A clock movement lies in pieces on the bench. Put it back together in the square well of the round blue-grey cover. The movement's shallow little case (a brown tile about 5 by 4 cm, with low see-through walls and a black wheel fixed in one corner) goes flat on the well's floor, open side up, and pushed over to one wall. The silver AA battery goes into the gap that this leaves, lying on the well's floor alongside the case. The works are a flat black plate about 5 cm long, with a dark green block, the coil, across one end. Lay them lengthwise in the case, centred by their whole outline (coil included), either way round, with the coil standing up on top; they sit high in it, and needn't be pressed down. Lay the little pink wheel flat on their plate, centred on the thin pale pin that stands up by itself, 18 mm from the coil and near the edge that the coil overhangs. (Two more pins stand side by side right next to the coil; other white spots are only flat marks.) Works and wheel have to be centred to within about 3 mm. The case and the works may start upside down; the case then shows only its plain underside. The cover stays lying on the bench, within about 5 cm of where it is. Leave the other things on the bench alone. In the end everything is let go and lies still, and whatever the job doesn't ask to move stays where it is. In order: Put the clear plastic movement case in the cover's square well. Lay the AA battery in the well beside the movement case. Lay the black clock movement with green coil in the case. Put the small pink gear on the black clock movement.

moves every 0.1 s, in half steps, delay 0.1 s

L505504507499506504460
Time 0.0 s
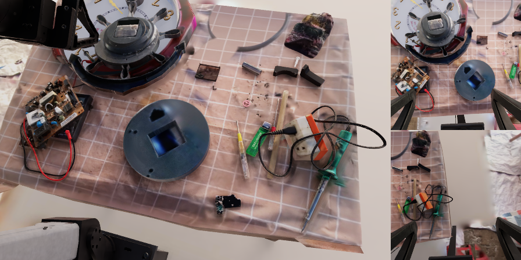C563 R574566289511588547597502474098 L443567322513588545597499474098

L509510516497512505460
L518518530496524511460
L526522542495534515463
L535522550496544518472
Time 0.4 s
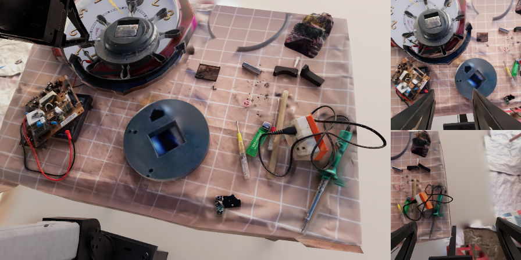C563 R574566289511588547597502474098 L444570324513590541595500469041

L536520554498548518490
L540522553500550520500
L541524551500552520500
L543528549500554520500
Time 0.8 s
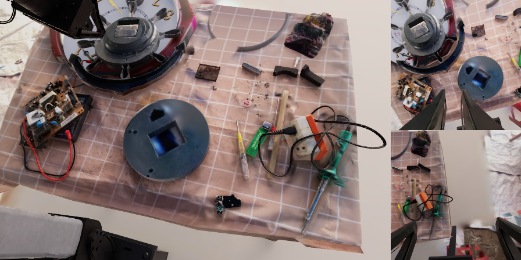C563 R574566289511588547597502474098 L450576332514594533585506448022

L543530549500554518500
L546534546498554518500
L548536544498554518500
L551538541499554516500
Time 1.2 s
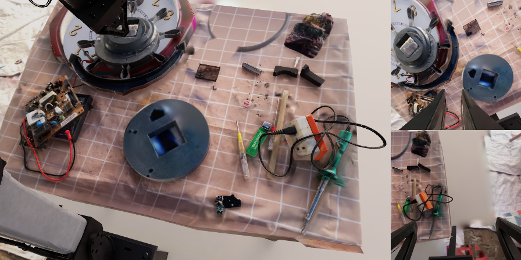C563 R574566289511588547597502474098 L457583339513596525568510427022

L551540539497554516500
L552544535497554516500
L553548533497554516500
L554552527495554515500
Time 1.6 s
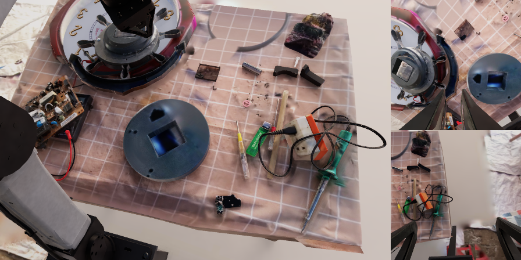C563 R574566289511588547597502474098 L465591345511598519545512412022

L554554525495554515500
L555556523495554513500
L555560519493554513500
L554564515493556513500
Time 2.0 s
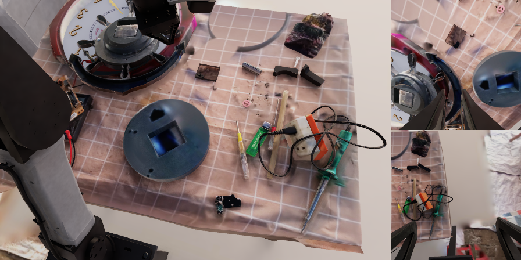C563 R574566289511588547597502474098 L474600348508599512520510403022

L556566515493556513500
L537544507494540509500
L536546505495538507500
L536550503495540507500
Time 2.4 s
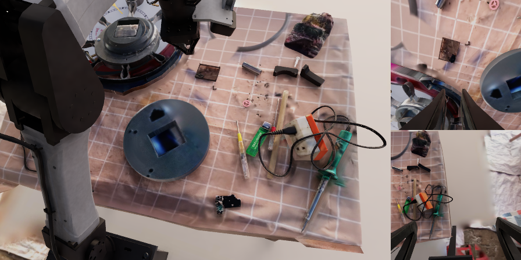C563 R574566289511588547597502474098 L482611350504600507495507400022

L532544502495534507500
L531552500493530507500
L523550496493524505500
L517544497495520505500
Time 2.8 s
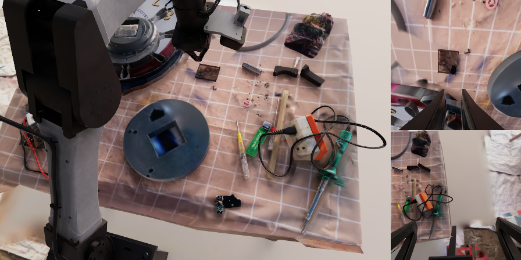C563 R574566289511588547597502474098 L487618351502600504480505402022

L513542496495516505500
L510542492493514505500
L506542489491510504500
L502540488491506504500
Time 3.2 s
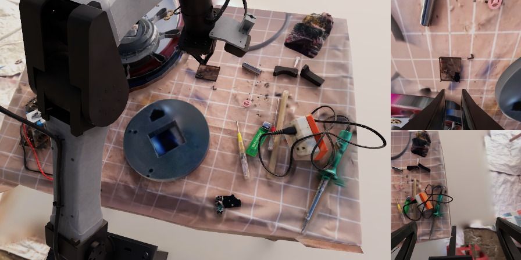C563 R574566289511588547597502474098 L489622352502600505473505404022

L500536488491504504500
L498536487491504504500
L499536485491504504500
L499536485489504504500
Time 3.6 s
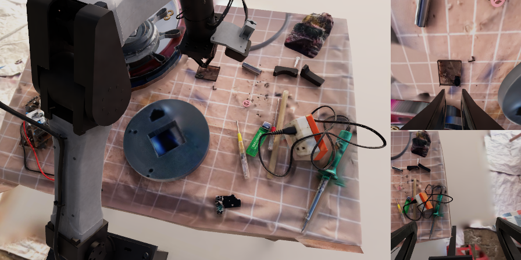C563 R574566289511588547597502474098 L489625352501600504472505404022

L499530485491502504500
L499524485491502502500
L499518485491502502500
L499516485491502502500
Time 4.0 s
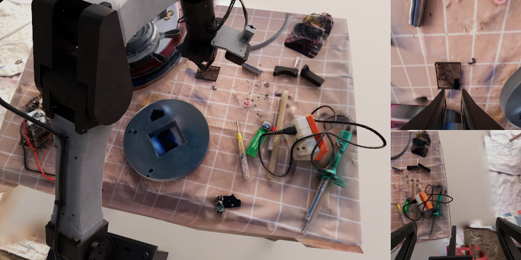C563 R574566289511588547597502474098 L489627352501600504472504404022

L499514485491502502500
L499514485491502502500
L499512485491502502500
L501512486491502502500
L501514486491502502500
L499514485491502502500
L499514485491502502500
L499514485491502502500
L499512485491502502500
L499512485491502502500
L500512488493502503500
L500510488493502503500
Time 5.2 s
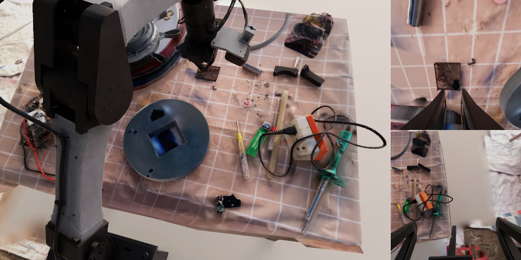C563 R574566289511588547597502474098 L489628352501600503471503404022

L500510488493502503500
L498510487493502503500
L498510487493502503500
L498510487493502503500
L504520482494502501500
L509530477
L508536479
L508530489
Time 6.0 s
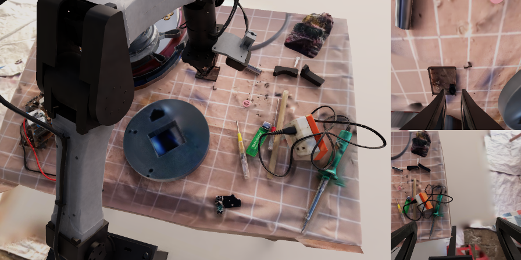C563 R574566289511588547597502474098 L489631350499600501470501405022

L506522499
L504518501
L504518501
L502520500
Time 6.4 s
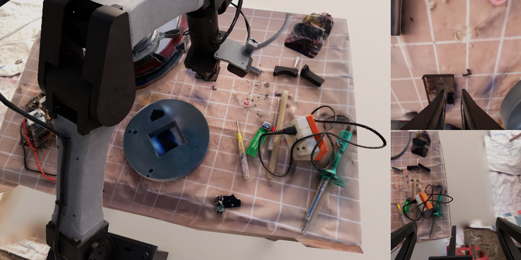C563 R574566289511588547597502474098 L490634349500600502470501405022

L500524500
L498526500
L498522498
L499516496
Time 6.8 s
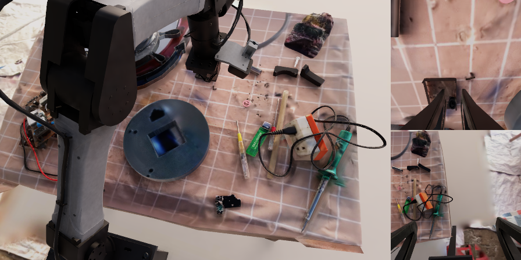C563 R574566289511588547597502474098 L490636350500600502470502405022

L499510496
L497508495
L497508495
L499508494
L499508494
L499508494
L497508493
L497508493
L497508493
L497508493
L497508493
L499506494
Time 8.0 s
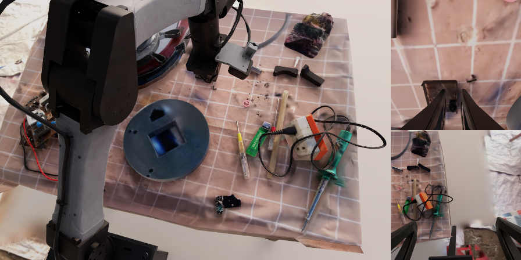C563 R574566289511588547597502474098 L490637350500600502470502405022

L501504496
L501504496
L501502496
L501500496
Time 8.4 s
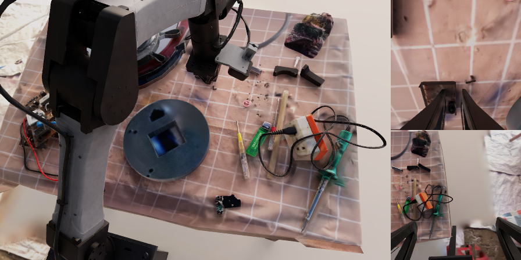C563 R574566289511588547597502474098 L490638350500600501470501405022

L501502496
L501502496
L503502496
L503500496
hold
L500500498500500500495
L500500500500500500495
L500500502500500500492
L500500502500500500492
L502500502500500500493
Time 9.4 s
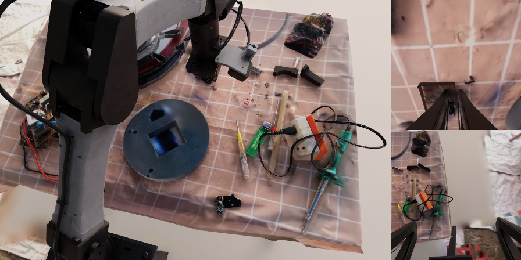C563 R574566289511588547597502474098 L490638349500600501470501405013

L502500502500500500495
L502498502500500500495
L502498502500500500495
L503476507507500497500
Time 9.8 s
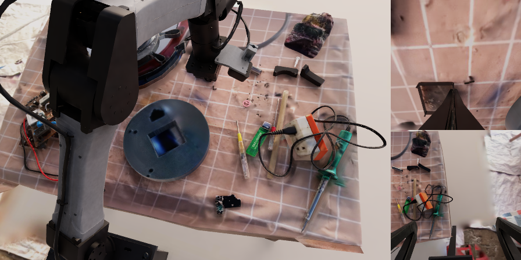C563 R574566289511588547597502474098 L490638349499600501470501405001

L506454511511500494500
L507422514518500489500
L511392518525500485500
L511378518528500483506
L511380518528500483500
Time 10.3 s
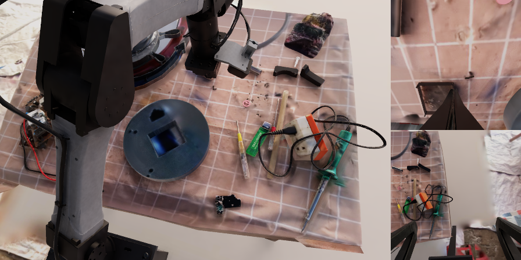C563 R574566289511588547597502474098 L491633350502600505470505405001

L508414512521500488500
L507446507514500493500
L505464505509500496500
L503466505507500495500
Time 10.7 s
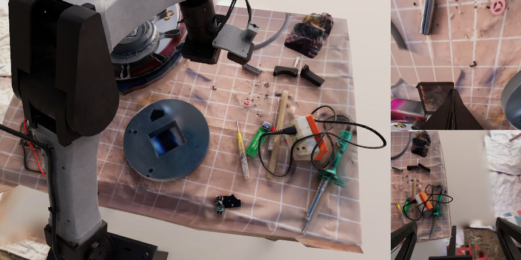C563 R574566289511588547597502474098 L491624351506599512470513405001

L501466504507500495500
L501466506507500495500
L503466507509500496500
L505466507509500496500
L505466505509500496500
L503466505507500495500
L503466507507500495500
L501466506507500495500
L503466507509500496500
L501464494507494495500
L498464481505488495500
L486462458501474494500
L480454445502464492500
L479448433502456492500
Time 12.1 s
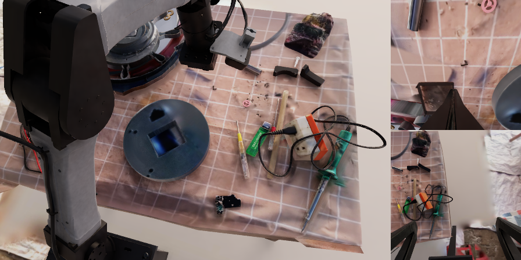C563 R574566289511588547597502474098 L489625346504600508476509403001

L480448429502450490500
L487454451504460491500
L484464450502458492500
L481470443501456494500
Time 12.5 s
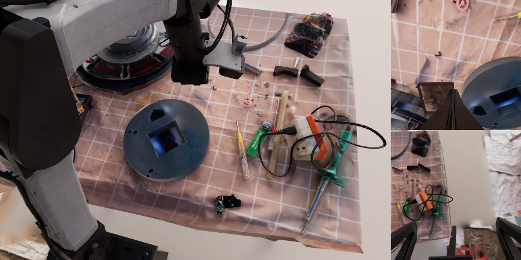C563 R574566289511588547597502474098 L484622335503600506495506400001

L482474445499462494500
L481472441501460494500
L477474440501458494500
L478478445501462494500
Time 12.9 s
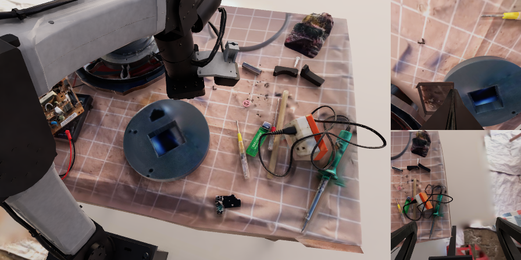C563 R574566289511588547597502474098 L480622326501600503513503401001

L479484443501460494500
L479490443503458495500
L478494445501462496500
L484498458503466496500
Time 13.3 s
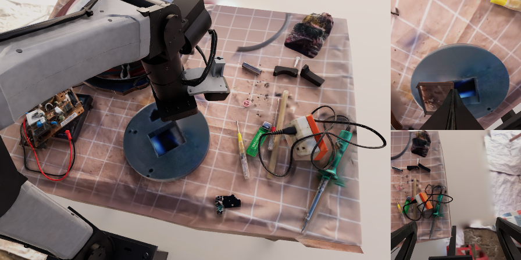C563 R574566289511588547597502474098 L475623315499600500530500405001

L489502471505472495500
L491508476505476495500
L496506481507480495500
L502498490509484494500
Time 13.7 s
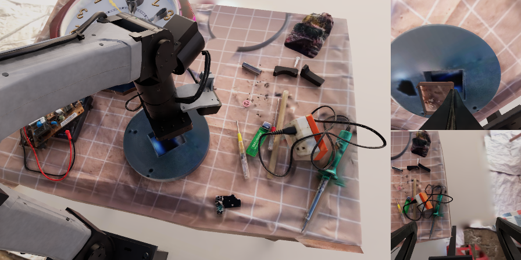C563 R574566289511588547597502474098 L471626308498600497542498409001

L506496499509488494500
L507496505509492494500
L506498509507494493500
L507502507507496495500
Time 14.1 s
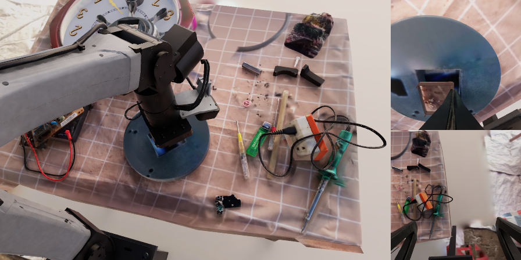C563 R574566289511588547597502474098 L471629306498600498546499411001

L507504507507496495500
L505504507505496497500
L505500507505496497500
L505496507505498497500
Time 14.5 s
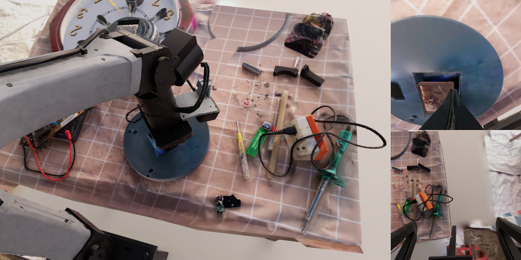C563 R574566289511588547597502474098 L471630306499600498546499411001

L505496505
L503496505
L503496505
L503496505
L504496503
L504496503
L502496502
L502496502
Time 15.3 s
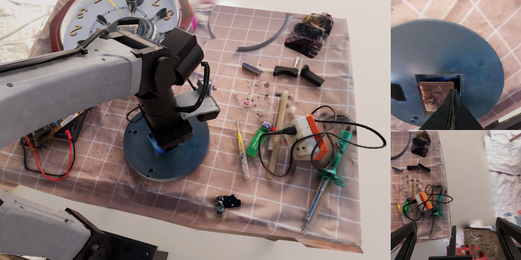C563 R574566289511588547597502474098 L471630307499600499546500411001

L502496502
L502496502
L502496502
L502496502
L502496502
L502496500
hold
L496504497502498500500
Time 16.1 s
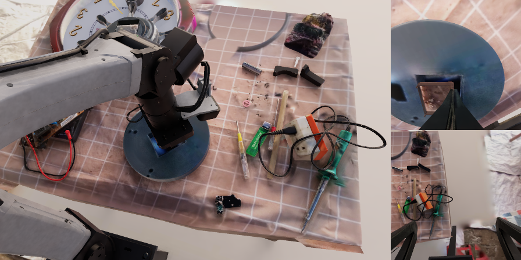C563 R574566289511588547597502474098 L471630307500600500547500412001

L493514495502498502500
L495522497
L498524502
L500516508
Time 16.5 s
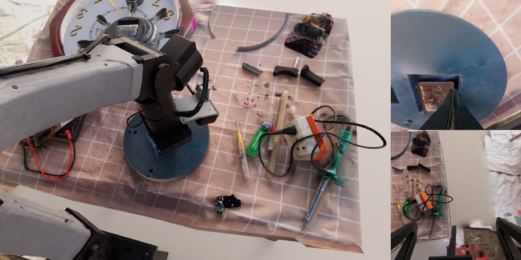C563 R574566289511588547597502474098 L470633305499600499548499412001

L502518509
L502518511
L500518508
L499514506
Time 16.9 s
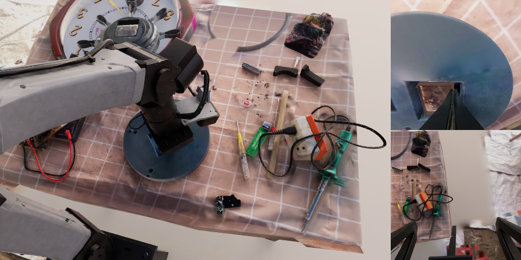C563 R574566289511588547597502474098 L471635306500600500548500412001

L497508505
L496504509
L494504511
L491504515
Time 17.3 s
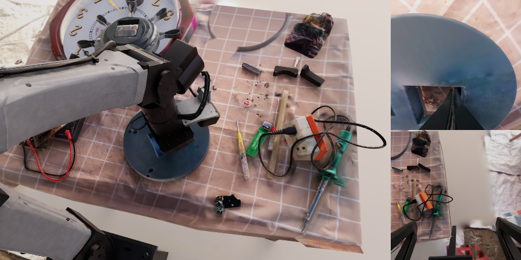C563 R574566289511588547597502474098 L471636306500600500548500412001

L490502518
L490500518
L495500517
L499498514
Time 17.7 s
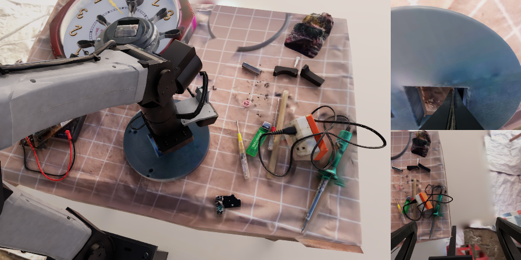C563 R574566289511588547597502474098 L470637307499600499549499413001

L499498514
L499496514
L499496514
L499496514
L500496512
L500496512
L498496512
L498496512
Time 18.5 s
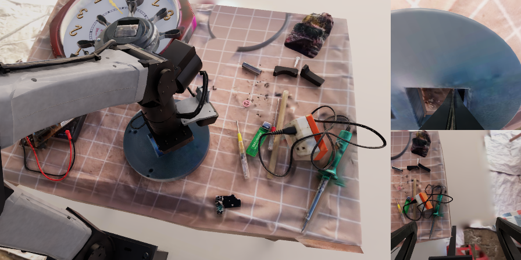C563 R574566289511588547597502474098 L470637307499600499548499412001

L498496512
L498496512
L498496512
L498498510
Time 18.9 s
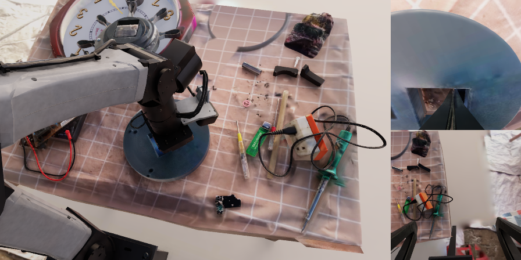C563 R574566289511588547597502474098 L470637308499600499548500412001

L499498506
hold
hold
L500500502500500500514
L500500500500500500508
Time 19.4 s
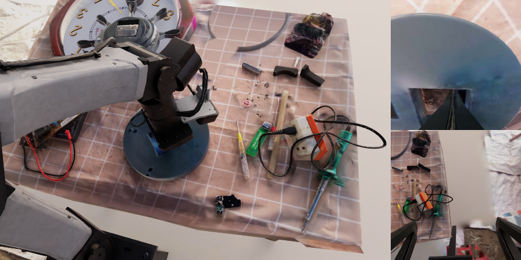C563 R574566289511588547597502474098 L470637308499600500547500412003

hold
hold
hold
hold
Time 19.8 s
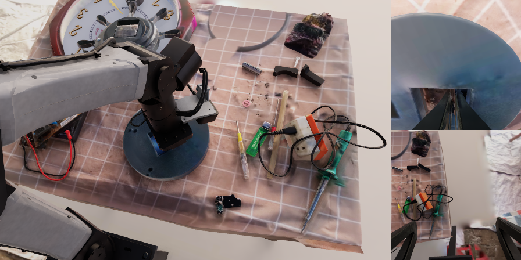C563 R574566289511588547597502474098 L470637308499600500547500412008

L503482505507500495500
L506464509514500491500
L524440531523496486500
L539420551529490479500
L554424566526486481500
L558440565520482484500
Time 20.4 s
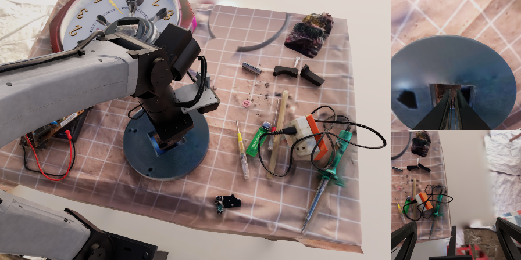C563 R574566289511588547597502474098 L473629314505599509549506413008

L562454559513480486500
L542480535504484493500
L544488533502482492500
L547486538502482492500
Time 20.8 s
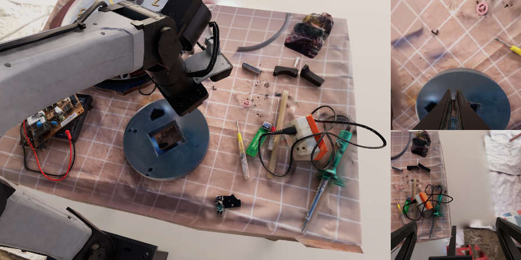C563 R574566289511588547597502474098 L481622324511598518556509417008

L563480553504478489500
L549484540504484491500
L550490536502482490500
L555494540502480490500
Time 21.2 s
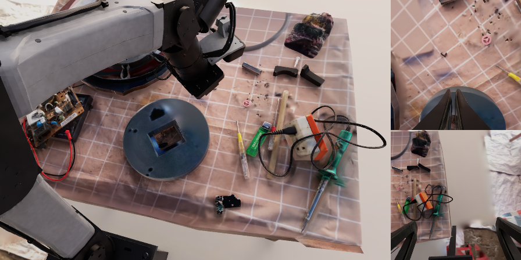C563 R574566289511588547597502474098 L489620332513597521562509422008

L571492553503478486500
L554494537502484490500
L554500535500482488500
L559502540500480488500
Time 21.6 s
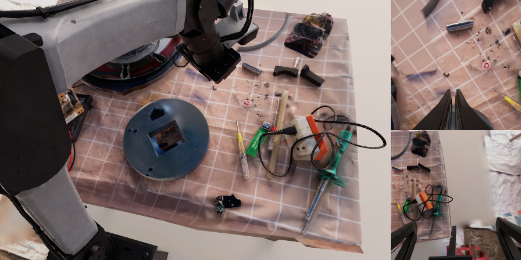C563 R574566289511588547597502474098 L497619340515596524568507427008

L572506549503480486500
L558506534500484488500
L550514526500484490500
L546512526502486490500
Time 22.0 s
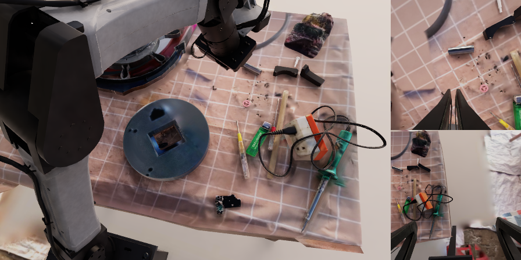C563 R574566289511588547597502474098 L504621346517595525574504433008

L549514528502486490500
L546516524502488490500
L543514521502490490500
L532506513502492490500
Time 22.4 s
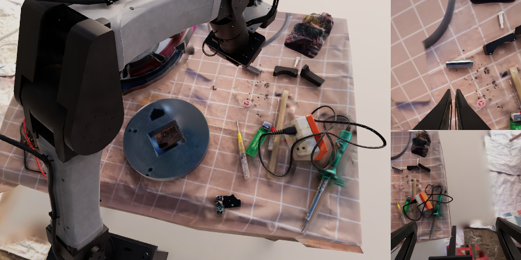C563 R574566289511588547597502474098 L509624350518595526577502437008

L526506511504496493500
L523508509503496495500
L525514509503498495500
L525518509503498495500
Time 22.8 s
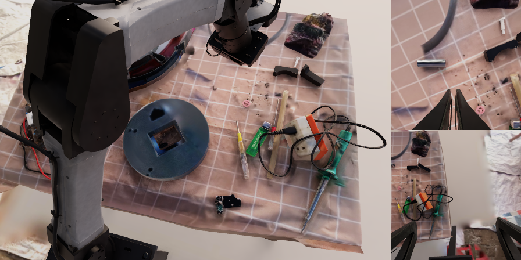C563 R574566289511588547597502474098 L511625352519594527579502438008

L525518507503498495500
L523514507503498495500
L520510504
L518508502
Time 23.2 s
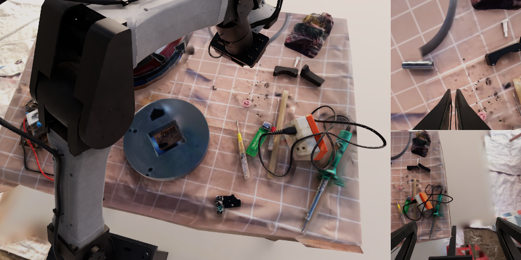C563 R574566289511588547597502474098 L512627353519594527579502438008

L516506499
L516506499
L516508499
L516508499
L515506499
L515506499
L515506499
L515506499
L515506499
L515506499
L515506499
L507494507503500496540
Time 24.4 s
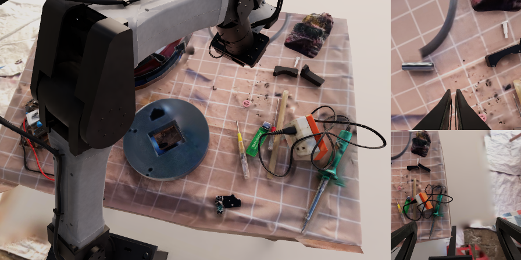C563 R574566289511588547597502474098 L512627353520594528579502439008

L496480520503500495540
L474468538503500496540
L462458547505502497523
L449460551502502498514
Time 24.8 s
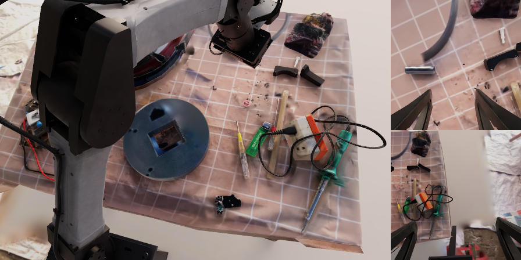C563 R574566289511588547597502474098 L512624356522593530579501439062

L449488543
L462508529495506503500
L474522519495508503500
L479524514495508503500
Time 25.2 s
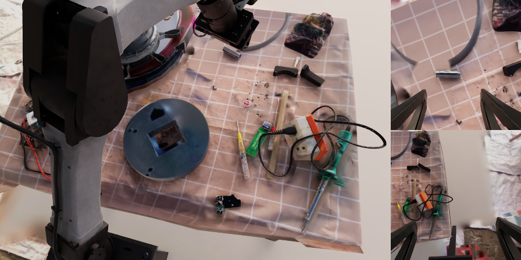C563 R574566289511588547597502474098 L505621364521592532580502440070

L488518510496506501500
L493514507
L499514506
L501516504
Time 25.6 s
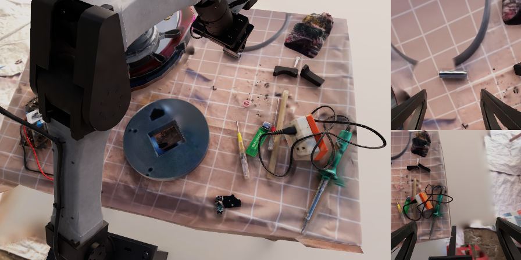C563 R574566289511588547597502474098 L503625365520593530579502439070

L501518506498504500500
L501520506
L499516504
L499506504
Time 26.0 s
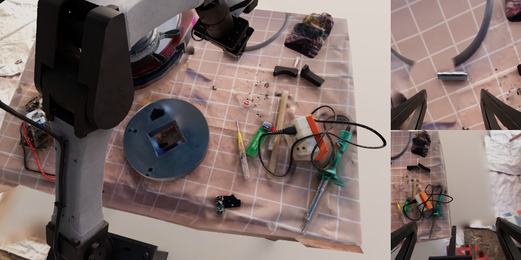C563 R574566289511588547597502474098 L503628365520594528579502439070

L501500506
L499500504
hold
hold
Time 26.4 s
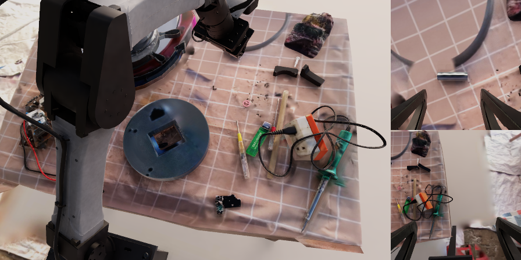C563 R574566289511588547597502474098 L503628365520594529579502439070

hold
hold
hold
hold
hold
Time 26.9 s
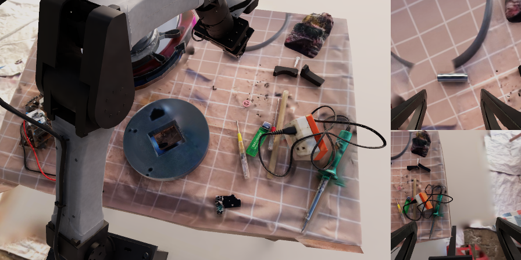C563 R574566289511588547597502474098 L503628366521593529578502438070

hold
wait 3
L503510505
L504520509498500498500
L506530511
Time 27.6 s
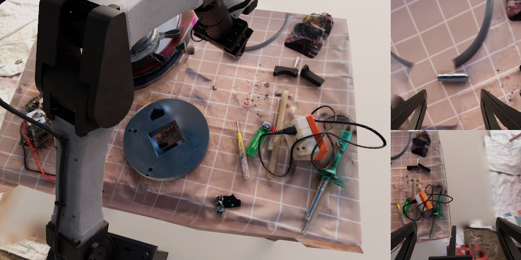C563 R574566289511588547597502474098 L503628366521593528578501438070

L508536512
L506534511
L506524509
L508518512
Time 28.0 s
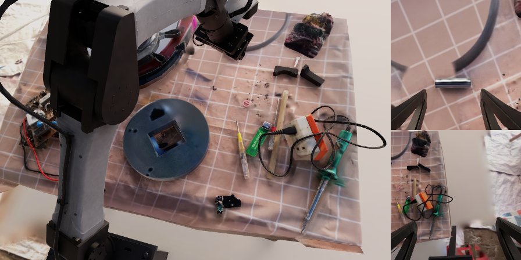C563 R574566289511588547597502474098 L503633367522594527578500438070

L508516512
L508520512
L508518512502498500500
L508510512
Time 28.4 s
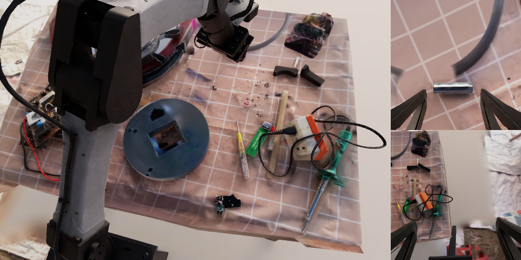C563 R574566289511588547597502474098 L504636367521594527578500438070

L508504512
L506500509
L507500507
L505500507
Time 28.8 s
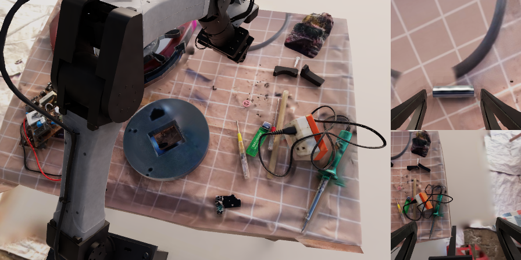C563 R574566289511588547597502474098 L504637368522594527578500438070

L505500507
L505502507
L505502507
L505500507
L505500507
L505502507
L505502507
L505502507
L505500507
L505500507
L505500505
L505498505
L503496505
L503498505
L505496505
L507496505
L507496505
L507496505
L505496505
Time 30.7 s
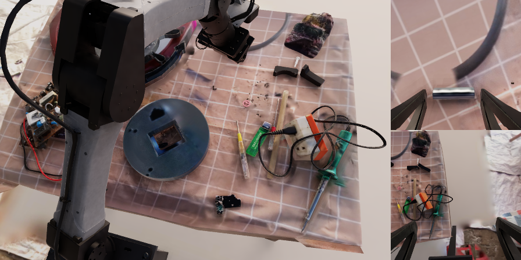C563 R574566289511588547597502474098 L504637368522594527578500438070

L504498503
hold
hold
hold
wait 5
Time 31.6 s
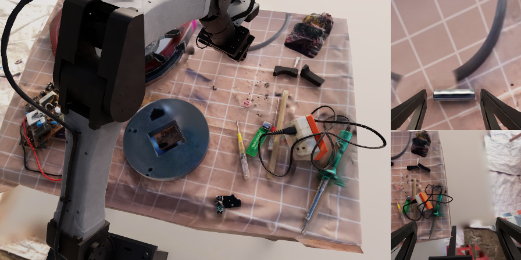C563 R574566289511588547597502474098 L505637369522593528578500438070

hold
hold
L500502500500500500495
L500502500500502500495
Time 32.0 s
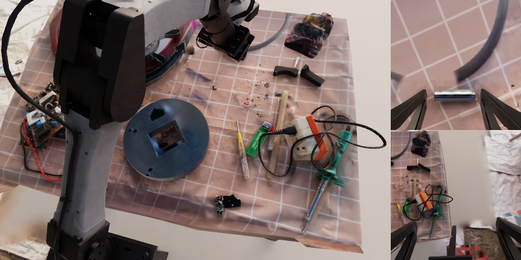C563 R574566289511588547597502474098 L505637369522593528579500438069

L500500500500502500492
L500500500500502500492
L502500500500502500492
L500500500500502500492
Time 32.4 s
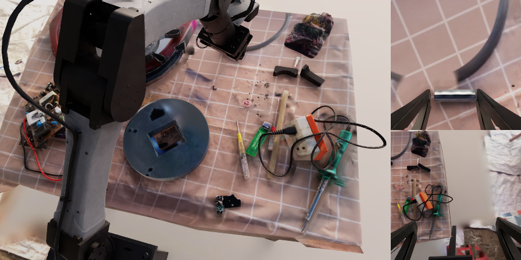C563 R574566289511588547597502474098 L505637369522593528579500438059

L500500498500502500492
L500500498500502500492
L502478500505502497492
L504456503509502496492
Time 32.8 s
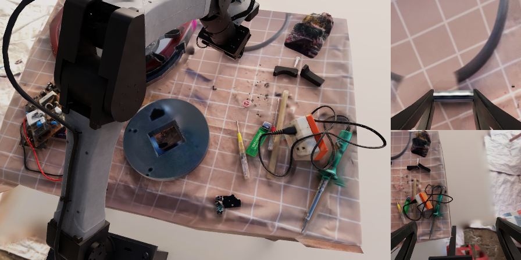C563 R574566289511588547597502474098 L505637369522593528579500438050

L505424505514502493495
L506392509521502488506
L506376509523502486500
L506370509523502486500
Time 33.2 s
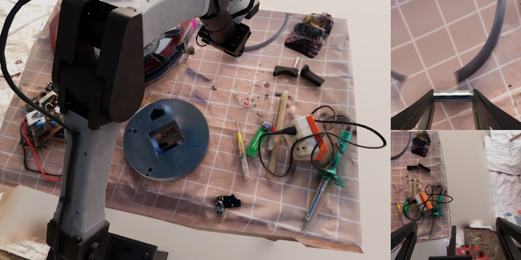C563 R574566289511588547597502474098 L505633370523592531579501438050

L505402505518502489500
L504436501511502494500
L502456498509502496500
L500460498507502495500
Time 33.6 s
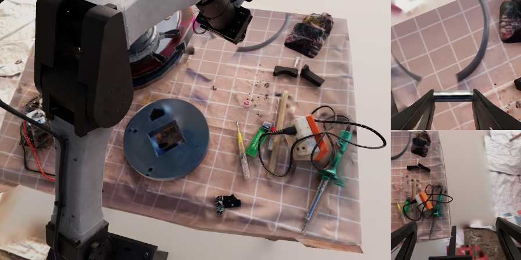C563 R574566289511588547597502474098 L506624371526589536579502438050

L500460500507502495500
L500460500507502495500
L502460498507502495500
L502460498509502496500
L500460498509502498500
L500460500509502498500
L500460500507502495500
L500460500507502495500
L500460498507502495500
L495462487503496495500
L486464477497490493500
L472466456489480494500
L461464439481472492500
L452464423477464491500
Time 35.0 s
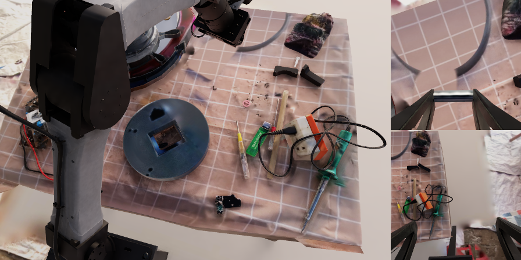C563 R574566289511588547597502474098 L504624368525591534582499443050

L445464416473460491500
L458468436481468492500
L458472436479468492500
L453476429477464491500
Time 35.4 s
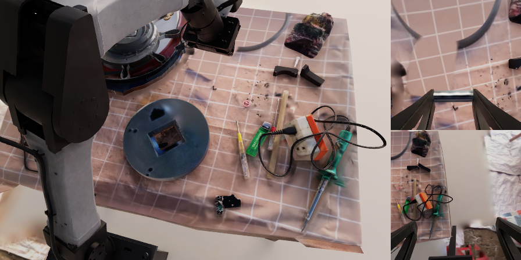C563 R574566289511588547597502474098 L498623358521594527590492458050

L458480436479470494500
L455476430479468494500
L455474428479464494500
L458480433481470494500
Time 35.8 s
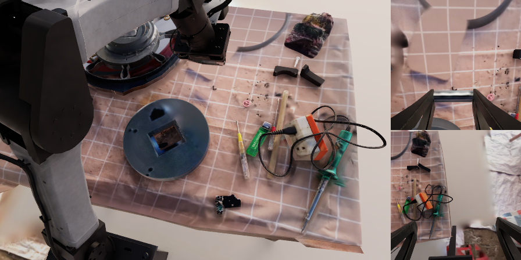C563 R574566289511588547597502474098 L492623349517596520596488474050

L457480428478466496500
L454482424476464497500
L459484429478470498500
L455484422478466498500
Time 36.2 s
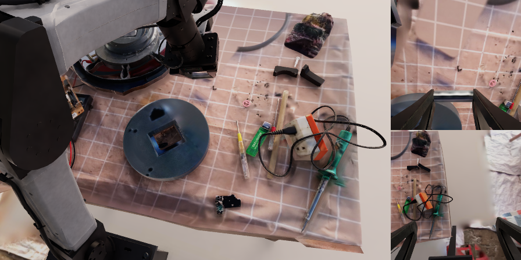C563 R574566289511588547597502474098 L486622340515598512599487491050

L453484417478462500500
L458486424480468500500
L457486420478466500500
L454490415477462502500
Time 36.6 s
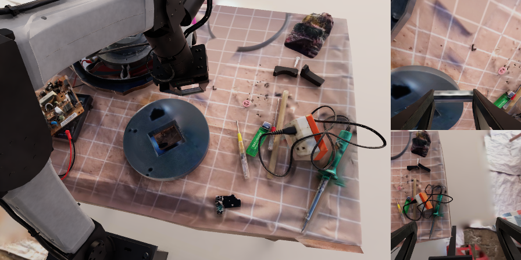C563 R574566289511588547597502474098 L481622331512599505599488507050

L458492422479468502500
L455492418477466502500
L456496416477464504500
L457498418479466504500
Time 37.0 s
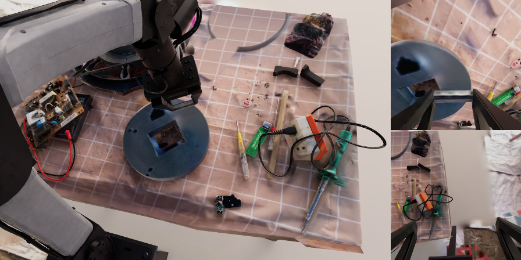C563 R574566289511588547597502474098 L476623322510600499597491524050

L462502423481470504500
L468506434483474503500
L469510439483476503500
L472508445485478503500
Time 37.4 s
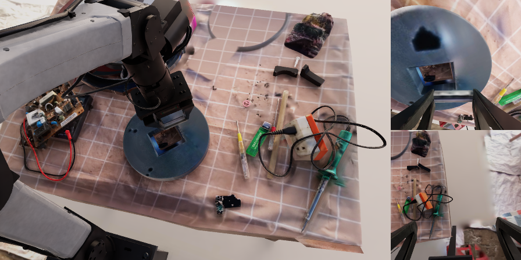C563 R574566289511588547597502474098 L471625313508599492593496537050

L478502455489484502500
L484502466492490500500
L487504473494494499500
L490508478494496499500
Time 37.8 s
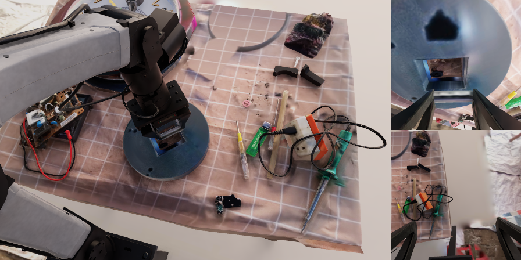C563 R574566289511588547597502474098 L470627309506599489590499544050

L490512478494496499500
L492514480494496499500
L490518480494498499500
L490512480494498499500
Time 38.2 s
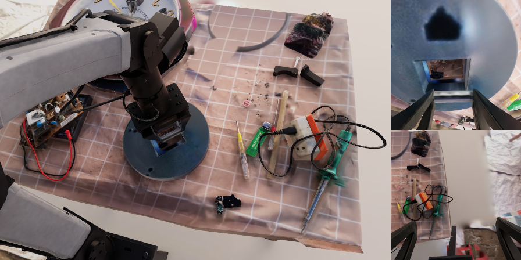C563 R574566289511588547597502474098 L469628309507599489590499544050

L490508480494498499500
L491504482494498501500
L490504480492498500500
L490504480492498500500
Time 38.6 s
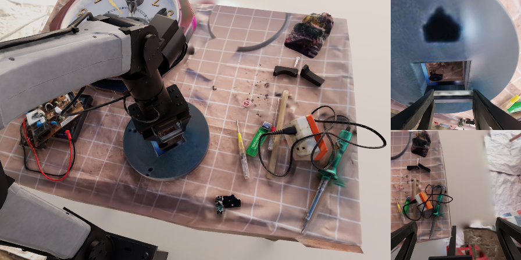C563 R574566289511588547597502474098 L469629309507599489589498545050

L490504480492498500500
L490504480492498500500
L490504480492498500500
L490504480492498500500
L490504480494498501500
L493500482
L496498487
L497494493
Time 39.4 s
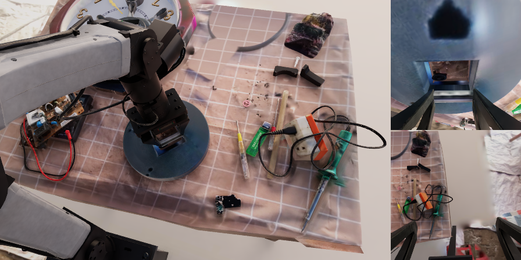C563 R574566289511588547597502474098 L468630307507599487589500545050

L497494493
L497494493
L497494493
L497494493
L497494493
L499494496
L498494498
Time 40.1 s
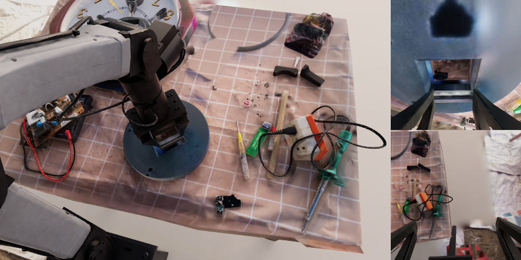C563 R574566289511588547597502474098 L468630307507599486589501546050

L500496500
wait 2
L496504497498502498500
L493510495496502497500
L493516495
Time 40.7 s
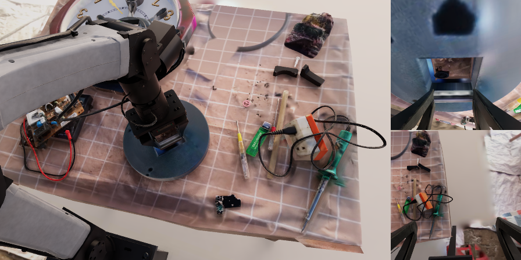C563 R574566289511588547597502474098 L468630306507599485589501546050

L498518500
L503518505
L506518509
L508522510
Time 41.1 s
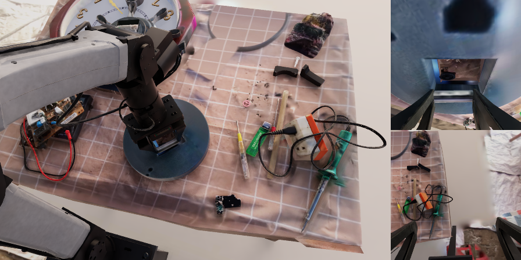C563 R574566289511588547597502474098 L467632304507598483588502547050

L507520507
L507518507
L507518507
L507518507
L507518507
L507518507
L505516505
L505516505
L505516505
L505516505
L505516503
L505516505
L505516505
L505516505
L505516505
L505516505
L505516505
L505516503
L505516505
L505516505
L504504503500502500500
L502492502
L505488505
L510484510504504499500
L510484510
L508484512
L506492511
L506498511
L506504511
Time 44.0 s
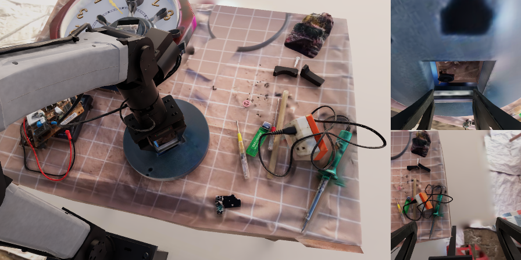C563 R574566289511588547597502474098 L467633305508598484588501547050

L505506507
L503510505
L502514500
L502512500
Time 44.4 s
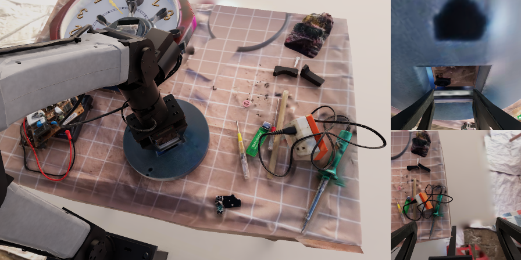C563 R574566289511588547597502474098 L467634306508599486588499547050

L502508500
hold
L502500502
hold
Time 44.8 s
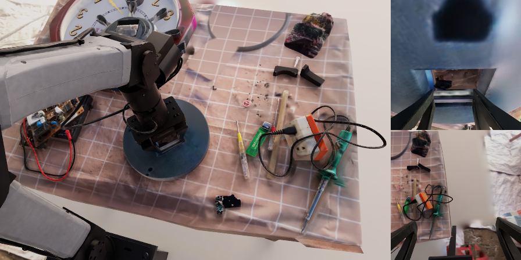C563 R574566289511588547597502474098 L467635306508599485588500547050

hold
L502500502
L502500502
L502500502
L502500502
hold
L504500503
L504498503
L502498502
L501496504
L501496504
L501496504
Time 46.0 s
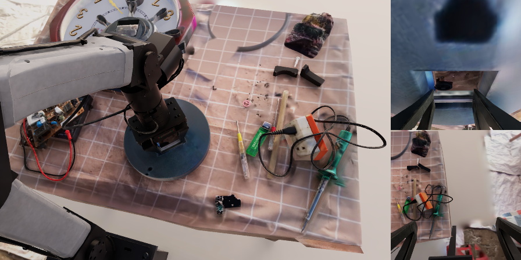C563 R574566289511588547597502474098 L468636305508598485589500546050

L501494504
L500498502500500500514
L500500500500500500505
hold
hold
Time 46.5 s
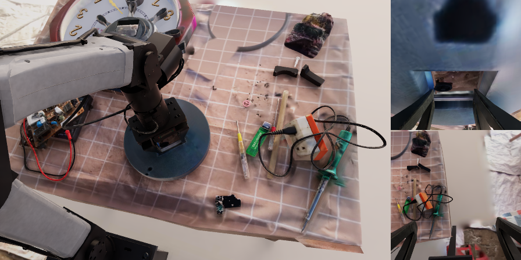C563 R574566289511588547597502474098 L468636306508598485589500546051

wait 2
L503484507507500497500
L506468511514500493500
L524444505522504490500
L544420496531510488500
L558424475526514493500
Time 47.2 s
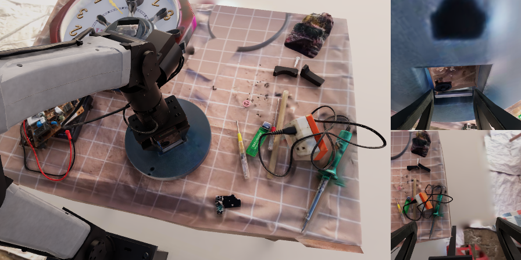C563 R574566289511588547597502474098 L470633306510599489590496543053

L562442457516514499500
L555458448507512505500
L548466442507510507500
L544464442507508507500
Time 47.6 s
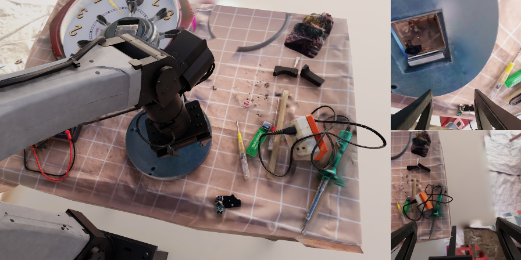C563 R574566289511588547597502474098 L481626298511599496595491529054

L543464439509508508500
L537466436509508508500
L534468433509508506500
L527472436509506506500
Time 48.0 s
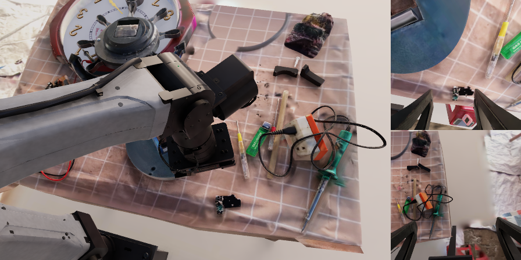C563 R574566289511588547597502474098 L490624286506600496599495516054

L514474460509500504500
L510482469510498502500
L505490475510498502500
L505496473508498502500
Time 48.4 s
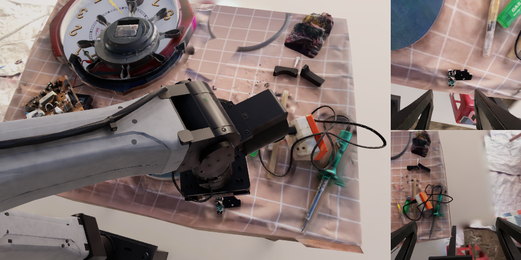C563 R574566289511588547597502474098 L494623277503600498600497508054

L503500474508500502500
L500502482506496501500
L495506493506494501500
L496508501506492501500
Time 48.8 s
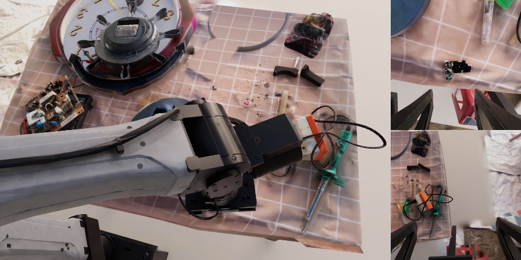C563 R574566289511588547597502474098 L495624272502600499600498504054

L493512507504492503500
L495514507504494503500
L493518507504494503500
L493516507504494503500
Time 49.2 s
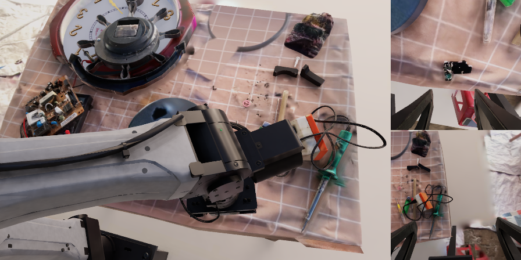C563 R574566289511588547597502474098 L496626272501600500600499505054

L493508507504494503500
L495502507504494501500
L495500507504494501500
L493500507504494503500
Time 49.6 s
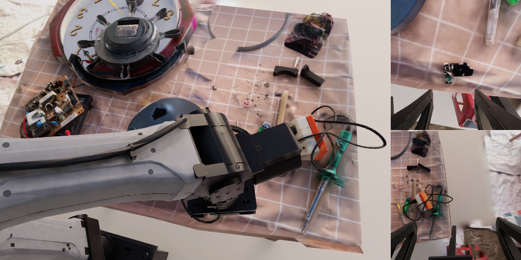C563 R574566289511588547597502474098 L496628272501600500600499505054

L493500507504494503500
L493500505504494503500
L493500505504494503500
L493498505504494503500
L493498505504494503500
L493498505504494503500
L493498505504494503500
L493498505504494503500
L493498505
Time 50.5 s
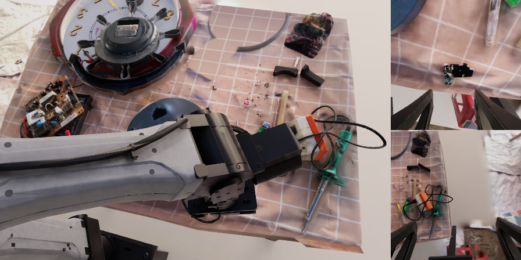C563 R574566289511588547597502474098 L495628272501600500600499506054

L493498503
L494498501
L494498499
L494498499
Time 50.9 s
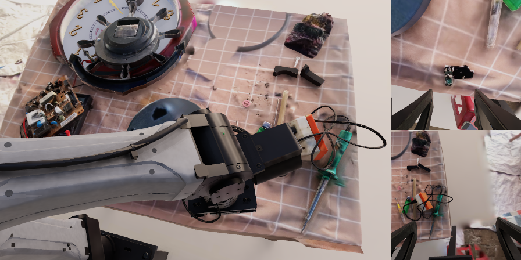C563 R574566289511588547597502474098 L495628273500600502600499507054

L494498499
L496498499
L496498499
L496498499
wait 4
L493506496500500500495
L489516496500502500495
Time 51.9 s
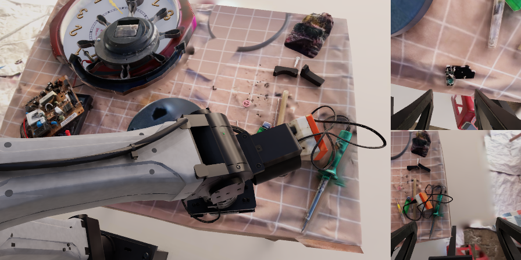C563 R574566289511588547597502474098 L495628273500600501600500508053

L489524496500502500492
L498524500501502496492
L508514502502502492492
L513514505502502492492
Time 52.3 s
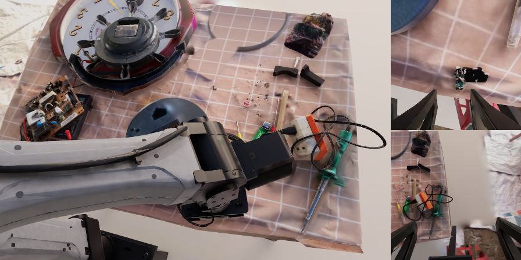C563 R574566289511588547597502474098 L491632272496600500600504508042

L513516505502502492492
L513518505501502494492
L512516502501502496495
L511518504
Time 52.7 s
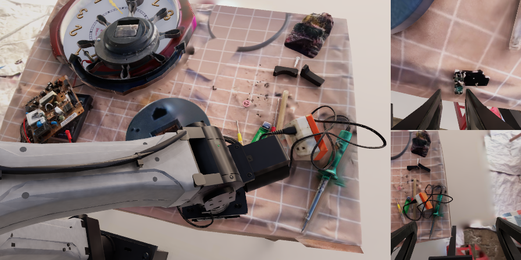C563 R574566289511588547597502474098 L492634272498600501600502508031

L509520504
L507524504
L509518504
L509512504
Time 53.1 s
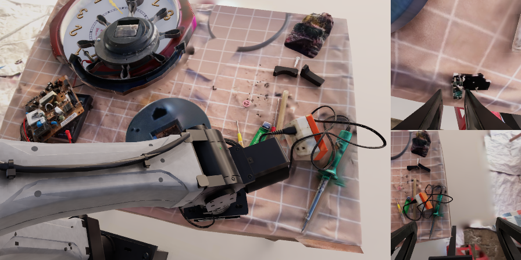C563 R574566289511588547597502474098 L492636272498600501600502508030

L509508504
L508506502
L506506501
L504506501
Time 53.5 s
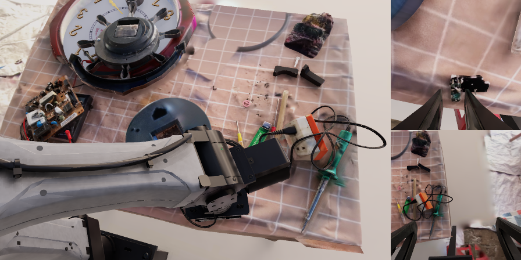C563 R574566289511588547597502474098 L493637272499600501600501508030

L504506501
L504506501
L504506501
L506506501
L504506501
L504504501
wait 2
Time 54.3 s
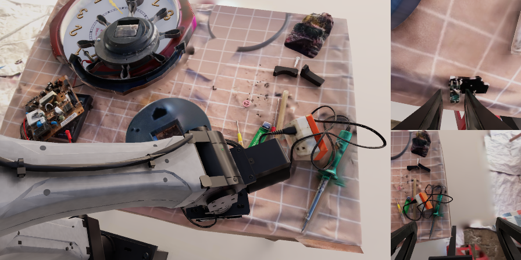C563 R574566289511588547597502474098 L493637272499600501600501508030

L502502500500500500495
L500502502500500500495
L500502502500500500492
L500502500500500500492
L500502500500500500492
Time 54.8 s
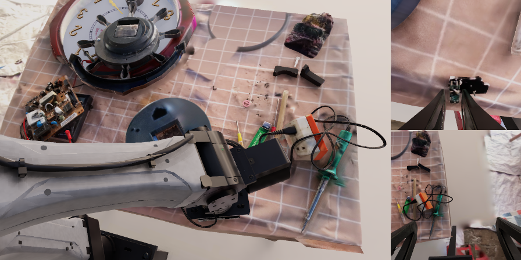C563 R574566289511588547597502474098 L493637272499600501600501508022

L500502500500500500492
L500502502500500500492
L500502502500500500494
L505488503503500495495
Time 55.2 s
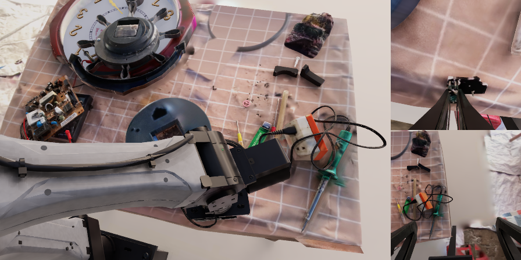C563 R574566289511588547597502474098 L493637272499600501600501508012

L509474504505500487495
L517450507509500477495
L525428509513500468506
L527418509513500464500
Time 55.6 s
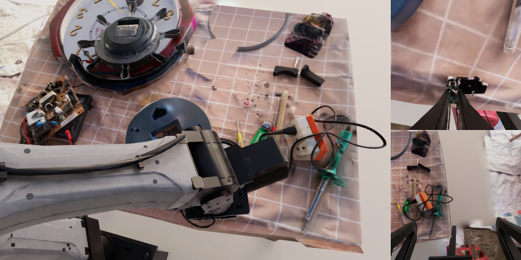C563 R574566289511588547597502474098 L494634273505600503600495508012

L521418508513500464500
L515434505510500471500
L511444504509500475500
L505466503505500487500
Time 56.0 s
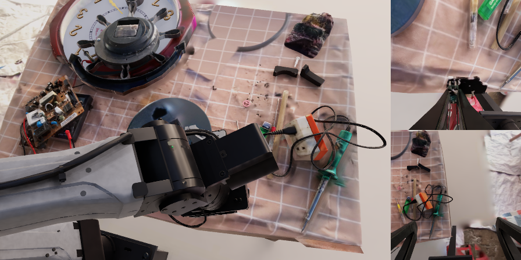C563 R574566289511588547597502474098 L497623274522597509597478507012

L504480501504500493500
L504488501
L504490501
L506490501
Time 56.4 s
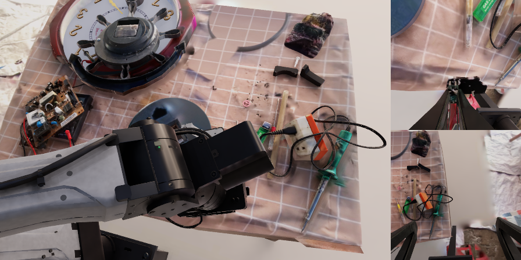C563 R574566289511588547597502474098 L497621274524597510597475506012

L505490503
L505488503
L505488503
L505490503
L506490501
L505488503
L505490503
L505490503
L499490516500496498500
L489492533502492500500
L477494555501486504500
L465496571500482508500
L474494558500488508500
L472488558498490508500
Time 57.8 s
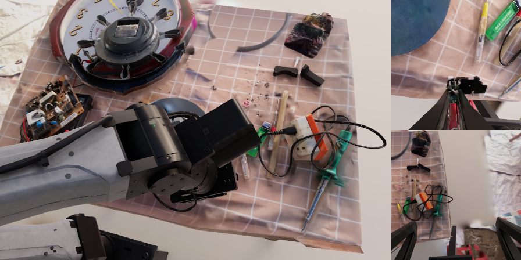C563 R574566289511588547597502474098 L492622281518598511597480516012

L465486560498488508500
L458486567498486510500
L451490564496486509500
L445490560494486511500
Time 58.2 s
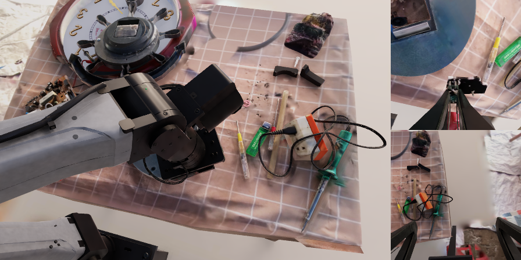C563 R574566289511588547597502474098 L485622291512599511595486526012

L444490556494486511500
L440492553492486509500
L437494549492488509500
L436494544490488508500
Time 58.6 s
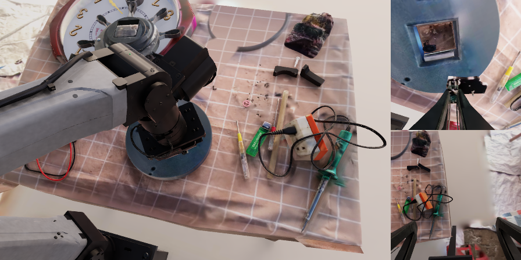C563 R574566289511588547597502474098 L475623300504600508592493537012

L460492529493494505500
L469498522495496503500
L474504517496498501500
L472508519496494501500
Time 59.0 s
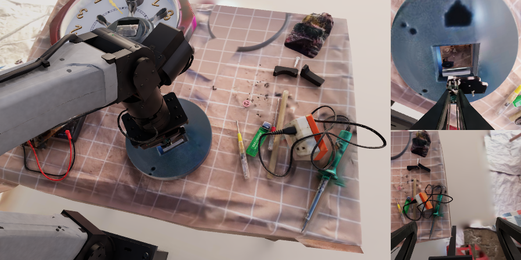C563 R574566289511588547597502474098 L468624304500600504590498543012

L474510517496496501500
L481508515498498502500
L488510510
L495512507
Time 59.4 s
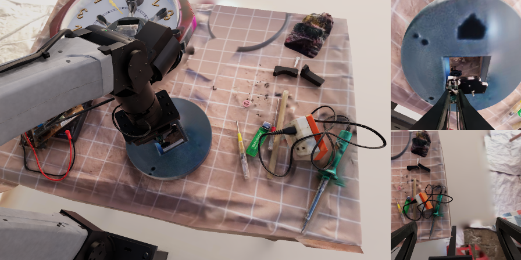C563 R574566289511588547597502474098 L464626306498600501589501546012

L497516505
L496518507
L498518508
L498512510
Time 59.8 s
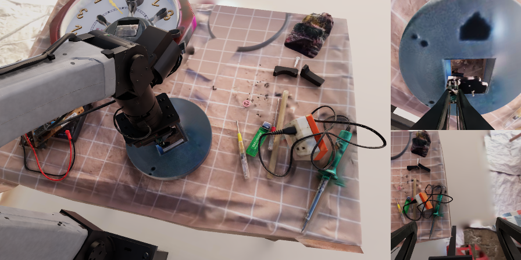C563 R574566289511588547597502474098 L463628305498600500589502546012

L498506508
L498502508
L498500508
L499500506
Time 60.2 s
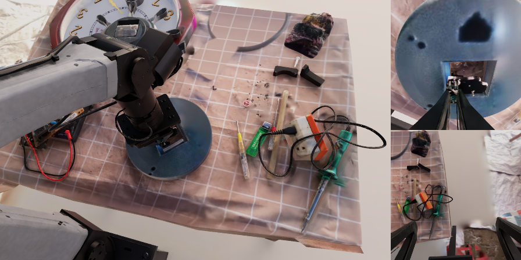C563 R574566289511588547597502474098 L464629306498600501589501546012

L497500505
L497500505
L497500505
L497500505
L497500505
L499500506
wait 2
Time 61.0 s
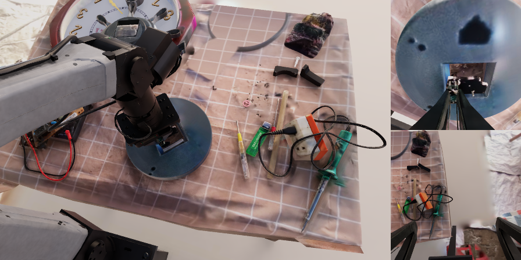C563 R574566289511588547597502474098 L463629306498600501589501546012

hold
L501506504498498498500
L501514506
L501512506496496497500
L504514503
L506514501
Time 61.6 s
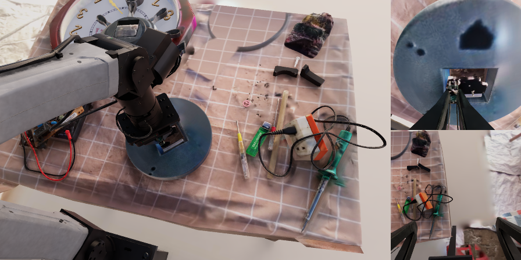C563 R574566289511588547597502474098 L463631307498600500588502547012

L506516499
L504516503
L503516505
L505512507
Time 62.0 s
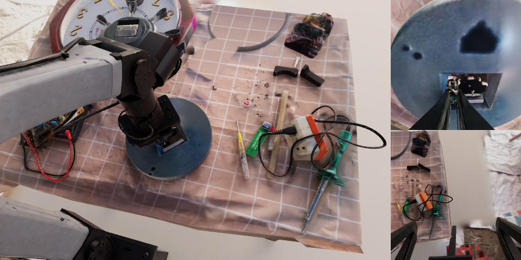C563 R574566289511588547597502474098 L463633308498600500588502548012

L505508503
L506504501
L504502499
L504502499
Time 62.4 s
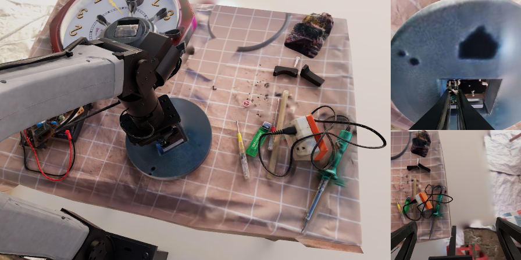C563 R574566289511588547597502474098 L463634309498600500588502548012

L504502499
L504502499
L504502499
L505502497
L503500496
L503500496
hold
hold
hold
hold
L503500496
L505500497
L505500497
L505500497
L505500497
L502500498
hold
hold
hold
hold
hold
hold
L504500499
L505500497
L504500499
hold
hold
L502500500
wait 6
L502500500500500500514
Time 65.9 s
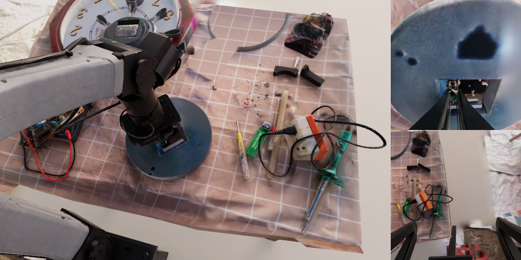C563 R574566289511588547597502474098 L463634309499600500588501548012

L502500500500500500506
hold
L497496504
L495496505
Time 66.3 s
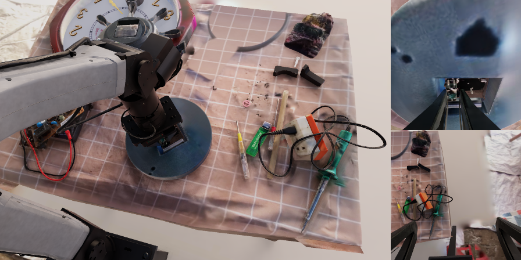C563 R574566289511588547597502474098 L464635308500600498588501548018

L495496505
L495494505
L495496505
L495496505
L495496505
L495496505
L495494505
L495496505
L495496505
L495496505
L498478510513500498500
L501462515519500496500
L516434530526506491500
L530416543529512489500
L546420554522520494500
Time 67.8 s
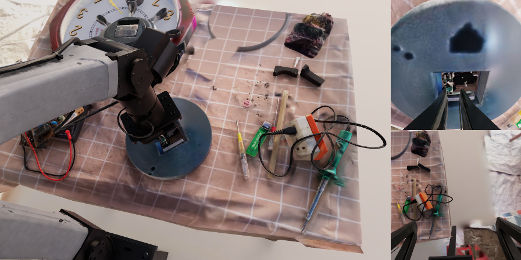C563 R574566289511588547597502474098 L465630310504600505588494547018

L558430558515524499500
L559446553505528503500
L558466544498530508500
L560474538496532511500
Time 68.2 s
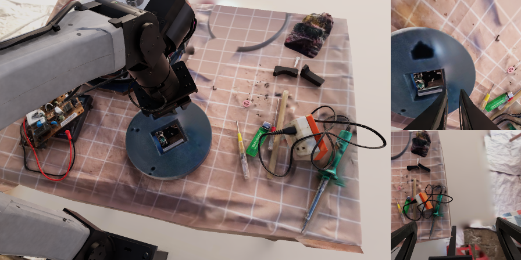C563 R574566289511588547597502474098 L476619320509599512592487537018

L564474537498534510500
L567480534498536510500
L567486530498536512500
L568492528496538511500
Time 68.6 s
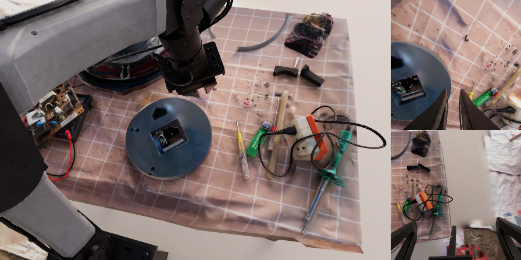C563 R574566289511588547597502474098 L489616327508599510597490523018

L571504522495538513500
L570514518495538513500
L565520513495536513500
L539514508496528511500
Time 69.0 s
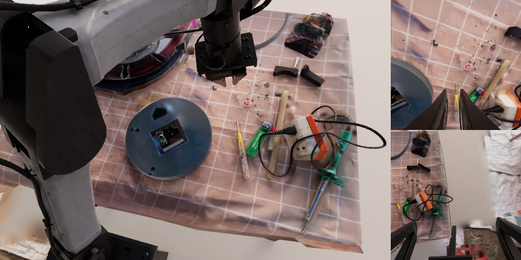C563 R574566289511588547597502474098 L503617331506600506600494505018

L524520505496522509500
L514524501496518507500
L518530504498516508500
L519532506499516506500
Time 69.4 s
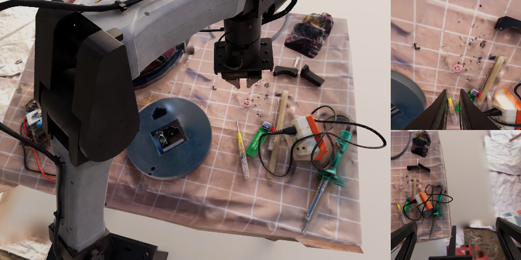C563 R574566289511588547597502474098 L509621331503600503600497496018

L519526506501514506500
L511520506501510504500
L504516509502508502500
L500516510504506503500
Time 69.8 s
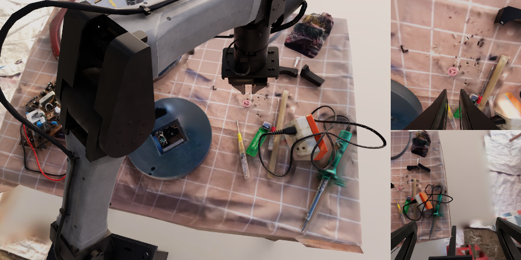C563 R574566289511588547597502474098 L511625330501600501600499491018

L498520510504506503500
L498526510
L495528507501504504500
L495522505
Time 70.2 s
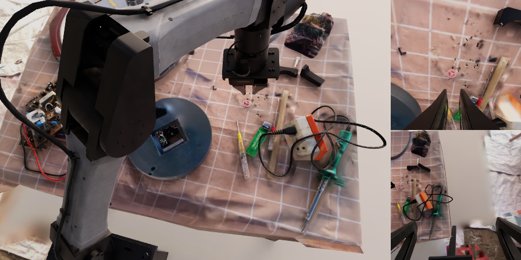C563 R574566289511588547597502474098 L512626331502600501600498491018

L495518505
L495514505
L495514505
L495512505
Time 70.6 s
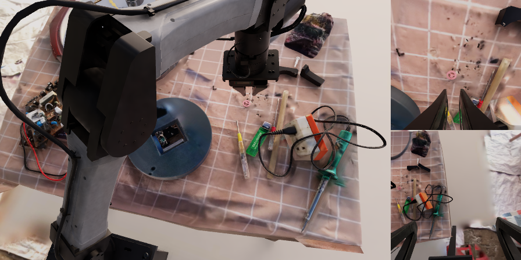C563 R574566289511588547597502474098 L512627331502600501600498491018

L495514505
L495512505
L495512505
L495512505
L495512505
L495512505
L495512505
L497506504
L497502504
hold
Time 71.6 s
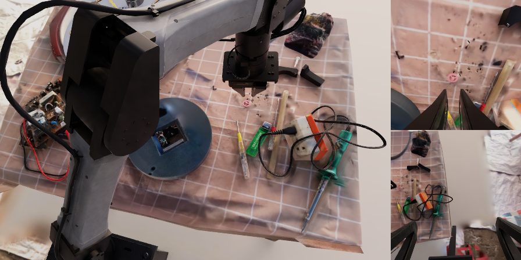C563 R574566289511588547597502474098 L511629331500600501599500489018

hold
L496514499500502502516
L495526495498504502516
L495534495498502502509
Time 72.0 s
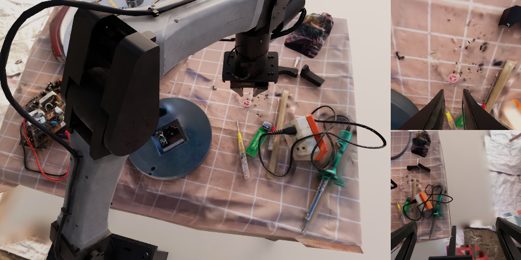C563 R574566289511588547597502474098 L511630331500600501599500489029

L498534500
L502528502
L503520505
L504516503
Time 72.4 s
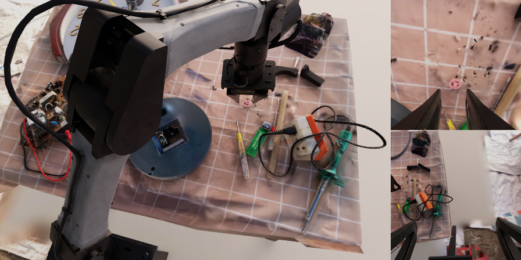C563 R574566289511588547597502474098 L510635331499600500599501488033

L505516505
L504520503
L502522502
L500516500
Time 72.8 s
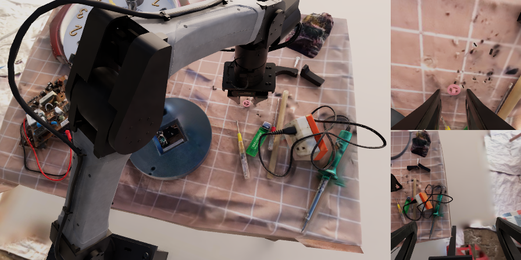C563 R574566289511588547597502474098 L511637331499600501599501488033

L500508502
hold
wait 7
L500502500500500500495
L500502500500500500495
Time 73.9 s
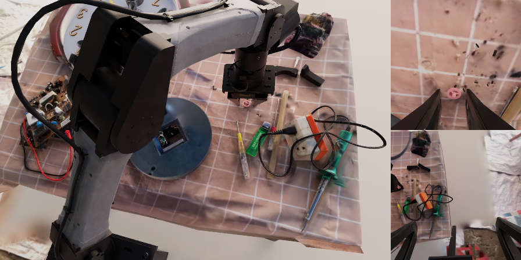C563 R574566289511588547597502474098 L511638331499600501599501488033

L500502500500500500492
L498502502500500500492
L498502502500500502492
L496502499500500502492
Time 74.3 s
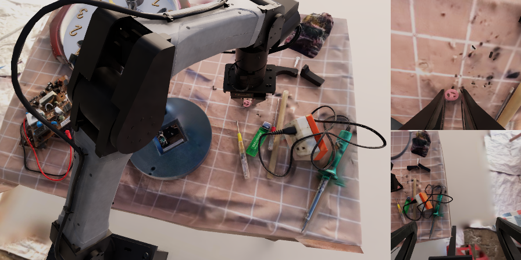C563 R574566289511588547597502474098 L512638331500600501599500488022

L498502498500500502492
L496502499500500502492
L500480502504500499493
L503458507509500494495
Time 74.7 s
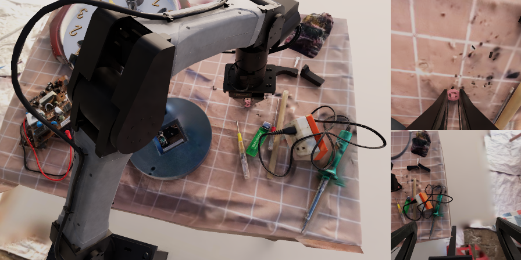C563 R574566289511588547597502474098 L512638331500600501599500487016

L506426509515500489495
L509394514520500482506
L511380515522500480500
L510380512522500480500
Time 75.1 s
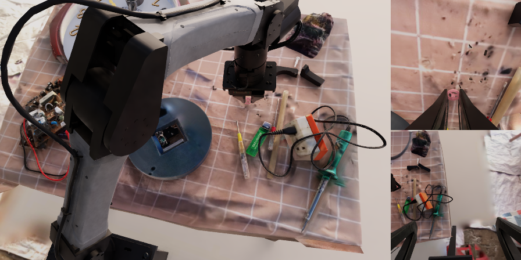C563 R574566289511588547597502474098 L512634332503600504599497487016

L507412507517500487500
L501444504510498492500
L499462504507498495500
L499466504507498495500
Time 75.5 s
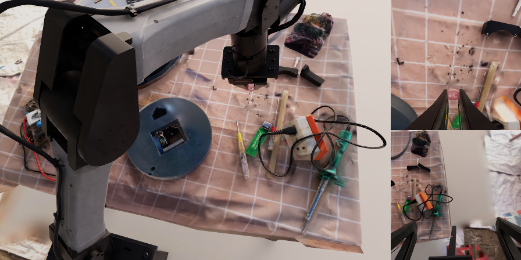C563 R574566289511588547597502474098 L513625333509599510599492487016

L500466502507498495500
L500466502505498497500
L499464504507498495500
L499464504507498495500
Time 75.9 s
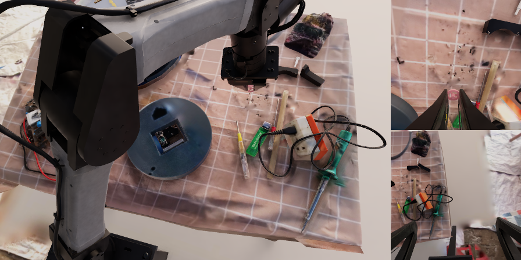C563 R574566289511588547597502474098 L513625333509599510599493487016

L501464504507498495500
L499464504507498495500
L499464504507498495500
L499464504507498495500
L501464504507498495500
L484464499506502499500
L466464495506508501500
L440466484505514507500
L422466480506520509500
L433468489506516509500
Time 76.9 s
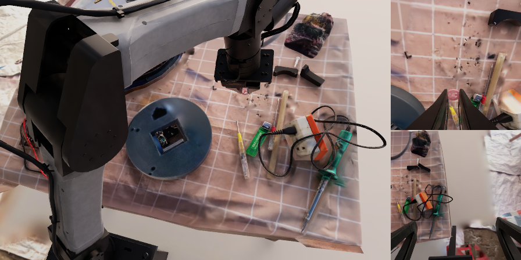C563 R574566289511588547597502474098 L508624330506599509598495482016

L431468488506520509500
L430472484506522509500
L419478476504524513500
L417478475504524511500
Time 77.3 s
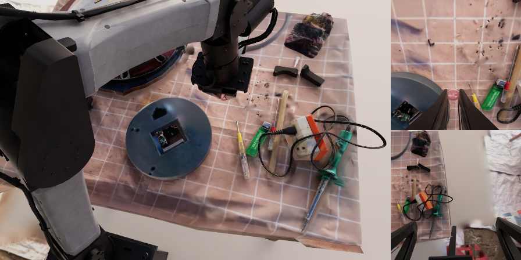C563 R574566289511588547597502474098 L497622326501600509596501473016

L418478473504526511500
L420482470502526513500
L423488468502526513500
L425494467500526512500
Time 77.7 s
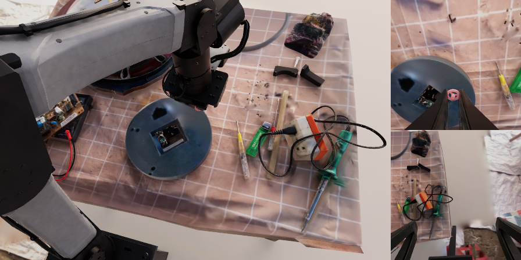C563 R574566289511588547597502474098 L484622321496600508592507462016

L427498465498524512500
L451494480501518506500
L464500487503514505500
L471508490504512503500
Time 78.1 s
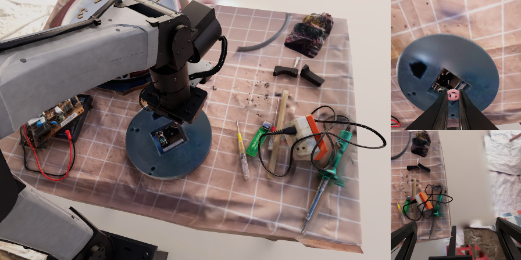C563 R574566289511588547597502474098 L474623315491599506587511452016

L471514490502510502500
L476510495502508502500
L485504501504506501500
L493502507506504499500
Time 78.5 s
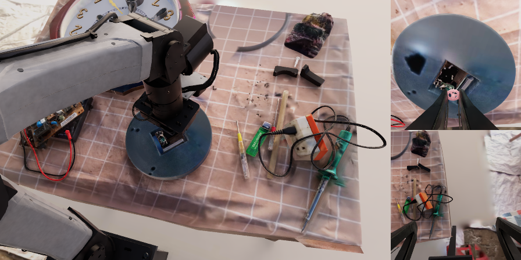C563 R574566289511588547597502474098 L470627311488599504584513447016

L495502507507502497500
L496504507505500497500
L498504508
L500506510
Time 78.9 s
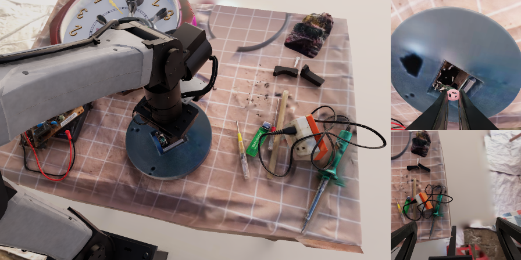C563 R574566289511588547597502474098 L469629311487599504583513446016

L500502508
L498500508
L499498506
L497496505
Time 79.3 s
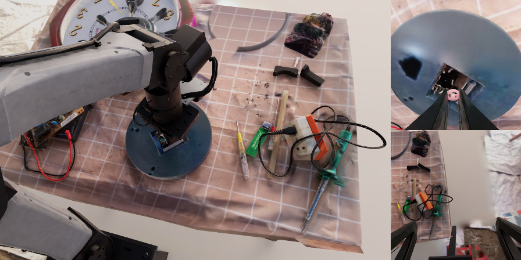C563 R574566289511588547597502474098 L469630311488599506583513446016

L497496504
L497496504
L497496504
L497496504
L497496504
L497496504
L497496504
L500496502
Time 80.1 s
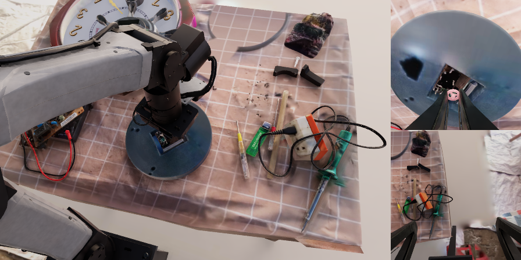C563 R574566289511588547597502474098 L469630312488599506583513446016

L500496502
L502496500
L502496500
L502496500
L502496500
L502496500
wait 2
L499504504500498500500
L499512506500496500500
L499512504
L499516504
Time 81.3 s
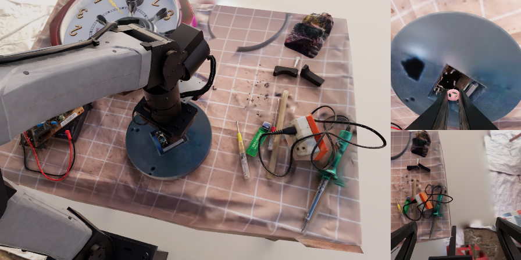C563 R574566289511588547597502474098 L469630312489599506584513447016

L498522502
L498526500
L498530500
L500532502
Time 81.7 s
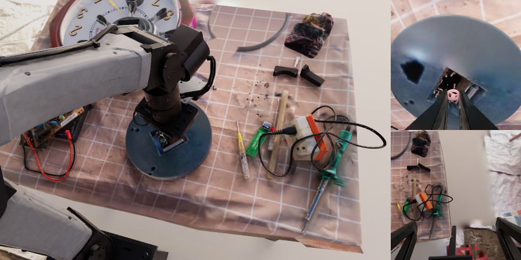C563 R574566289511588547597502474098 L469631313489599507584513447016

L500530502
L498524500
L498520500
L496518497
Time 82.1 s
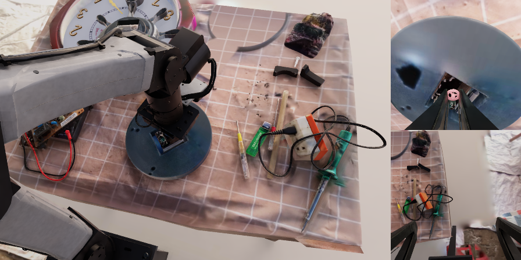C563 R574566289511588547597502474098 L469633313489599507584513447016

L496516497
L495516497495498503500
L495516497495498503500
L495516497495498503500
L495516497495498503500
L495516497495498503500
L497514495
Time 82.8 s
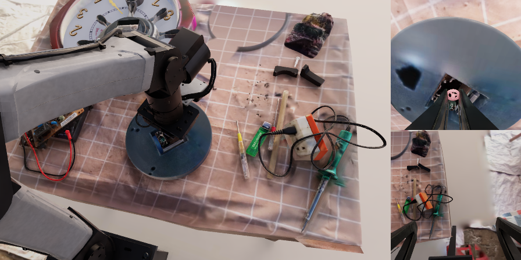C563 R574566289511588547597502474098 L469634313489599507584513447016

L498510498
L500504498
hold
hold
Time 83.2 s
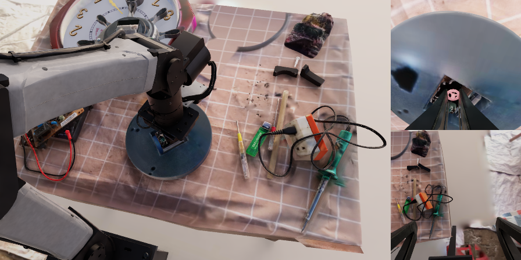C563 R574566289511588547597502474098 L469635313488599506584513447016

L500500500500500500514
L500500500500500500509
hold
hold
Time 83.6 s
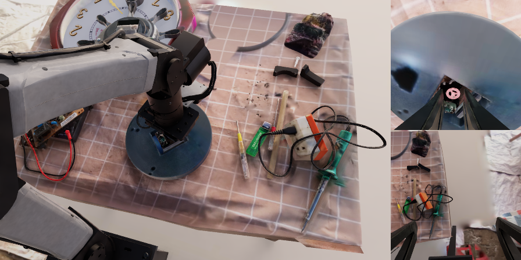C563 R574566289511588547597502474098 L469635313488599506584513447026

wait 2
L503486505505500497500
L507470507512500492500
L511440508512500492500
L513414507512500490500
L514398501505500497500
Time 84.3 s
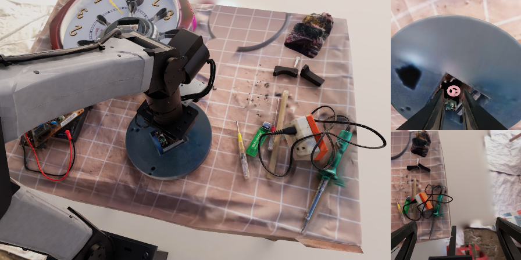C563 R574566289511588547597502474098 L469632313490599508584513448025

L514392491498500502500
L508412481491500504500
L500430471488500508500
L496458471490498508500
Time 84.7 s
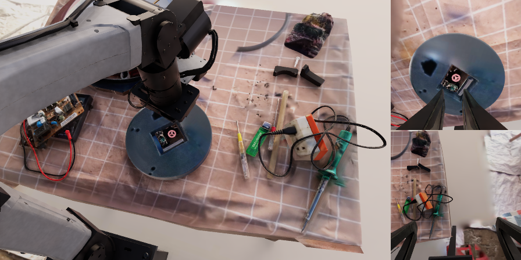C563 R574566289511588547597502474098 L471618315491599510584513448025

L497474475493498505500
L499486484
L502486492
L503486495
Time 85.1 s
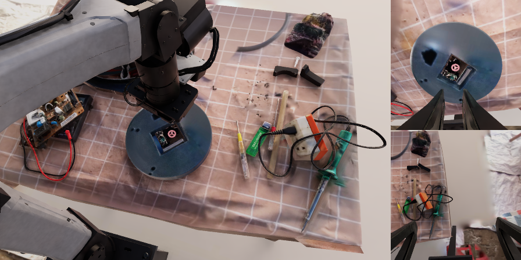C563 R574566289511588547597502474098 L470616313488599506584513448025

L505486497
L505486497
L505486497
L505486497
L505486497
L505486497
L505486497
L506486499
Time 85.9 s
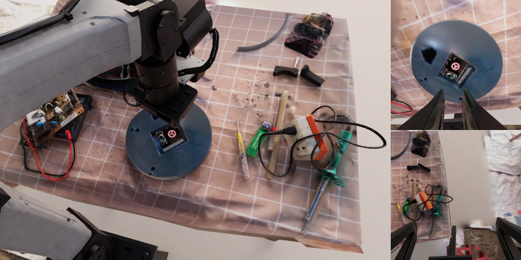C563 R574566289511588547597502474098 L470616312488599505585513448025

L506488501
L504490501
L502494500
L502494500
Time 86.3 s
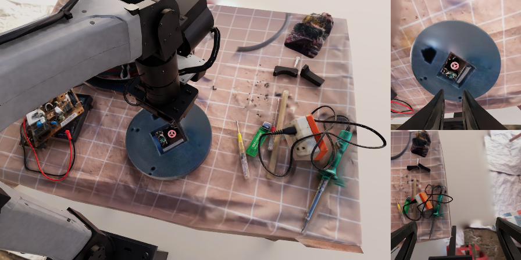C563 R574566289511588547597502474098 L470615312488599505585513448025

L502494500
L502494500
L502494500
L502494500
L502494500
L502496500
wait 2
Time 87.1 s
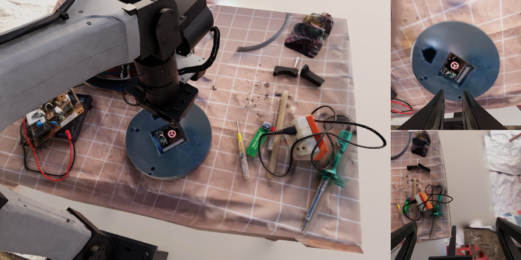C563 R574566289511588547597502474098 L471614312488599506585513448025

hold
hold
hold
hold
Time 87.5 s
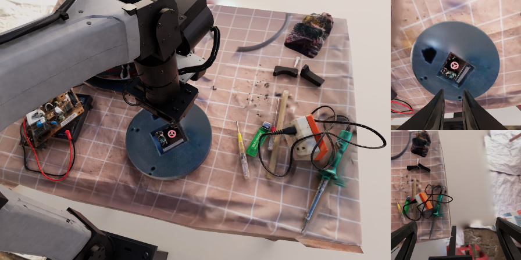C563 R574566289511588547597502474098 L471614312488599506585513448025

hold
hold
hold
hold
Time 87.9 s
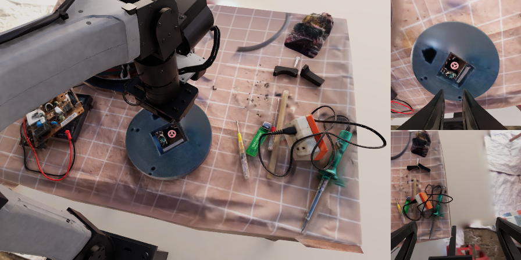C563 R574566289511588547597502474098 L471614312488599506585513448025

hold
hold
hold
hold
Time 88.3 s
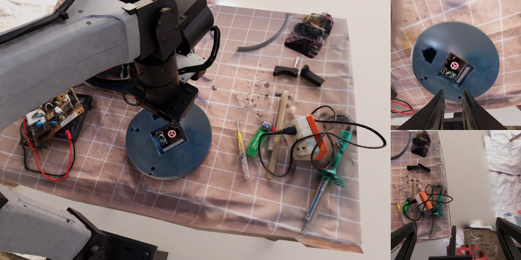C563 R574566289511588547597502474098 L471614312488599506585513448025

done
